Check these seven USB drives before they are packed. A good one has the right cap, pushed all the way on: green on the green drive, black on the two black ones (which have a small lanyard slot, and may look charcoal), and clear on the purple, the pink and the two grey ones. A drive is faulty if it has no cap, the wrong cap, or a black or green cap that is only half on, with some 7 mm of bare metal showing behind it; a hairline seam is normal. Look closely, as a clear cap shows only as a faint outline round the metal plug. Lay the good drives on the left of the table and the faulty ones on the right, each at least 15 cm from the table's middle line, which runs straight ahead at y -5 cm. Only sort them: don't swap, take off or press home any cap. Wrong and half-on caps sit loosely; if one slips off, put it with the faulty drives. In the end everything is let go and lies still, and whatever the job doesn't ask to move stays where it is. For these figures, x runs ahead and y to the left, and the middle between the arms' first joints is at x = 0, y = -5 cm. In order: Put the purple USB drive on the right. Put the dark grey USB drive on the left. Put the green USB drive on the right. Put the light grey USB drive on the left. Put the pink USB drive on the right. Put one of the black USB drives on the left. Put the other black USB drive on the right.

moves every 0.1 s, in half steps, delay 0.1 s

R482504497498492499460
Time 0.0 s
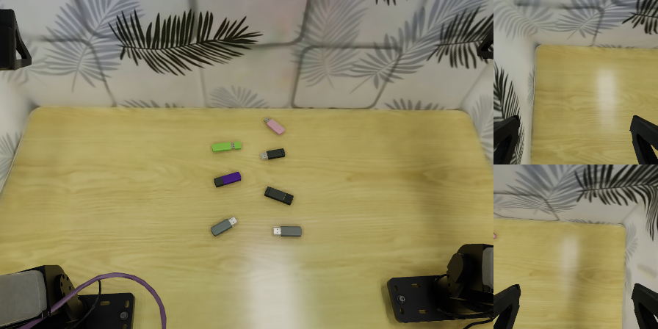C560 R591584348496587549600500508090 L415585340498588547600500505090

R464508495496484499460
R424524491492472498468
R392538484488462499489
R367554478485452496494
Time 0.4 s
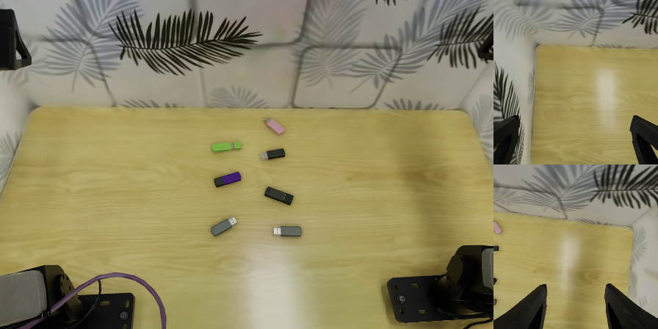C560 R584586348492588546598500518044 L415585340498588547600500505090

R362558476485448494500
R363568479484442492500
R364576483482440489500
R367584486483434487500
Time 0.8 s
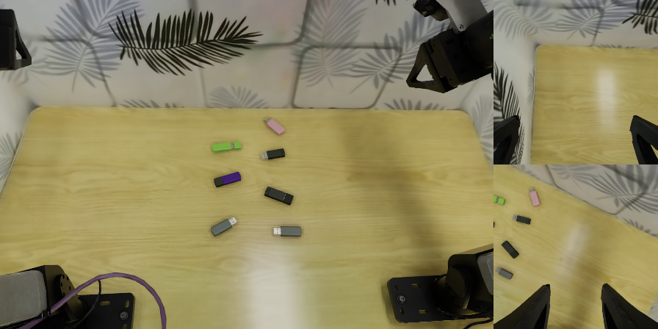C560 R560596344481592533587500549041 L415585340498588547600500505090

R365586486485426486500
R368590484488420484500
R368592482488416482500
R369596480490414481500
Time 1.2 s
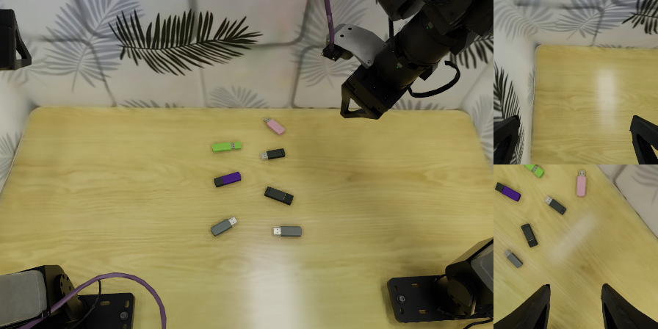C560 R538610341480597516562500578041 L415585340498588547600500505090

R368594482492414481500
R369588487496416484500
R370588491500418485500
R383590490502422484500
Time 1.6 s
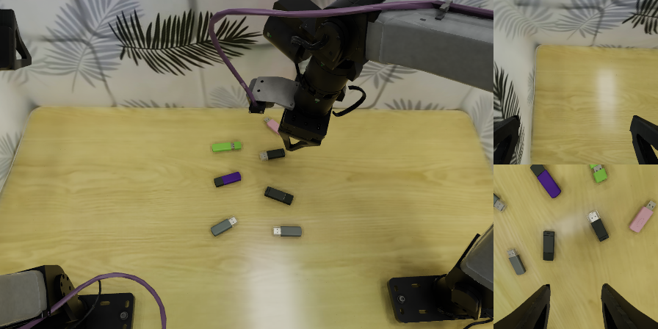C560 R516628338487599502523501597041 L415585340498588547600500505090

R393592489503426482500
R416580490503434482500
R432570493504440485500
R456550493504452486500
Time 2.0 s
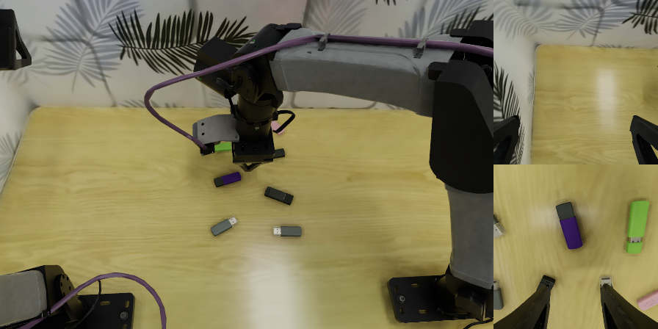C560 R498644336495600499487500599041 L415585340498588547600500505090

R471538492503460488500
R487520493501474490500
R497510495500484492500
R503504495498490493500
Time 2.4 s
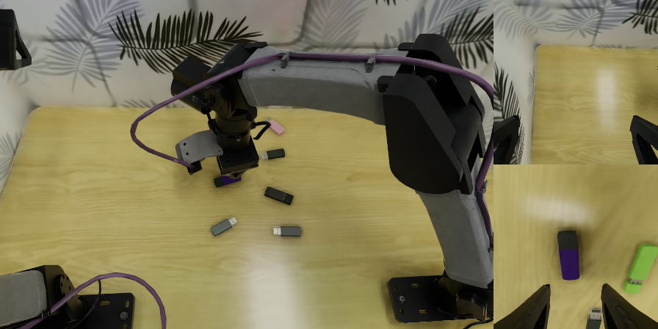C560 R493650336498600501471498596041 L415585340498588547600500505090

R506502493498494493500
R506504491498496493500
R507504489496496493500
R507504489495496495500
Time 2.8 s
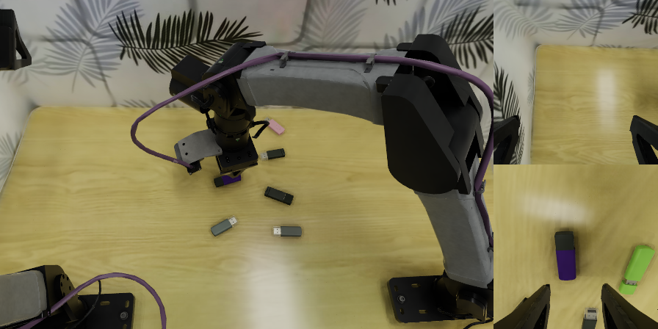C560 R493650337499600502469498595041 L415585340498588547600500505090

R507504489495498495500
R506502491
R503500495
hold
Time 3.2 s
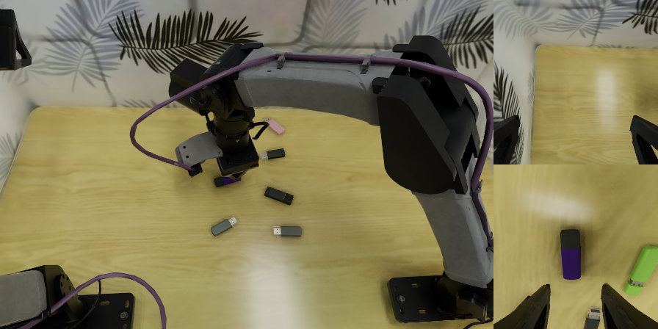C560 R494650336501600500467500595041 L415585340498588547600500505090

hold
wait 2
R499514498
R497530495499500502500
R495542495
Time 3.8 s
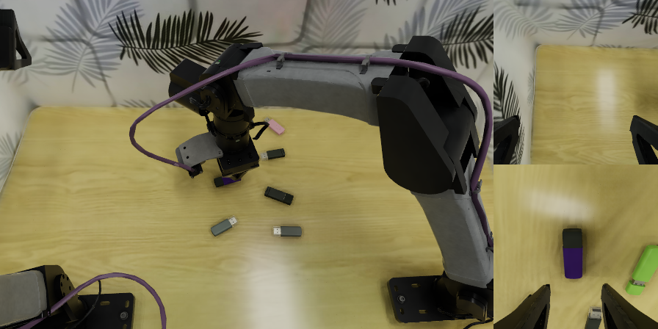C560 R494650336501600500467500594041 L415585340498588547600500505090

R498552493
R498550493
R497542497
R496532499
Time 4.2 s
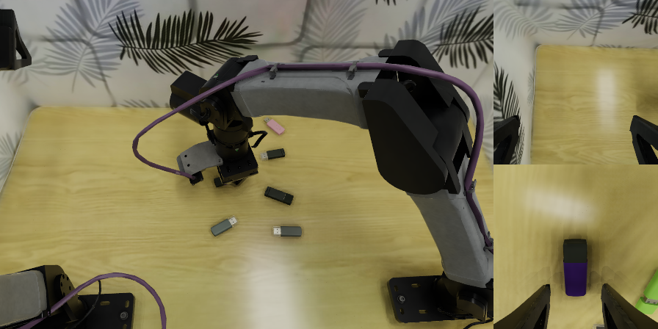C560 R494656335502600500467501594041 L415585340498588547600500505090

R496526499
R499520496
R501516496
R501514496
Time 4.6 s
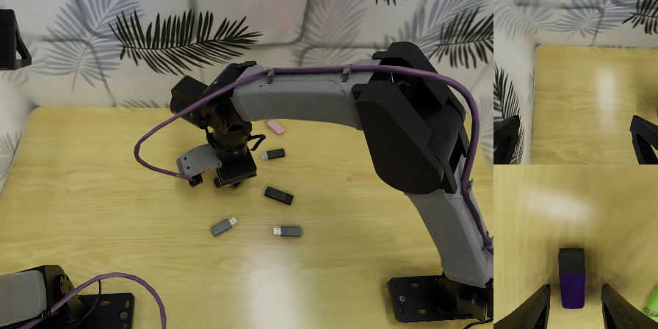C560 R493658335501600500467500594041 L415585340498588547600500505090

R503512495
R503512495
R503512495
R503510497
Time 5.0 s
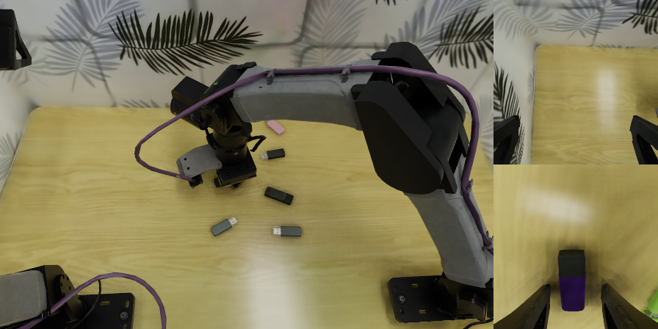C560 R493659335501600500467500594041 L415585340498588547600500505090

R501506498
R501506498
R501506498
R501506498
R501506498
R501506498
R501506498
R501506498
R501506498
R501506498
R501502498500500500469 L512504495498504499460
R501498498500500500469 L523508490496508499460
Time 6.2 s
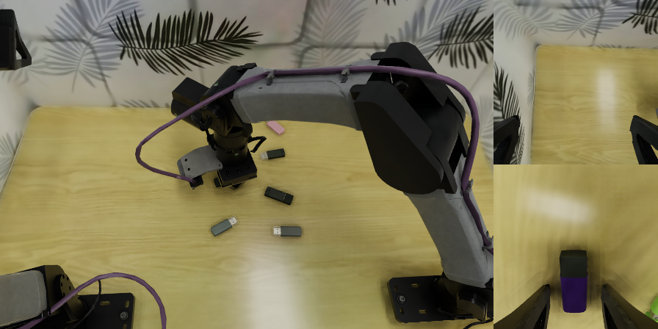C560 R493659335501600500467500594034 L415585340498588547600500505081

R502500499500500500483 L547522479494514500468
R502500499500500500492 L568530468490520499489
R502496501502500501492 L588542455489524501494
R500492500502500501492 L596548451489524501500
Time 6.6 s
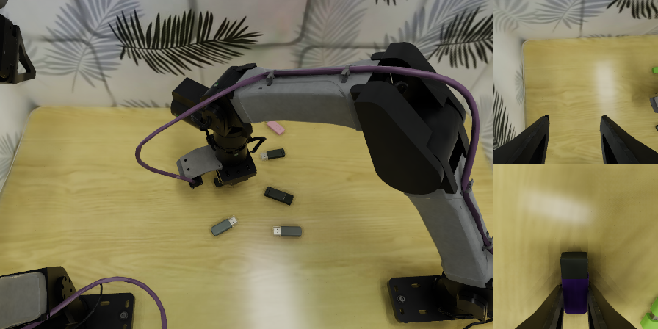C560 R493659335501600500467500594018 L423589337502590543600500495041

R497478503503500505490 L599562447487526503500
R495464505506500508490 L595566454487526503500
R520444503506500508490 L591570462486528505500
R546426499505500505490 L590572465488530505500
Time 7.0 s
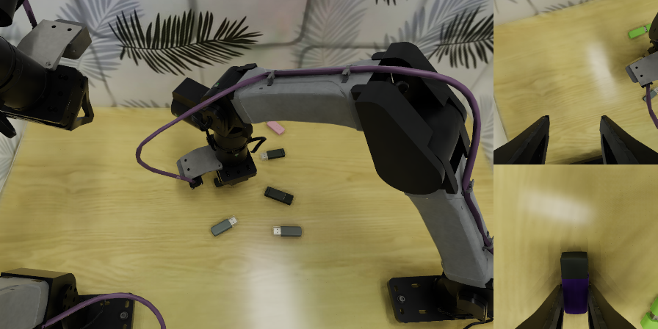C560 R493659335500600500467500594018 L441600328509594532597499474041

R596418496505502505490 L587574469488532507500
R632416499505502505490 L587576469488532507500
R667432500505504505490 L586580473487534509500
R670450505507504506490 L588588473487534509500
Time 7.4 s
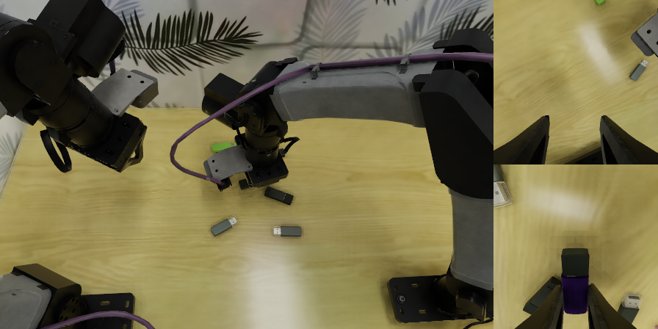C560 R510652331502600499468502595018 L456613320511597520588500453041

R665472502507502506490 L587592475487534511500
R662486499507498506490 L587592475489534510500
R645504500507496506490 L585592477491534510500
R629516503507496504490 L582594478493532511500
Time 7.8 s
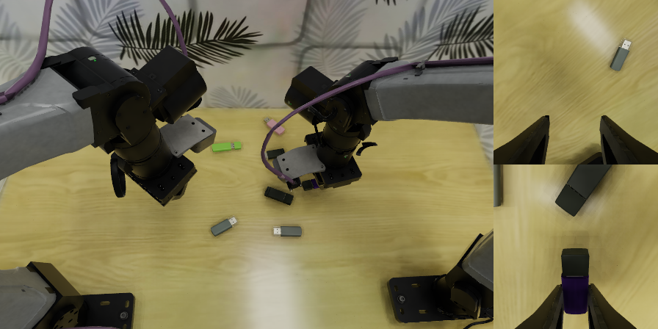C560 R540651328502600497475503597018 L470629314508599508575500434041

R589524509507494504490 L575586482494530509500
R559526513509492504490 L568582485494528509500
R528520520511492505490 L553568487496524507500
R513514520511492505490 L544558489496524507500
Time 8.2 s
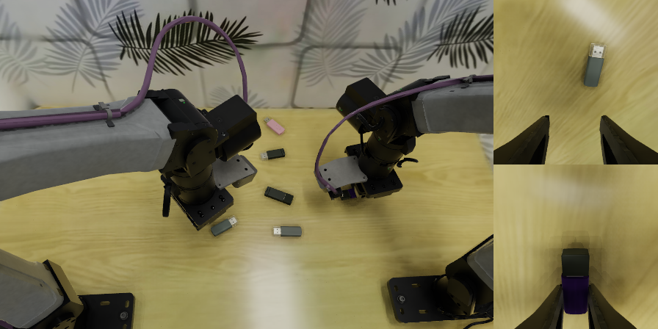C560 R556657326502600496476505597019 L482643310502600501562500422041

R505506522511494505490 L533542492498520506500
R501502519508496502490 L524532496498518506500
R502498515506498502490 L515516500499512504500
R503496511 L509506504499508502500
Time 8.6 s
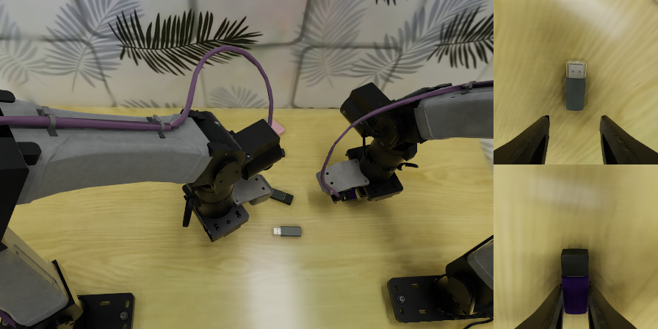C560 R557659327501600499473502596019 L487651308499600499554500416041

R503496511 L507498506
R503496511 L505496505
R503496511 L503498503
R503496511
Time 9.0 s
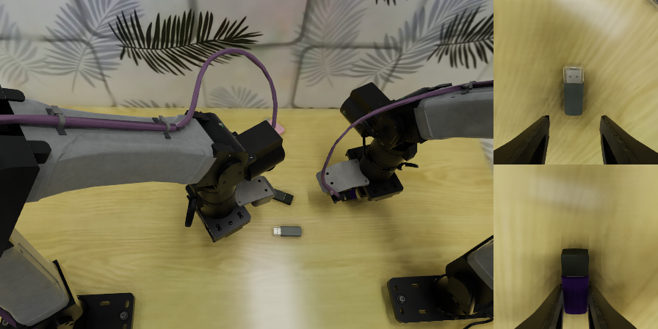C560 R557659327501600499473502596019 L488651308500600500552500415041

R503496511
R503496511
R503496511 L496500499
R503496511 L494500498
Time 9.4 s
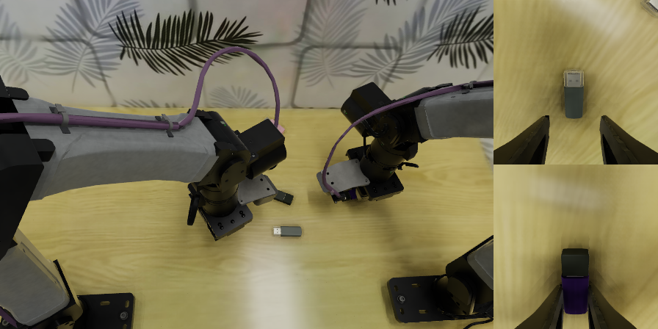C560 R557659327500600498472502596019 L489651308500600500552500414041

R503496511 L495500497
R503496511 L497500497
R503496511
R503496511
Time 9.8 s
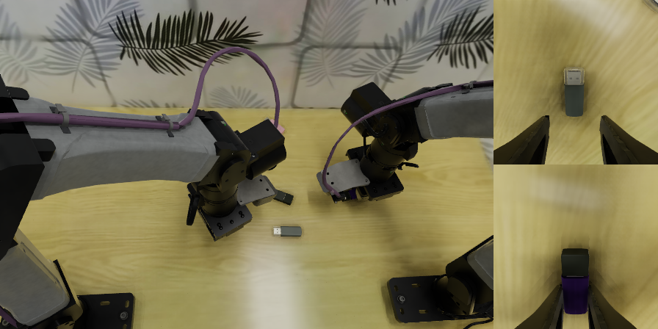C560 R557659327500600498472502596019 L488651308499600499552500414041

R503496511
R503496511
R503496511504500499522 L502514501
R503496511504500499522 L503526503
R503496511504502499517 L505538503502502499500
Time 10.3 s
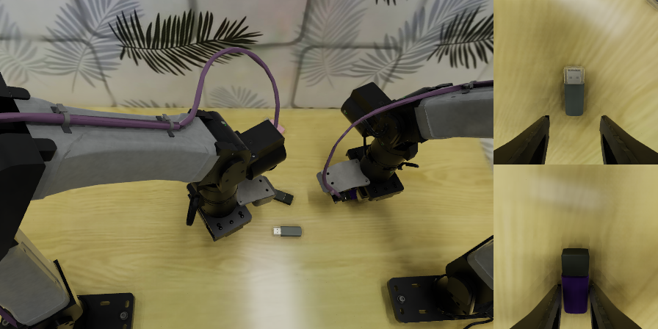C560 R557659327500600499472501596030 L488651308498600499552500414041

R503496505 L505542503
R502496501 L502540501
L502536501
L502530501
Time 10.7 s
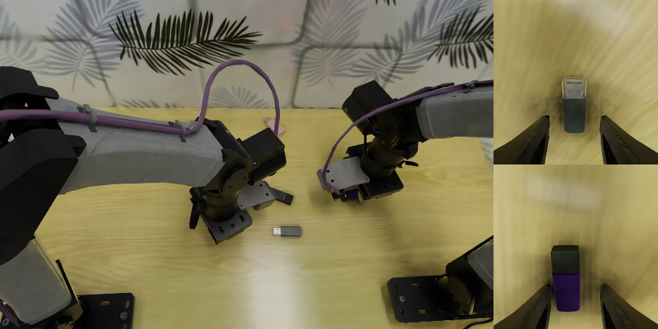C560 R557659328500600501473499596039 L488656308498600499551500414041

L502524501
L500518500
L499512498
L497510497
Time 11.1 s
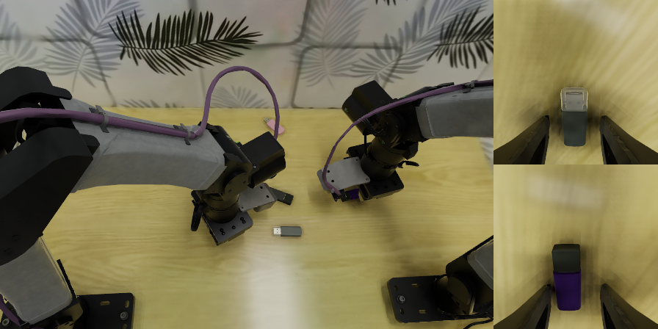C560 R557659328501600500473500596039 L489659309499600500551501414041

L495512497
L495512495
L495512495
L495510495
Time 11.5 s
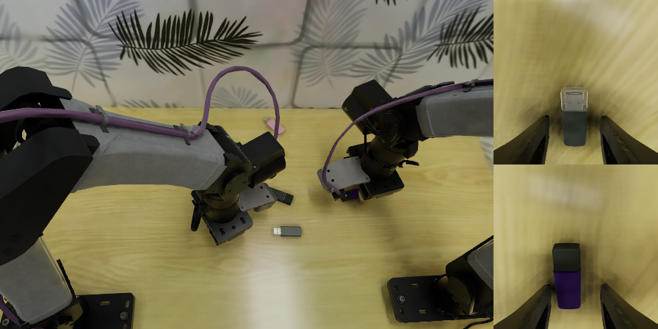C560 R557659328501600500473500596039 L489659309499600500551501414041

L495510495
L495512495
L495510497
L495510497
L495510497
L495510497
L495504495500500500469
L495498495500500500469
L493500496499500502483
L492500498499500502493
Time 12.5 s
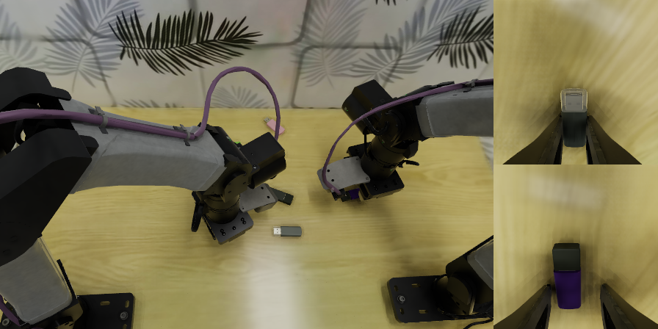C560 R557659328501600500473500596039 L489659309500600500551500414017

L496496499500500500493
L498492501501500498493
R496486507507498504500 L503478505504500493490
R492472516514498508500 L508464508507500487490
R476446521513500507500 L491444504507502489490
R461430521509500504500 L471430501506504491490
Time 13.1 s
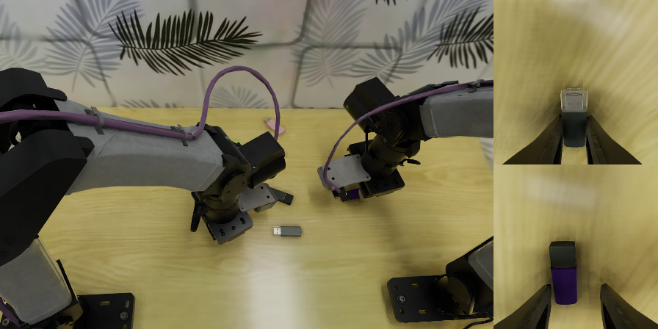C560 R557656330499600503473497596039 L489657309501600501550501414018

R418428530502502501500 L422436490503508497490
R382434531497504497500 L375450480497512503490
R357458535491510496500 L346476472494516507490
R351482533487516493500 L345494468494522509490
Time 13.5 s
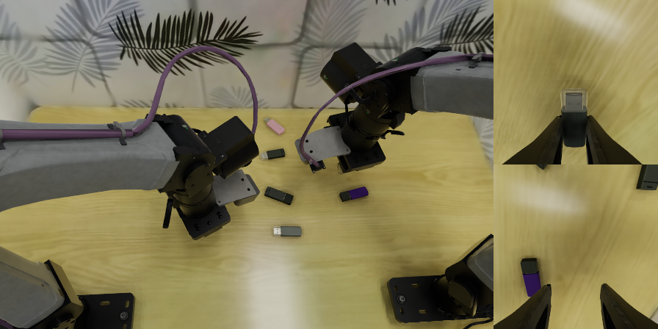C560 R540643338495599509471490595039 L478649308504600504548501413018

R353502532486518490500 L371518471494526507490
R351508533488518491500 L397532475494530507490
R354520536488518491500 L436536485497528503490
R360528536488518489500 L464534495500524500490
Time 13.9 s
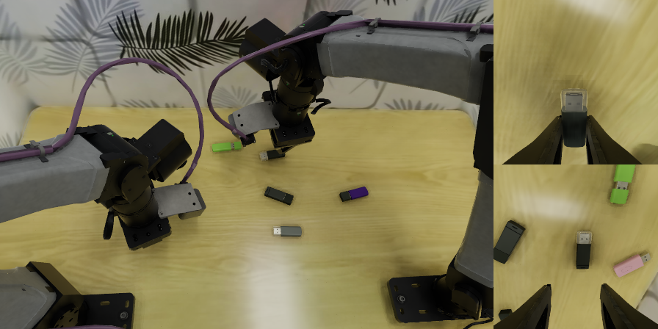C560 R512641347495600506476493597039 L456653303498600499542499409018

R386540526488516489500 L490522508505518497490
R410548514488514489500 L501516513507510496490
R449548499487512486500 L503512511505504495490
R468546496488510489500 L500512506
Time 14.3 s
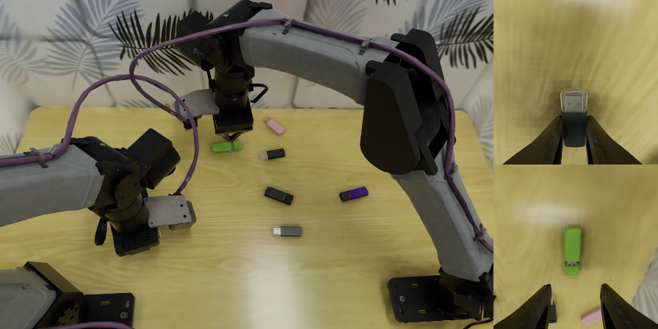C560 R490645355496600505482494598039 L453657303498600499534500406018

R491536487488506489500 L500506506
R504526485490504489500 L501502504
R506520483494502492500 L501500504
R504518485495500495500
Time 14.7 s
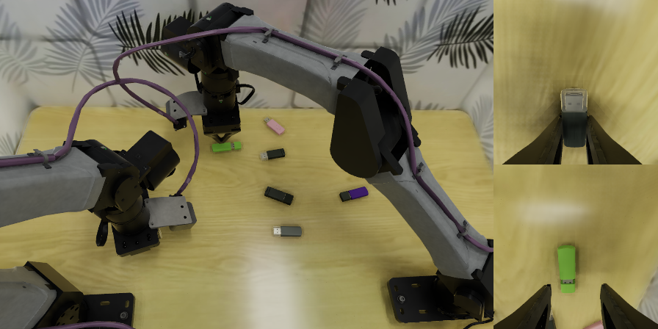C560 R487648355499600502486498599039 L453658303498600500533500406018

R501518488495498497500
R501518488495498497500
R501518488
R501518490
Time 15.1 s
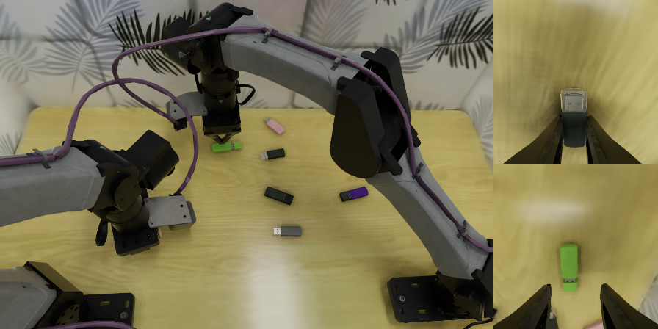C560 R487648355499600502486498599039 L453658303498600500533500406018

R500516492
R501512496 L504498501
R501506498 L504498501
L504498501
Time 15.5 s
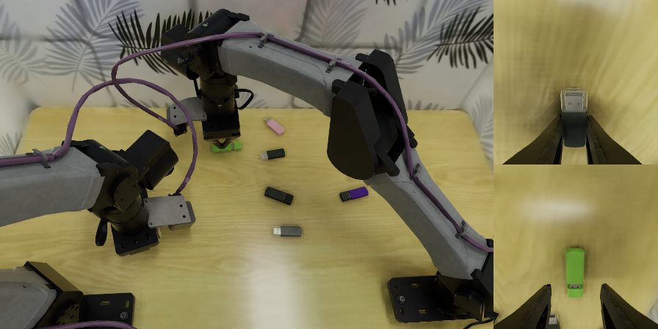C560 R487651353501600500485500599039 L453658303499600500533500406018

hold
R499496502
R499496502
R499496502
R499496502
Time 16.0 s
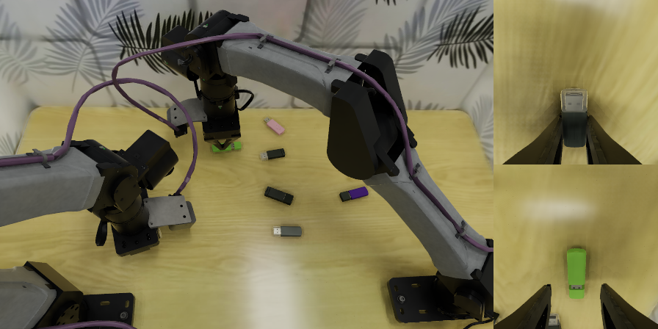C560 R487651353501600499485501599039 L453658303499600499533500406018

R497494503
R497494503
R497494503
R497494503
R497510505504500501500 L500498500500500500523
R495524505 L500498500500500500523
R495536505 L500498500500500500517
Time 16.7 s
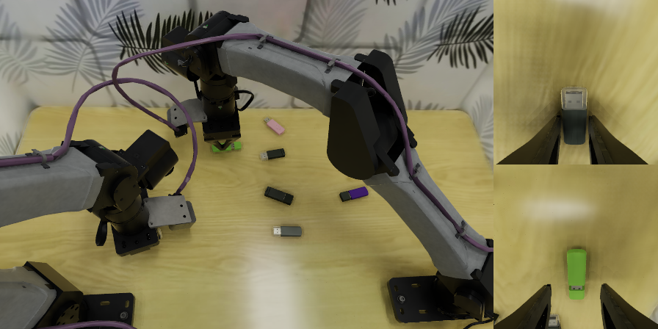C560 R487652353501600499485501599039 L453658303499600500533500406030

R495536505
R495530505
R497526505
R497518503
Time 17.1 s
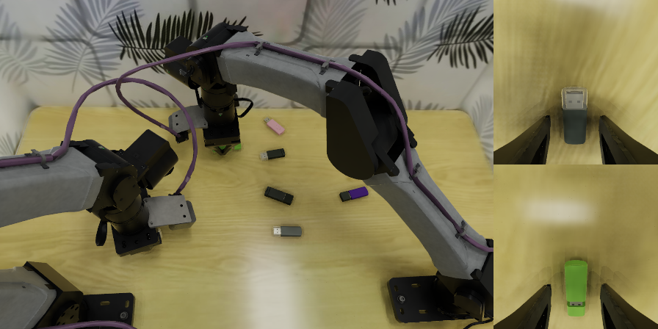C560 R487657353501600499485501599039 L453658303499600500533500406039

R497510505
R497508503
R499506502
R502506501
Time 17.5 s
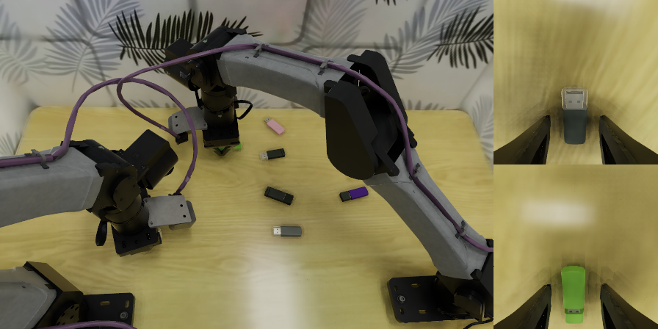C560 R487658354500600500485500599039 L453658303499600500533500406039

R502506501
R502506501
R502506501
R502504501
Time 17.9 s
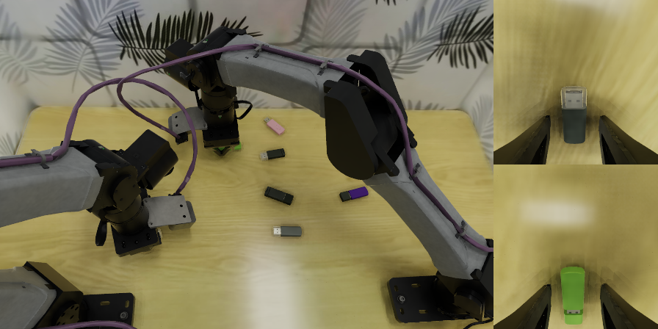C560 R487658354500600500485500599039 L453658303499600500533500406039

R502504499
R502504499
R501504498
hold
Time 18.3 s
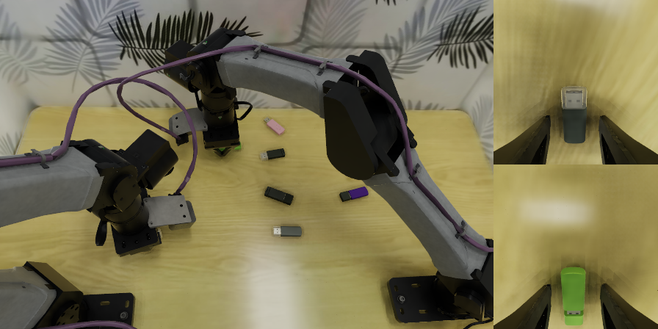C560 R487658354501600501485500599039 L453658303499600500533500406039

hold
R500500500500500500470
R499498502500500500470
R500498500500500500484
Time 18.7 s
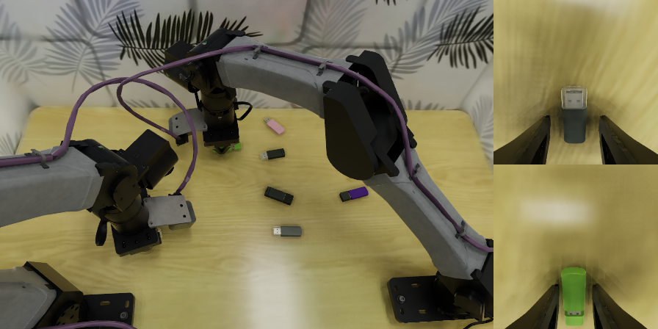C560 R487658354501600501485499599022 L453658303499600500533500406039

R500498500500500500493
R499494502501500502493 L508486510510500494500
R498490501501500502493 L513472520518500488500
R495476505503500505490 L520456518517502490500
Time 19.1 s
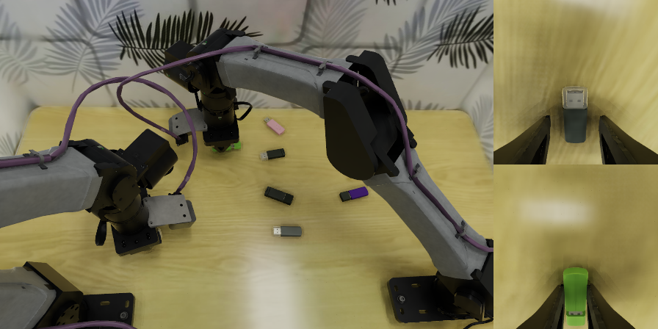C560 R487658354501600501485499599017 L454657304501600502533502406039

R492462506506500508490 L522450510510504494500
R515444506506502508490 L549448502500506500500
R536428505504504507490 L571448496495508503500
R583418505505508505490 L597458492494510507500
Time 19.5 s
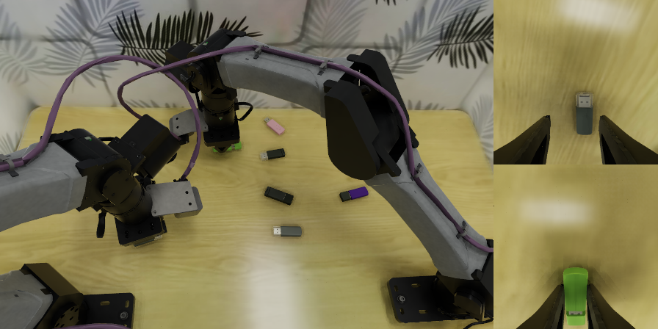C560 R488658353502600500485500599017 L460648307506599509530507405039

R615412511506512508490 L608472491492508508500
R646424517508518508490 L614488492493506511500
R653436525510520511490 L615494497493506511500
R649456522510520511490 L616502497496508509500
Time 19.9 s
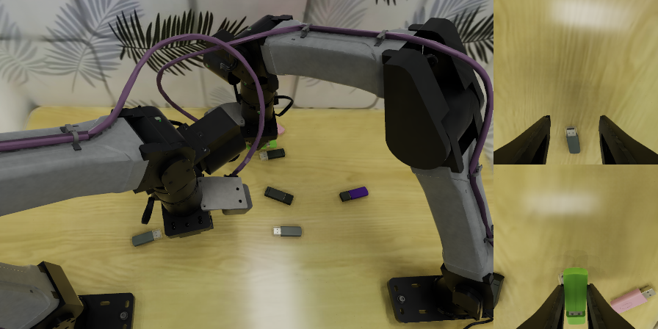C560 R509650350504600498494502600017 L480642307506600505520504402039

R646470517510518509490 L618508500496510509500
R643486515508518508490 L616516499497512510500
R641496514509516506490 L614524499497514510500
R622508517511514507490 L602530498497514510500
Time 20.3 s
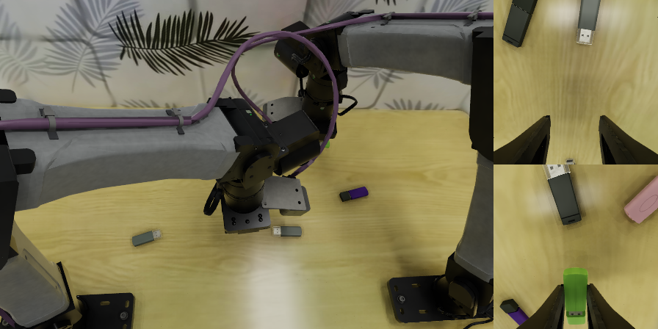C560 R535649350503600497508503600017 L502641307505600503512503401039

R603516517511512507490 L590534497496514509500
R566518517511508507490 L569538497495512511500
R541518519511504505490 L555540496495512511500
R518510519511500505490 L535540493497512510500
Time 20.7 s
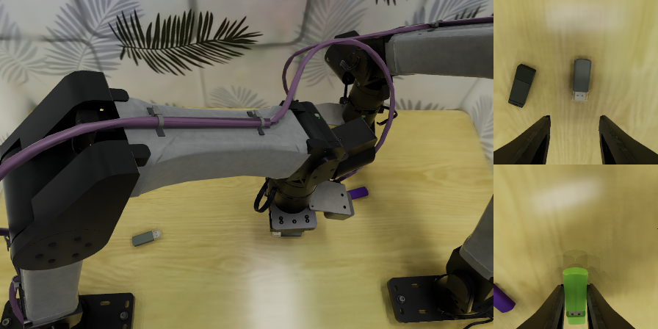C560 R552654350503600496518503598017 L518644308503600502505502400039

R508506517511498505490 L521538489497512510500
R505504514509498504490 L509530490498508508500
R506502510505498503490 L503524495498506508500
R506498510 L499522496498504506500
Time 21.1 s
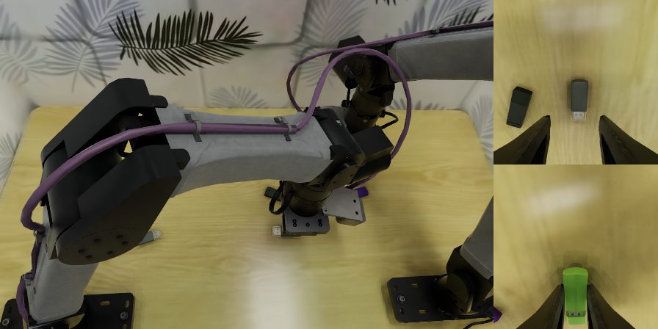C560 R553657351502600499518501598017 L522647308502600501501501400039

R506496508 L497520495498504506500
R507496506 L497522495498504506500
R507496504 L497522495498504506500
R507496504 L497520495498502506500
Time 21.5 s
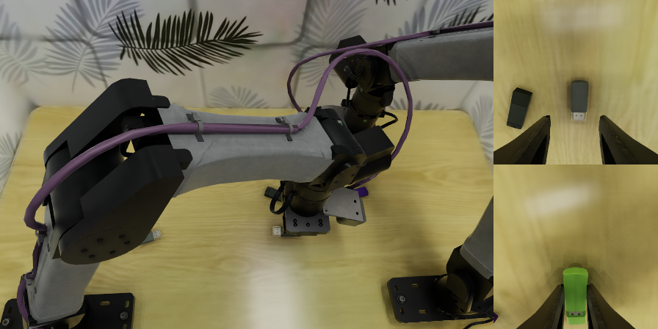C560 R553657352501600500517500598017 L522648308501600501500501400039

R506496502 L499512496
R502496501 L501504498
R498496499
R498496499
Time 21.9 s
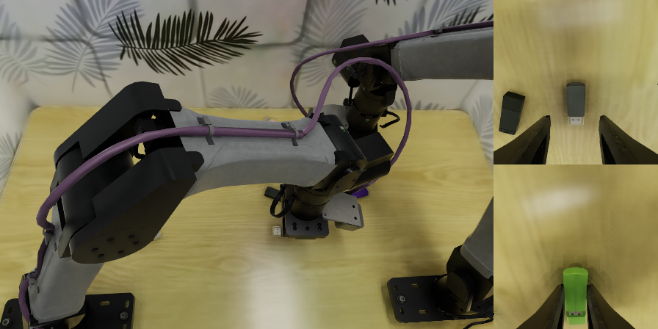C560 R554657352501600500517500599017 L522650307499600500499500400039

R498496499
R498496499
R498496499
R498496499
R498496499
R498494501
R499496502
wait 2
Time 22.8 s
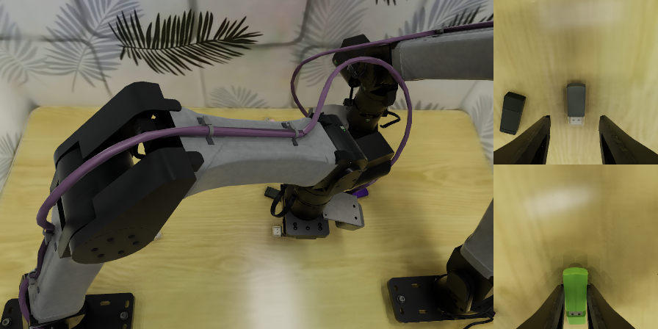C560 R554657352501600500517500599017 L522650307499600500499500400039

hold
R500498500502500501524 L501512498
R500498500502500501524 L501524498
R500500500500500500518 L501536498500502500500
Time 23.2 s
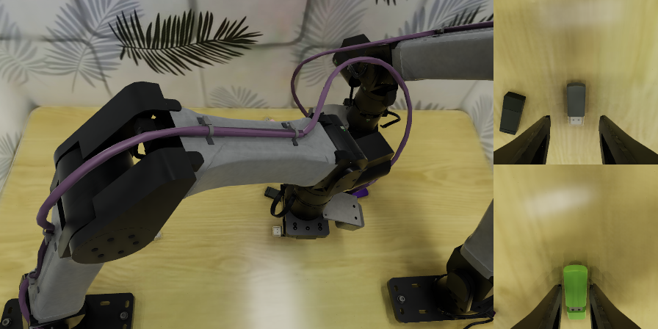C560 R554657352501600501517499599030 L522650307499600500499500400039

L501544498
L499546496
L501540496
L501532496
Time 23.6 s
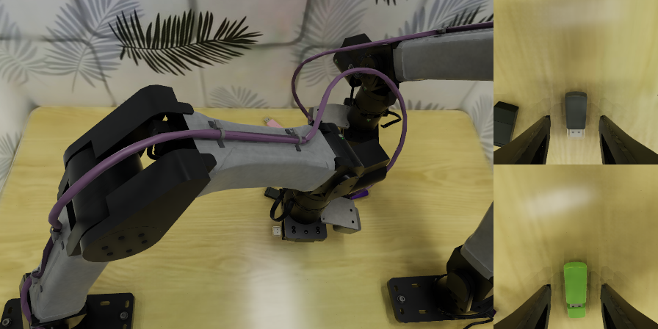C560 R554656352501600501517499599040 L522655307498600500499500400039

L501526498
L499520498
L499516498
L497514497
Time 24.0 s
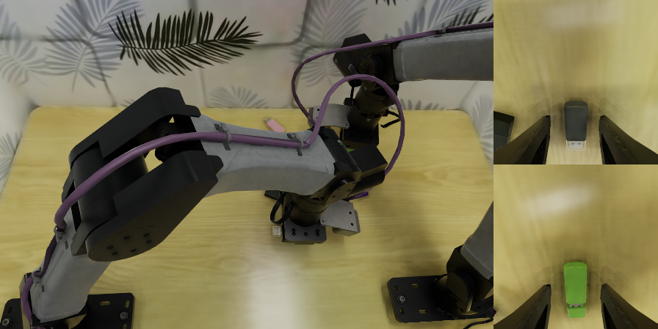C560 R554656352501600501517499599040 L522657307499600500499500400039

L495514497
L495512497
L499506498
hold
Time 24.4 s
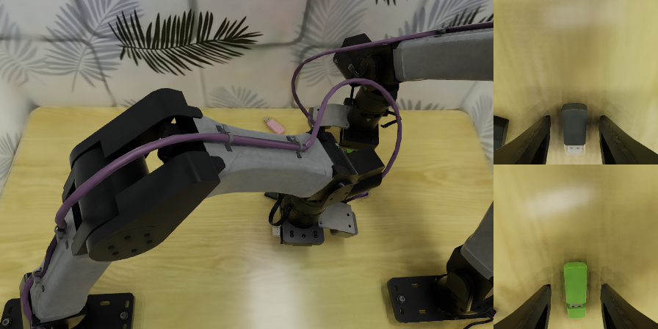C560 R554656352501600501517499599040 L522658307499600500499500400039

hold
hold
hold
hold
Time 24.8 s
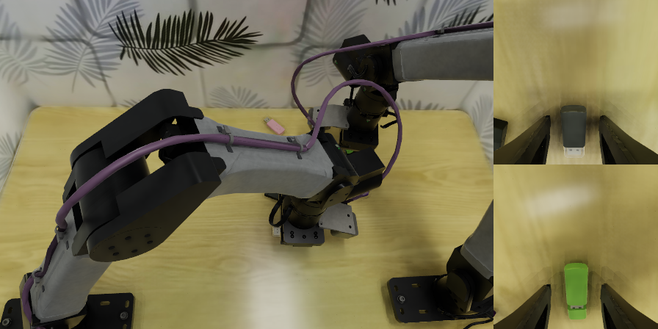C560 R554657352501600501517499599040 L522658307499600500499500400039

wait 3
L500500500500500500470
L500500500500500500470
L498500499500500500484
L500500500500500500492
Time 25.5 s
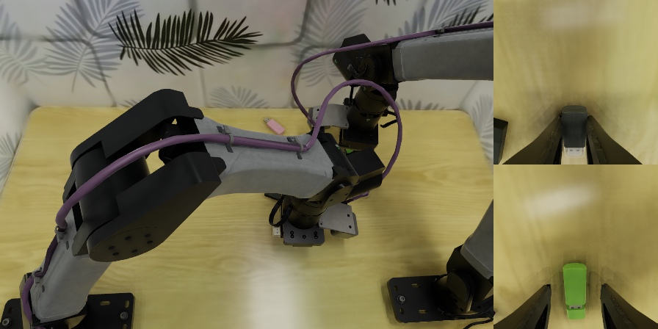C560 R554657352501600501517499599040 L522658307499600500499500400018

L500500500500500500492
L500500500500500500492
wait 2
L500496500
L502492501501500498490
L505478503502500494490
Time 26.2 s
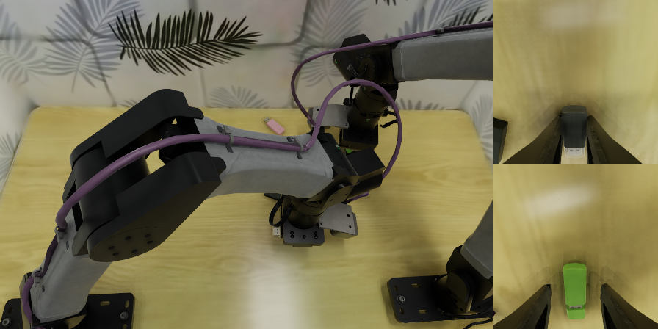C560 R554657352501600501517499599040 L522658307499600500499500400018

L509464504503500490490
R498486506506500502500 L487446511503500490490
R495472511509502504500 L465428516504502491490
R491456512511504505500 L417420524504504493490
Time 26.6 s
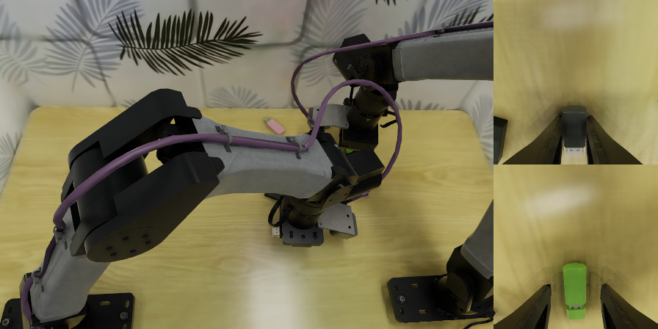C560 R554657352501600501517499599040 L521657306499600500498500400018

R484442514511506507500 L379424537502504492490
R461432521511514513500 L348442543501506496490
R440430524510524519500 L342456544501510498490
R413444525509532523500 L347472541501514496490
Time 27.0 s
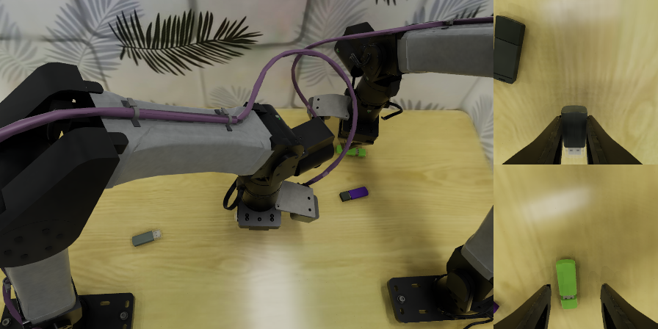C560 R552651356498600504521496598040 L501649312500600500498500400018

R394456524507538527500 L350482537501518496490
R388474525508544531500 L352494538501518496490
R393494528508550533500 L357504539503520495490
R404508529510554534500 L379516537503522495490
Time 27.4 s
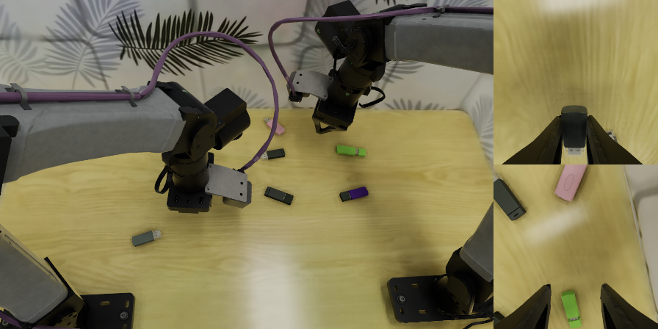C560 R537644360487599510537495593040 L473648317498600498497497400018

R410510536514554533500 L396526533505524495490
R420508537519550532500 L435528528508522494490
R432514532519548530500 L458528526510520494490
R448518524514540524500 L484520523510516494490
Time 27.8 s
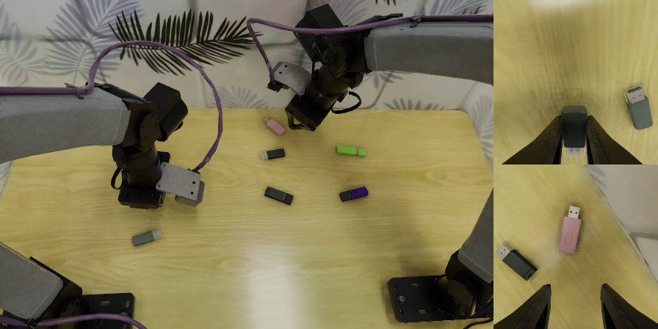C560 R525646363477596519557498582040 L456654320497600495491495401018

R461516523515534521500 L494516521510510494490
R474508522513524514500 L500514515505506495490
R483504518512514509500 L499512510
R488500513511508505500 L500506508
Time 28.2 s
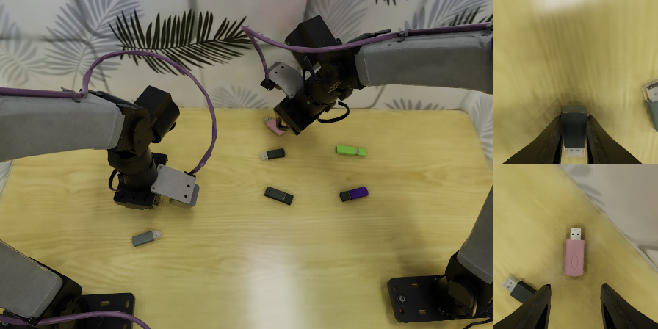C560 R520648364473593525569501573040 L454657322499600498485498401018

R491502510510504503500 L498502506
R493502504508504502500
R493502504506502502500
R495500503
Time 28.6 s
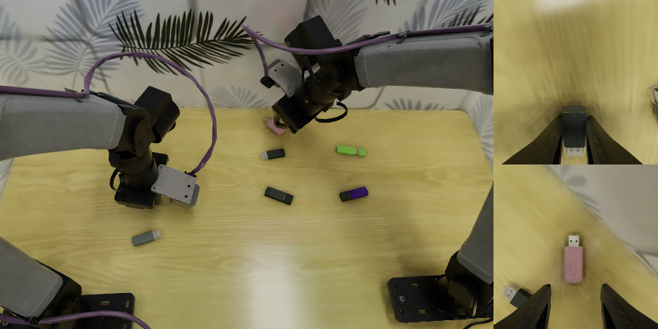C560 R520648365471592527570500571040 L454658322499600499484499401018

R497498505
hold
hold
L502498501
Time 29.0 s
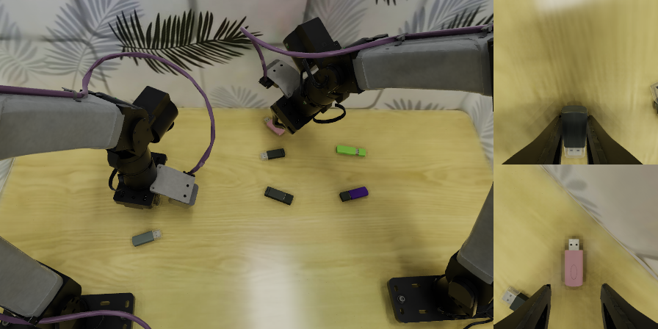C560 R519648366471591529571500571040 L454658322499600499485499401018

L504496499
L504496499
L502496501
L502496501
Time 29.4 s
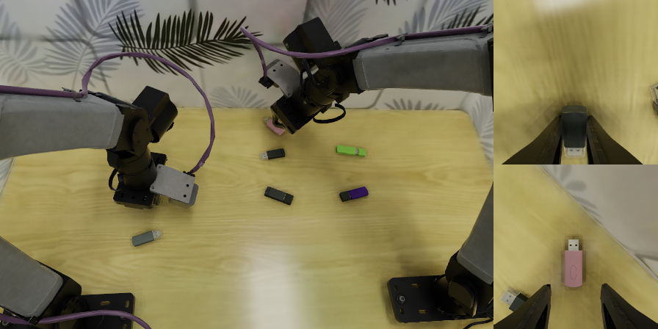C560 R519648366471591530571499571040 L454658322500600499485499401018

hold
R496512501 L502498501502500501523
R493524504 L502498501502500501523
R490536506 L500498500502500501517
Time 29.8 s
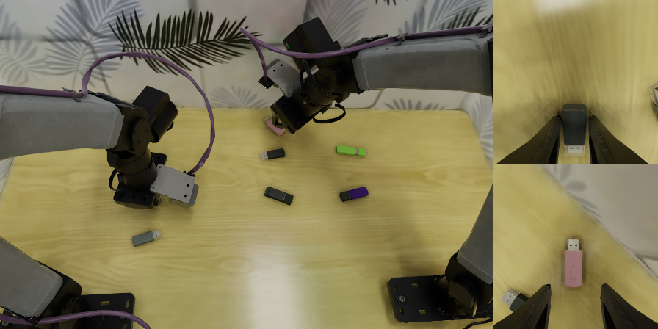C560 R519649366471591530570499571040 L454658322500600499485499401031

R490544508
R490540508
R491532510
R492522508
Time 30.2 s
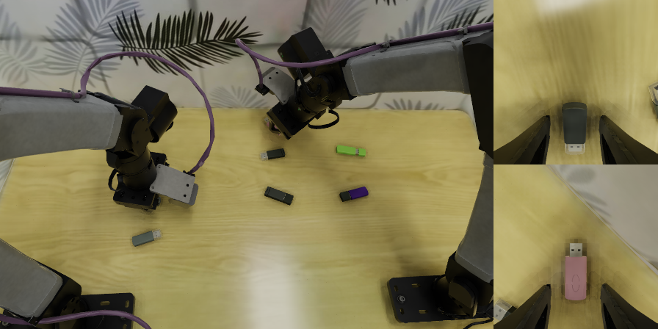C560 R518654366472592528570500571040 L454658322500600499485499401039

R494518507
R497514505
R497510503
R499508502
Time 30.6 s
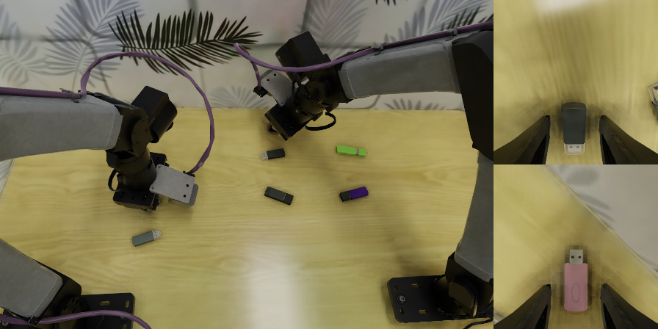C560 R517656367471591529570500571040 L454658322500600499485499401039

R499508502
R499508502
R501508502
R500508500
hold
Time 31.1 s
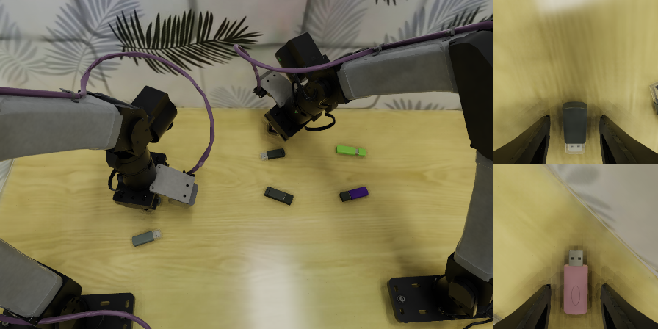C560 R517657367471591529570500571040 L454658322500600499485499401039

hold
hold
hold
hold
R501500498498500499470
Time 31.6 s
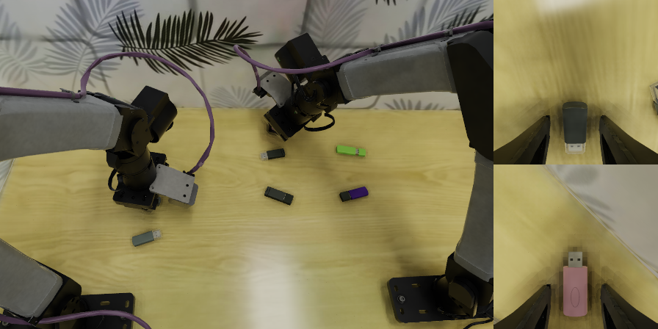C560 R517657367471591529570500571040 L454658322500600499485499401039

R500498500498500499470
R500498500500500500483 L504486507507498498500
R500498500500500500492 L509472515512500493500
R500494500500500500492 L513456514512500493500
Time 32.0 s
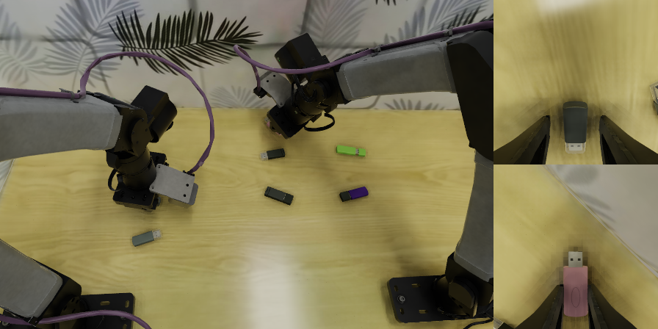C560 R517657367471591529570500571019 L454657323500600501485501401039

R499490502502500501492 L518448511507502496500
R497476505503500503490 L543446503
R494462507507500506490 L567442503498506501500
R517444505507500504490 L593448501496506501500
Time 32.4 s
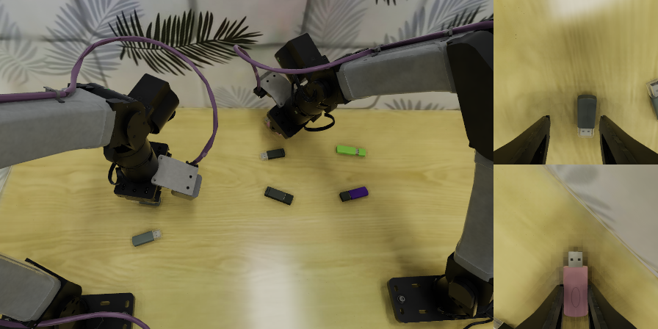C560 R517657367471591529570500571019 L459650325503600506483507402039

R539426502507500504490 L604460498493506504500
R590418497505500503490 L607482495488504505500
R630422495 L609492493488504507500
R660446488500498500490 L609498495490504508500
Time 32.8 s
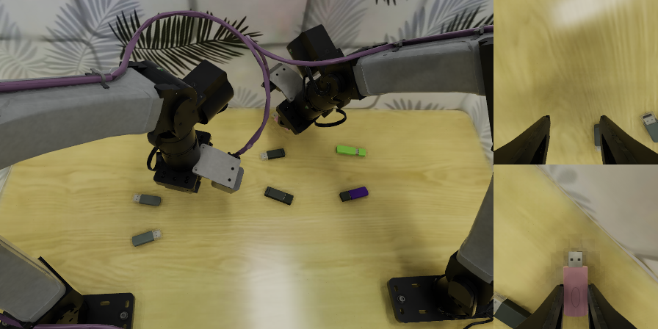C560 R524650367471590532572499570019 L477643326504600506476507403039

R665466479 L612502498492506506500
R656484472498490499490 L608508497492506506500
R651496469498486501490 L604514498492508506500
R627508473499484502490 L591520499492508506500
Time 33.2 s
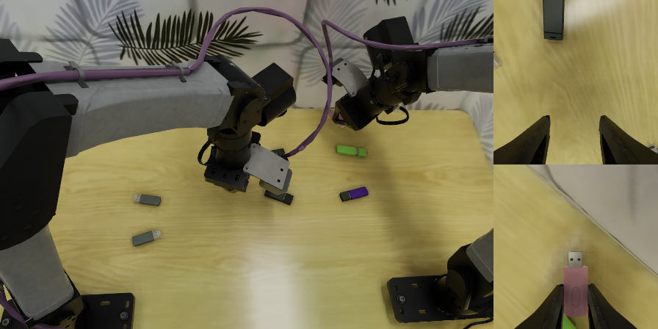C560 R552648366474591531575499566019 L497643326503600504470505405039

R605518478501484502490 L581524498492508508500
R565522482503482503490 L563528498492506508500
R536522491505484503490 L550530497492506506500
R513518499507486504490 L533528494494506507500
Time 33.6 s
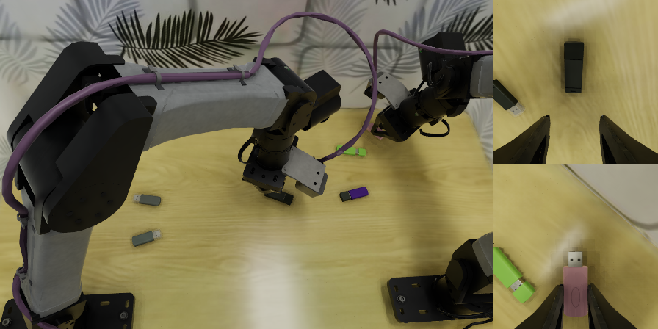C560 R571653362475593528575500566019 L511646327502600502465503406039

R503516503505488505490 L524526494494506507500
R499510502505492505490 L516518496495504505500
R501506504505494505490 L509514498495502503500
R499500502505496505490 L502512499
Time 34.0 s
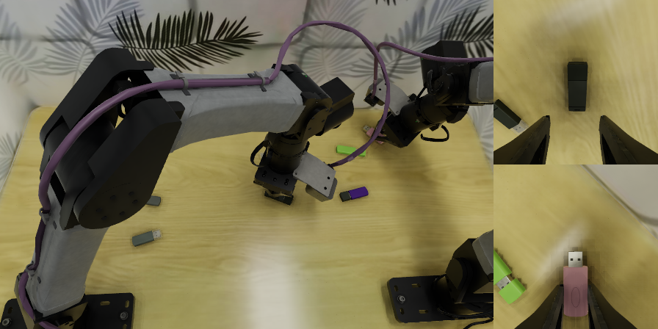C560 R572656362474592528572499570019 L514648327501600502463502407039

R499498502503496505490 L503510497
R500496500 L503510497
R498496499 L503510497
R498496499 L501510498
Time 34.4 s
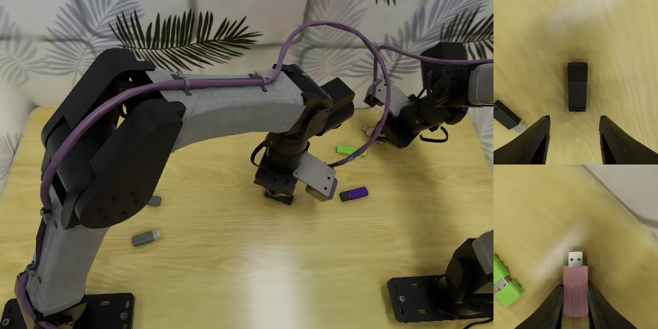C560 R572656362474592529571498570019 L514649327500600501463501407039

R498496499 L501508496
L501502498
hold
hold
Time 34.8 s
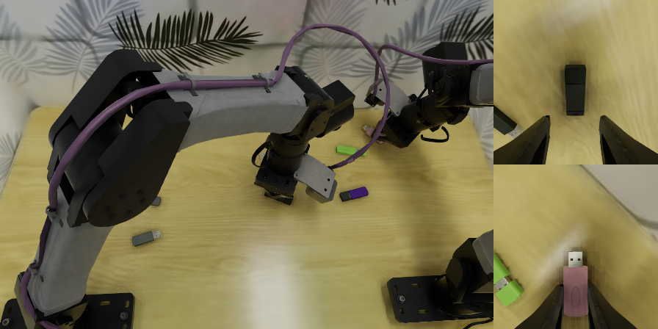C560 R572656362472591529571499571019 L515650326499600500463499407039

hold
hold
hold
hold
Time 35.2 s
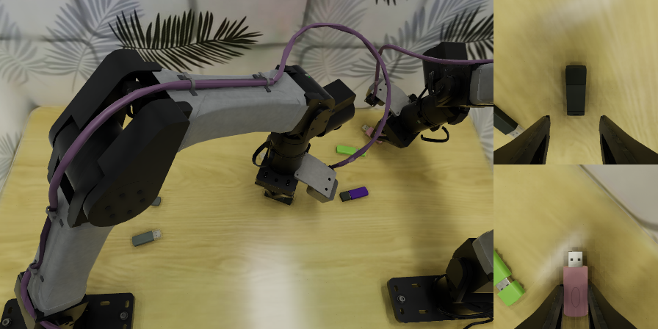C560 R571656362471591529570500571019 L515649326500600499463499407039

R502500499500502500522 L501514498
R502500499500502500522 L501526498
R502500499500502500517 L501538498
L499546498
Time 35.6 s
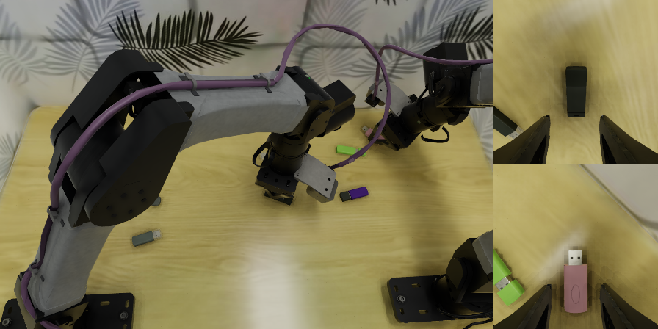C560 R572656362471591529570500571039 L515651326500600499463499407040

L499544498
L501538498
L504528501
L504522501
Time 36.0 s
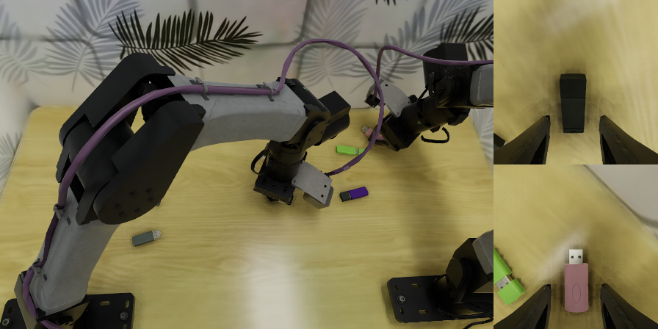C560 R572656362471591529570500571039 L514656326499600499463498407040

L502518501
L501514498
L497512497
L497512497
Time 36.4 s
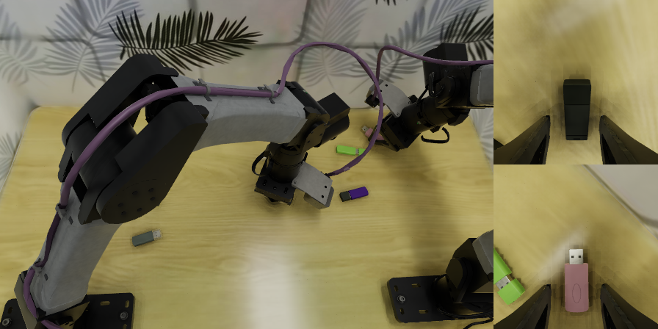C560 R572656362471591529570500571039 L515657326500600499463499407040

L497512495
L497510497
L499508498
L501504498
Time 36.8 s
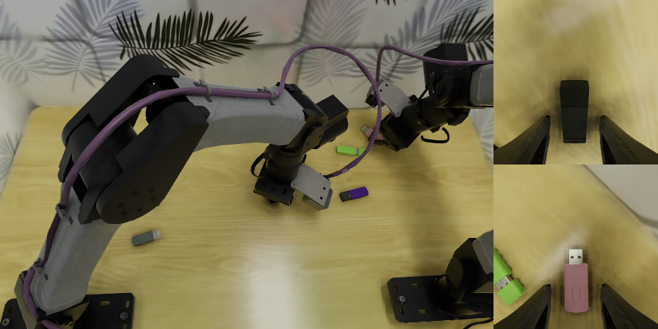C560 R572656362471591529571500571039 L514658326499600499463499407040

hold
hold
hold
hold
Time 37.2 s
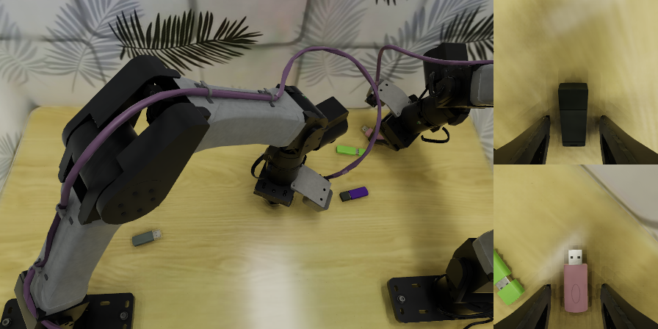C560 R572656362471591529571500571039 L515658326500600499462499407040

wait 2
L500500500501500502470
L498500501501500502470
L499500502499500502483
L498500501499500502492
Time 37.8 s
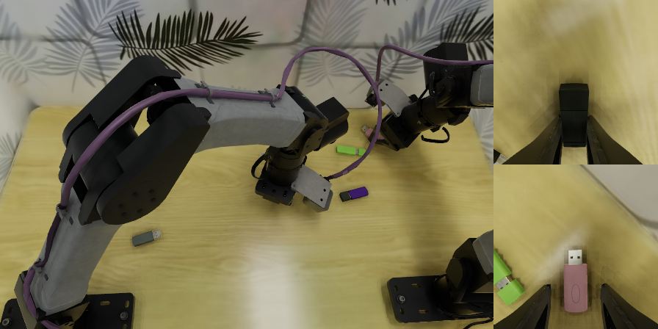C560 R572656362471591529571500571040 L515659326500600499462499407018

L498498501499500502492
L498498501499500502492
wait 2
L499494502502500501490
L501490502
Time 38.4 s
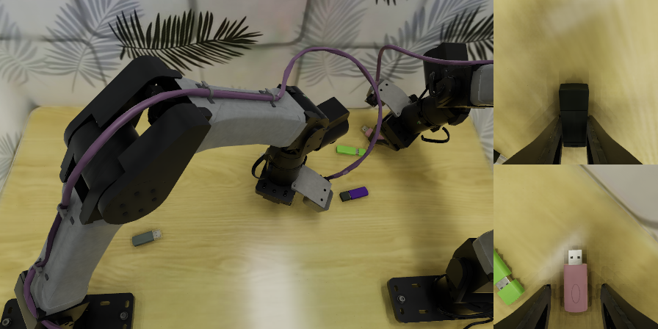C560 R572656362471591529571500571040 L515659326499600499462499407018

R498486506504500499500 L505476505505500495490
R497472510510500501500 L508464508506500491490
R490454508506494500500 L490446514507500489490
R481446501502490499500 L469430517506500491490
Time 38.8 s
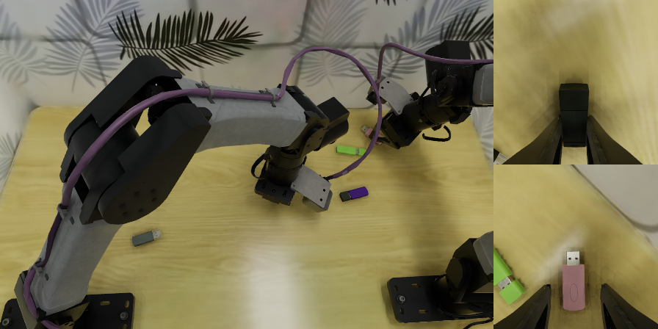C560 R572654363471590532571498571040 L514658326498600499462499407018

R449446489493478494500 L426420524506502491490
R418444483488468489500 L383422536504500493490
R386456470484454483500 L351440542
R376468459481448478500 L344456542
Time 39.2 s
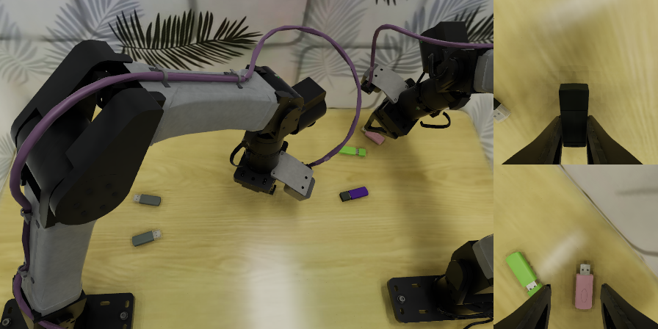C560 R563645363470591529563496577040 L502650329500600500464500407018

R378488454478444474500 L348472537503508497490
R381506450477442469500 L354482536503512495490
R387524450477438463500 L362494538505512495490
R391530451480436460500 L363504541506512493490
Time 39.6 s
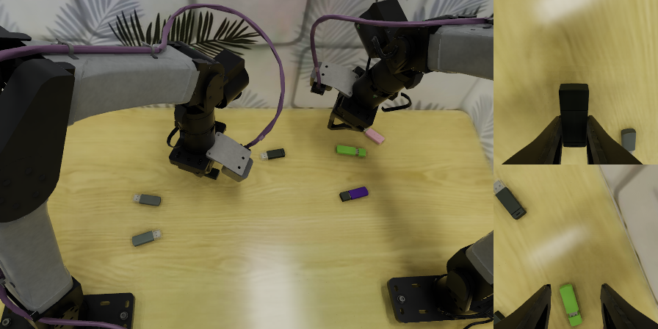C560 R541640358473595516537495593040 L475648335498600497467496406018

R404532456485438461500 L387516537508514494490
R417534460488438460500 L407524534510514494490
R441536464491444463500 L443524527512514495490
R454536471493448465500 L467524524512514495490
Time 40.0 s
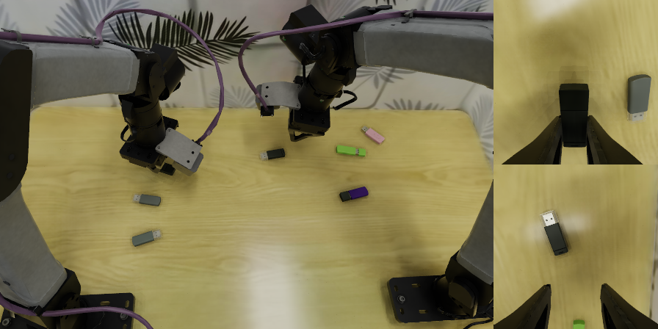C560 R522643353485599505505496600040 L455653338498600494467494406018

R473536476494456469500 L484520521512510495490
R484534481495462472500 L490520514509508496490
R496526484495474478500 L494518509507504498490
R504518486496484484500 L496514507
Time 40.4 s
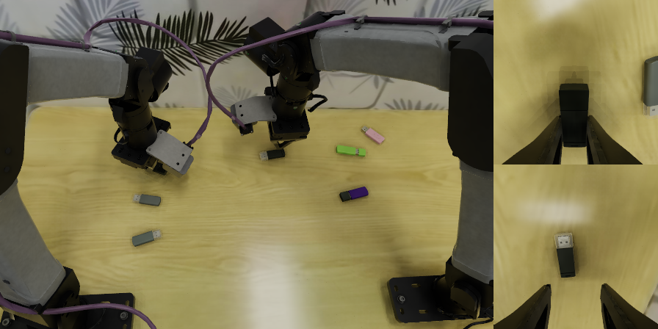C560 R516647351495600503485496599040 L452656340499600497463497407018

R505514489495490488500 L496510507
R504512491494492490500 L497506505
R503512490494492492500 L495504503
R503512490494492492500 L496502501
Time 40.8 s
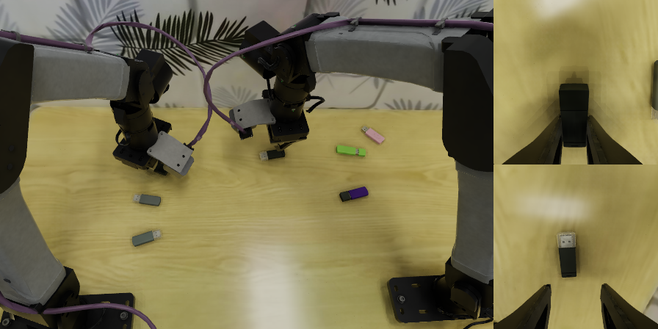C560 R516647351498600503482496598040 L452657341499600498462498408018

R501512490496494493500 L496502501
R501510490495496495500 L496502501
R500504494 L496500501
hold
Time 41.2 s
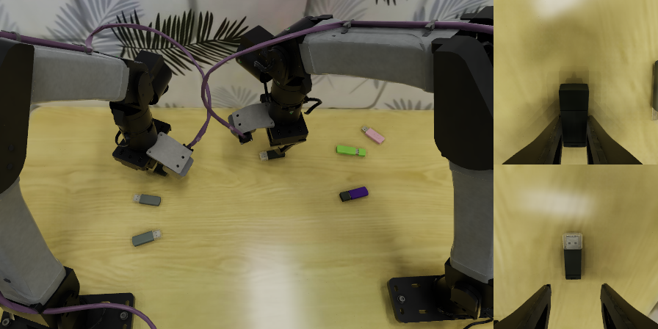C560 R516649350501600501479499598040 L452658341499600498462498408018

L499496502
L501496502
L501494502
L501494502
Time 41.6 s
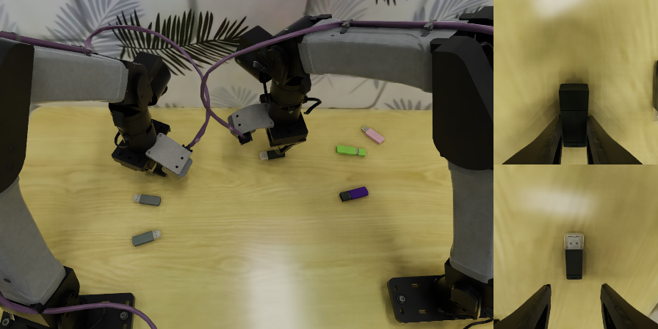C560 R516649350501600500479500598040 L452658341499600498462498408018

L501494502
R500514500 L501494502501500498523
R500526500 L502494501501500498523
R500538500 L501494502501500498517
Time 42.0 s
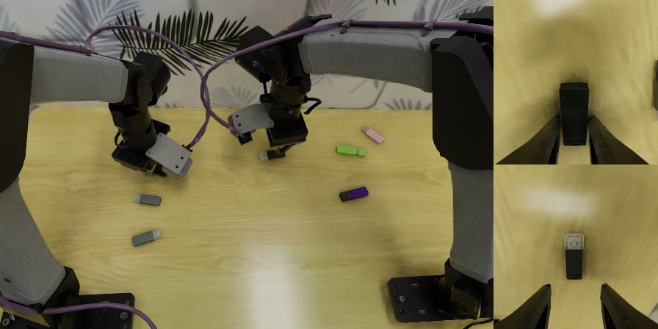C560 R516649350501600501479500598040 L451658341499600499462498408031

R501546496 L502496501
R503546497
R501540498
R498530499
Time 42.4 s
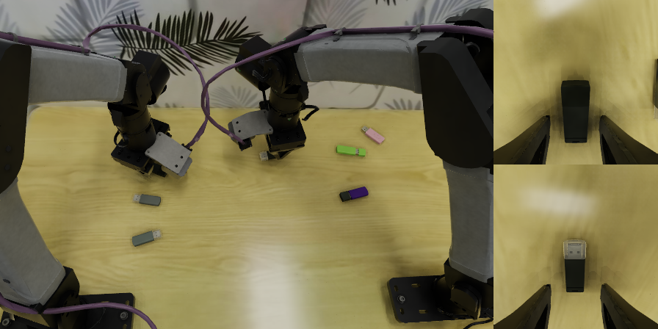C560 R516654350502600500479500598040 L451658341500600499462499408039

R498526499
R501520498
R501516496
R503514495
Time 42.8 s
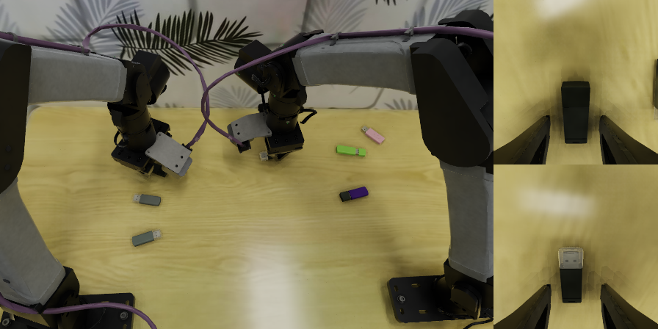C560 R516656350501600501479499598040 L452658341500600499462499408039

R503512495
R503512495
R503512495
R503510495
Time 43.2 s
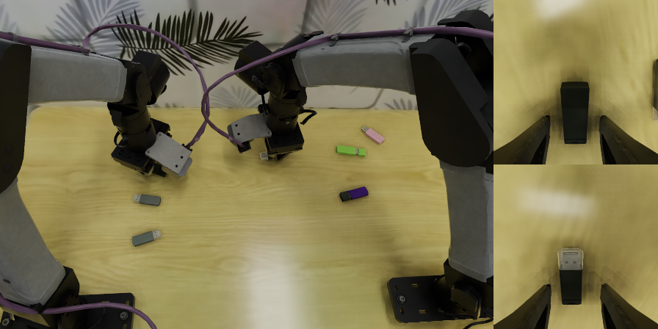C560 R516657350501600501479499598040 L452658341500600499462499408039

R501506496
hold
hold
hold
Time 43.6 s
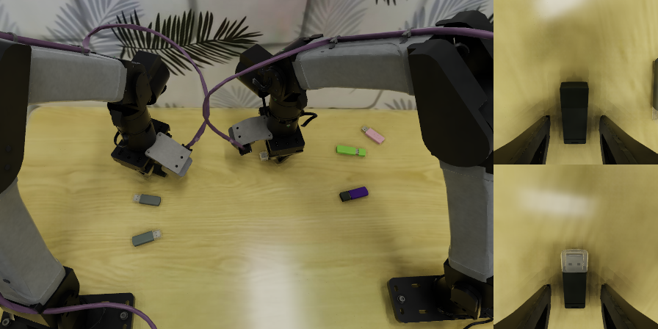C560 R516658350501600501479500598040 L452658341500600499462499408039

hold
hold
R501500498500502500470 L502484509506500500500
R501500498500502500470 L503470513511500499500
R500500500500502500483 L502444509511500499500
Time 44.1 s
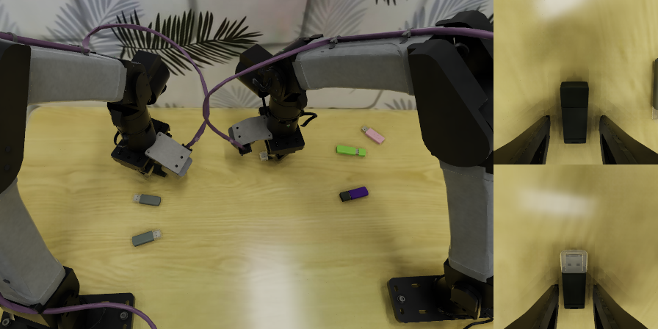C560 R516658350501600501479500598022 L452657341501600499462500408039

R498498499500500500494 L497424503
R498494501502500501494 L484416481499500502500
R498490501501500502494 L469416461491500504500
R495478505505500505490 L461448444486500505500
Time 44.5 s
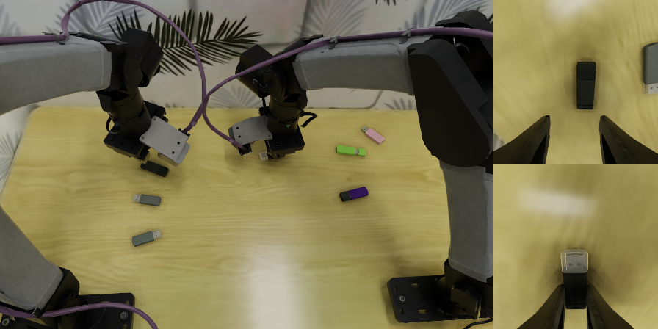C560 R516658350501600501479500598016 L451645343502600506462506408039

R492464508508500508490 L460476440484500506500
R508446492506500508504 L473498454486502505500
R525428476507500506500 L484512465489502503500
R560420443507500506490 L491514477491502504500
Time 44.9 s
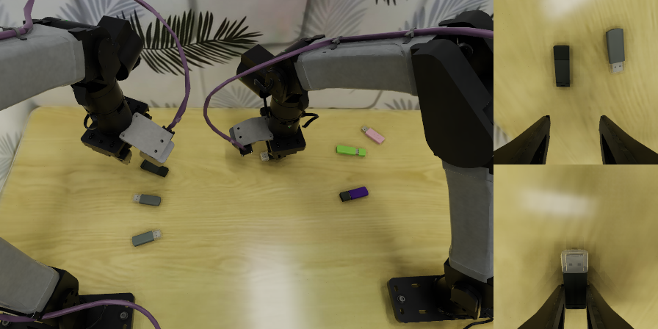C560 R517657348501600501479499598016 L447639337501600502463502407039

R590424418505500505490 L496512484495502503500
R614446397501500502504 L497510489
R616462398 L497510489
R615484400503500503490 L498508491
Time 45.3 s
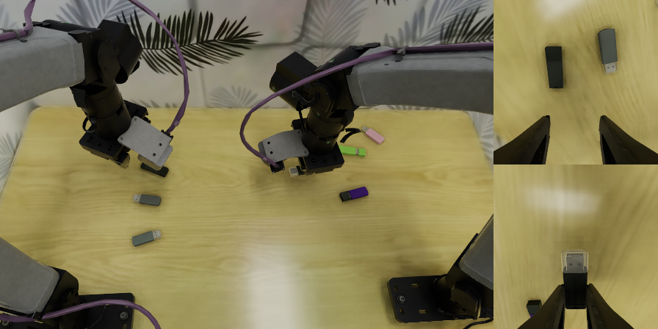C560 R532648333501600501480500598016 L446639336501600500462500407039

R614498404 L497504495
R598514418503498503490
R584526433
R554532460503498503490
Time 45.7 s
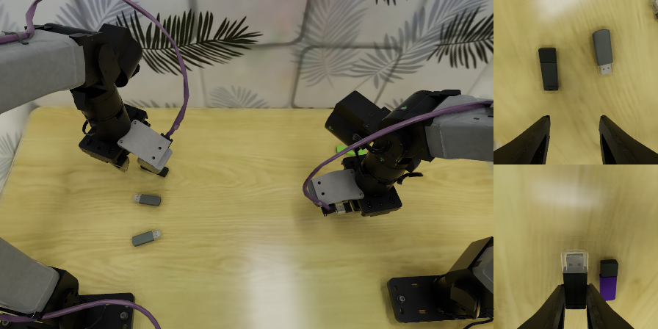C560 R552650314502600499480501598017 L446640335500600499462499408039

R533534478505498503490
R511524499507498506490
R499518510509498506490
R494510515509498506490
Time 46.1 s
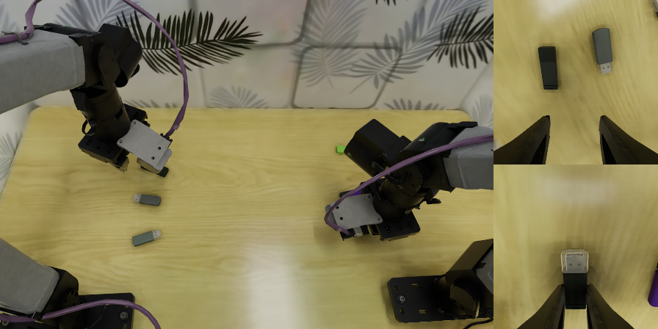C560 R559656307503600497480503598017 L446640335500600499462499408039

R494506517509498506490
R496502514505498505490
R499500510
R500498508
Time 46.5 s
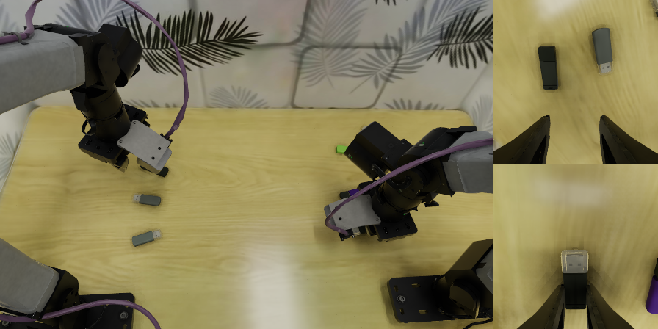C560 R558658309501600500480501598017 L446640335500600499462499408039

R498498506
R498498506
R501498504
R501498504
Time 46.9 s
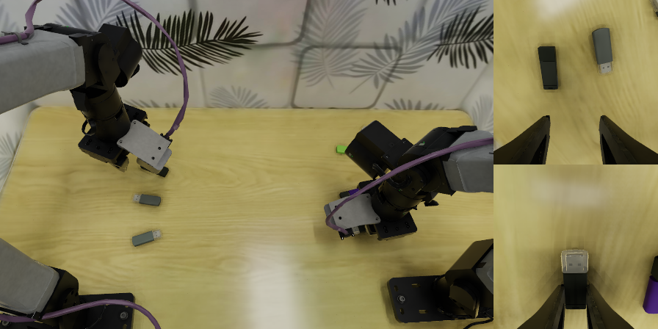C560 R558658309501600500480500598017 L446640335500600499462499408039

R499498504
hold
hold
hold
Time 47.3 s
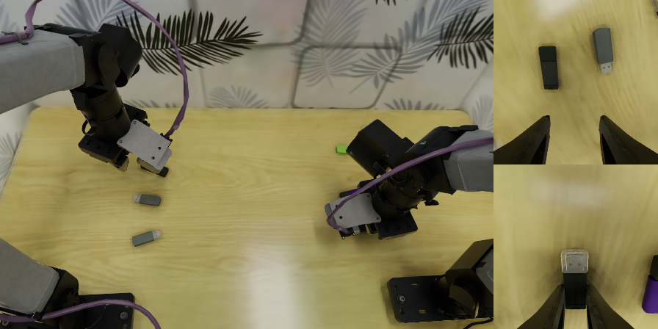C560 R558658309501600500479500598017 L446640335500600499462499408039

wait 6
R499498502502500501524
R499498502502500501524
R499498502502500501519
hold
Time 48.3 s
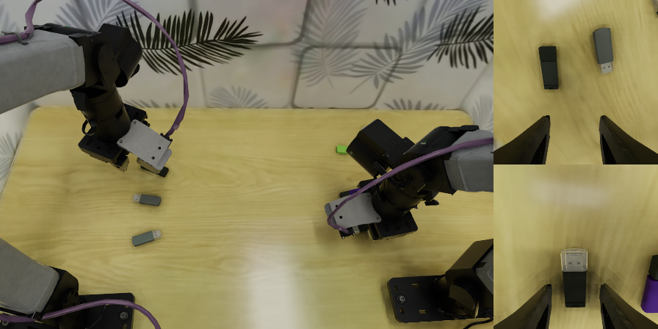C560 R558657309500600500479500598039 L446640335500600499462499408040

hold
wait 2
R494486509509500506500
R485470519517500513500
R491444512514500510500
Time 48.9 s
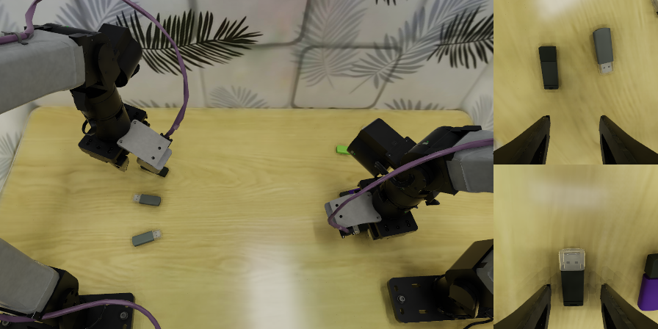C560 R558656310498600503479497598040 L446640335500600499462499408040

R502426501505500503500
R525418476492502492500
R545418454485500488500
R559450439482500483500
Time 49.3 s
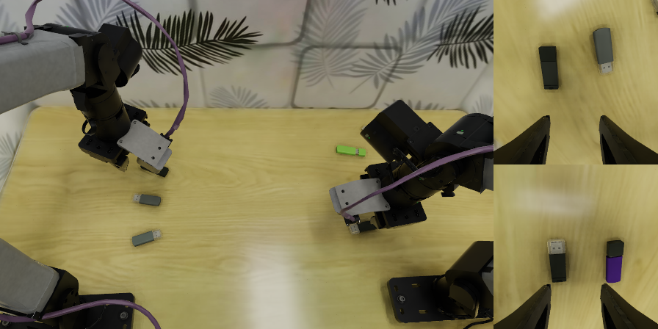C560 R556644312492599510480489597040 L446640335500600499462499408040

R565476434480500482500
R549496449481498485500
R533502467485500488500
R520506478490498491500
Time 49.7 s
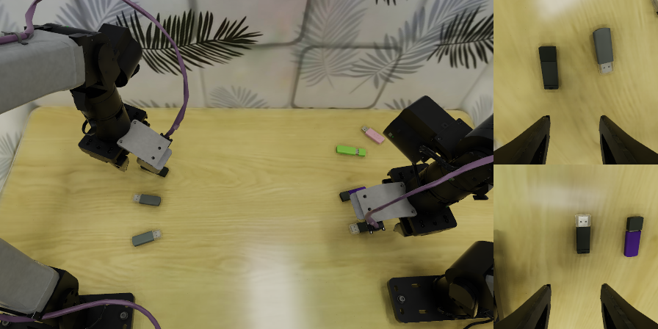C560 R563639306497600505480494598040 L446640335500600499462499408040

R514504485491498494500
R511504488493498494500
R509504490493498494500
R506504491495500495500
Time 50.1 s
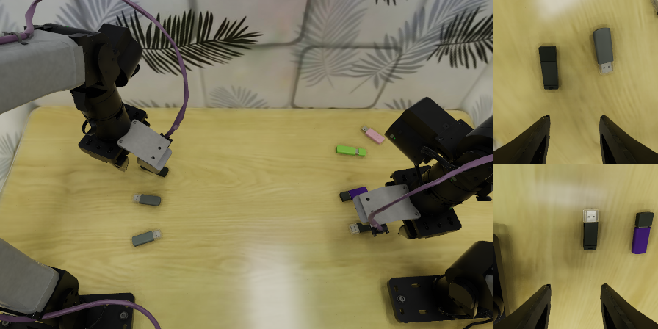C560 R564639305498600503480497598040 L446640335500600499462499408040

R506504493
R503502497
hold
hold
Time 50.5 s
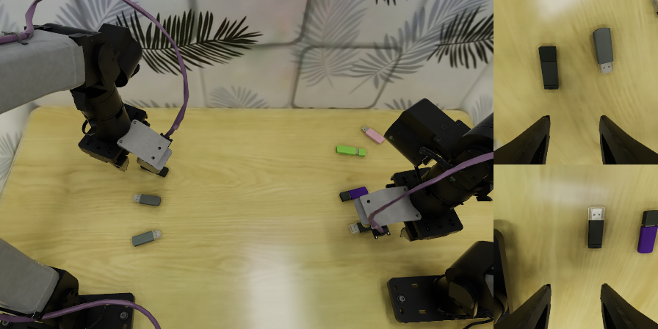C560 R564639304500600501480499598040 L446640335500600499462499408040

hold
hold
hold
hold
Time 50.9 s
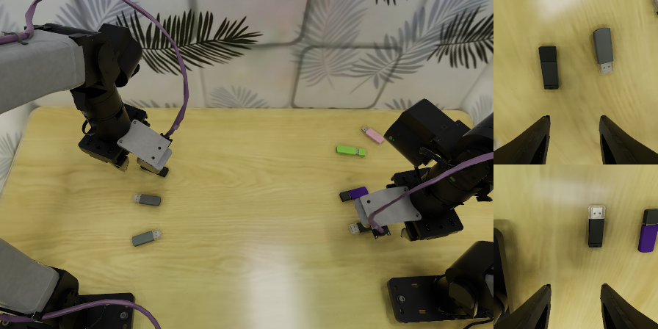C560 R565640304501600501480499598040 L446640335500600499462499408040

hold
hold
hold
hold
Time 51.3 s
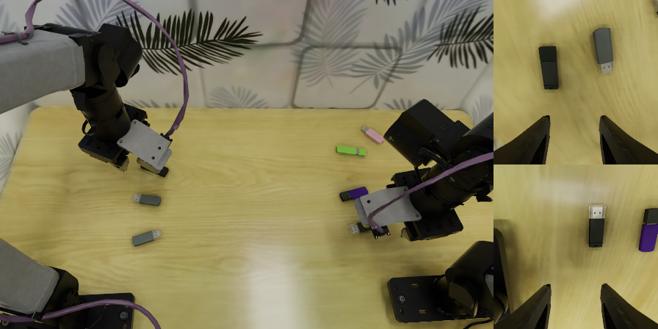C560 R565640304501600501480499598040 L446640335500600499462499408040

hold
hold
hold
hold
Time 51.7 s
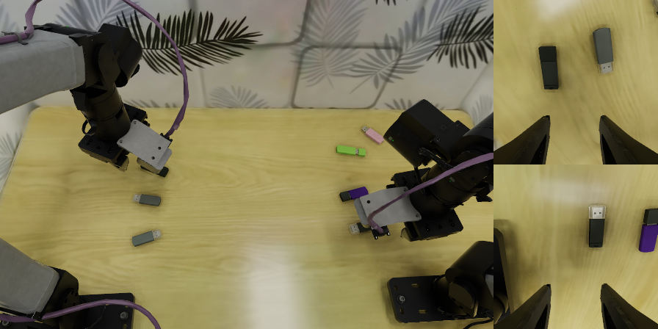C560 R565640304501600501480499598040 L446640335500600499462499408040

done
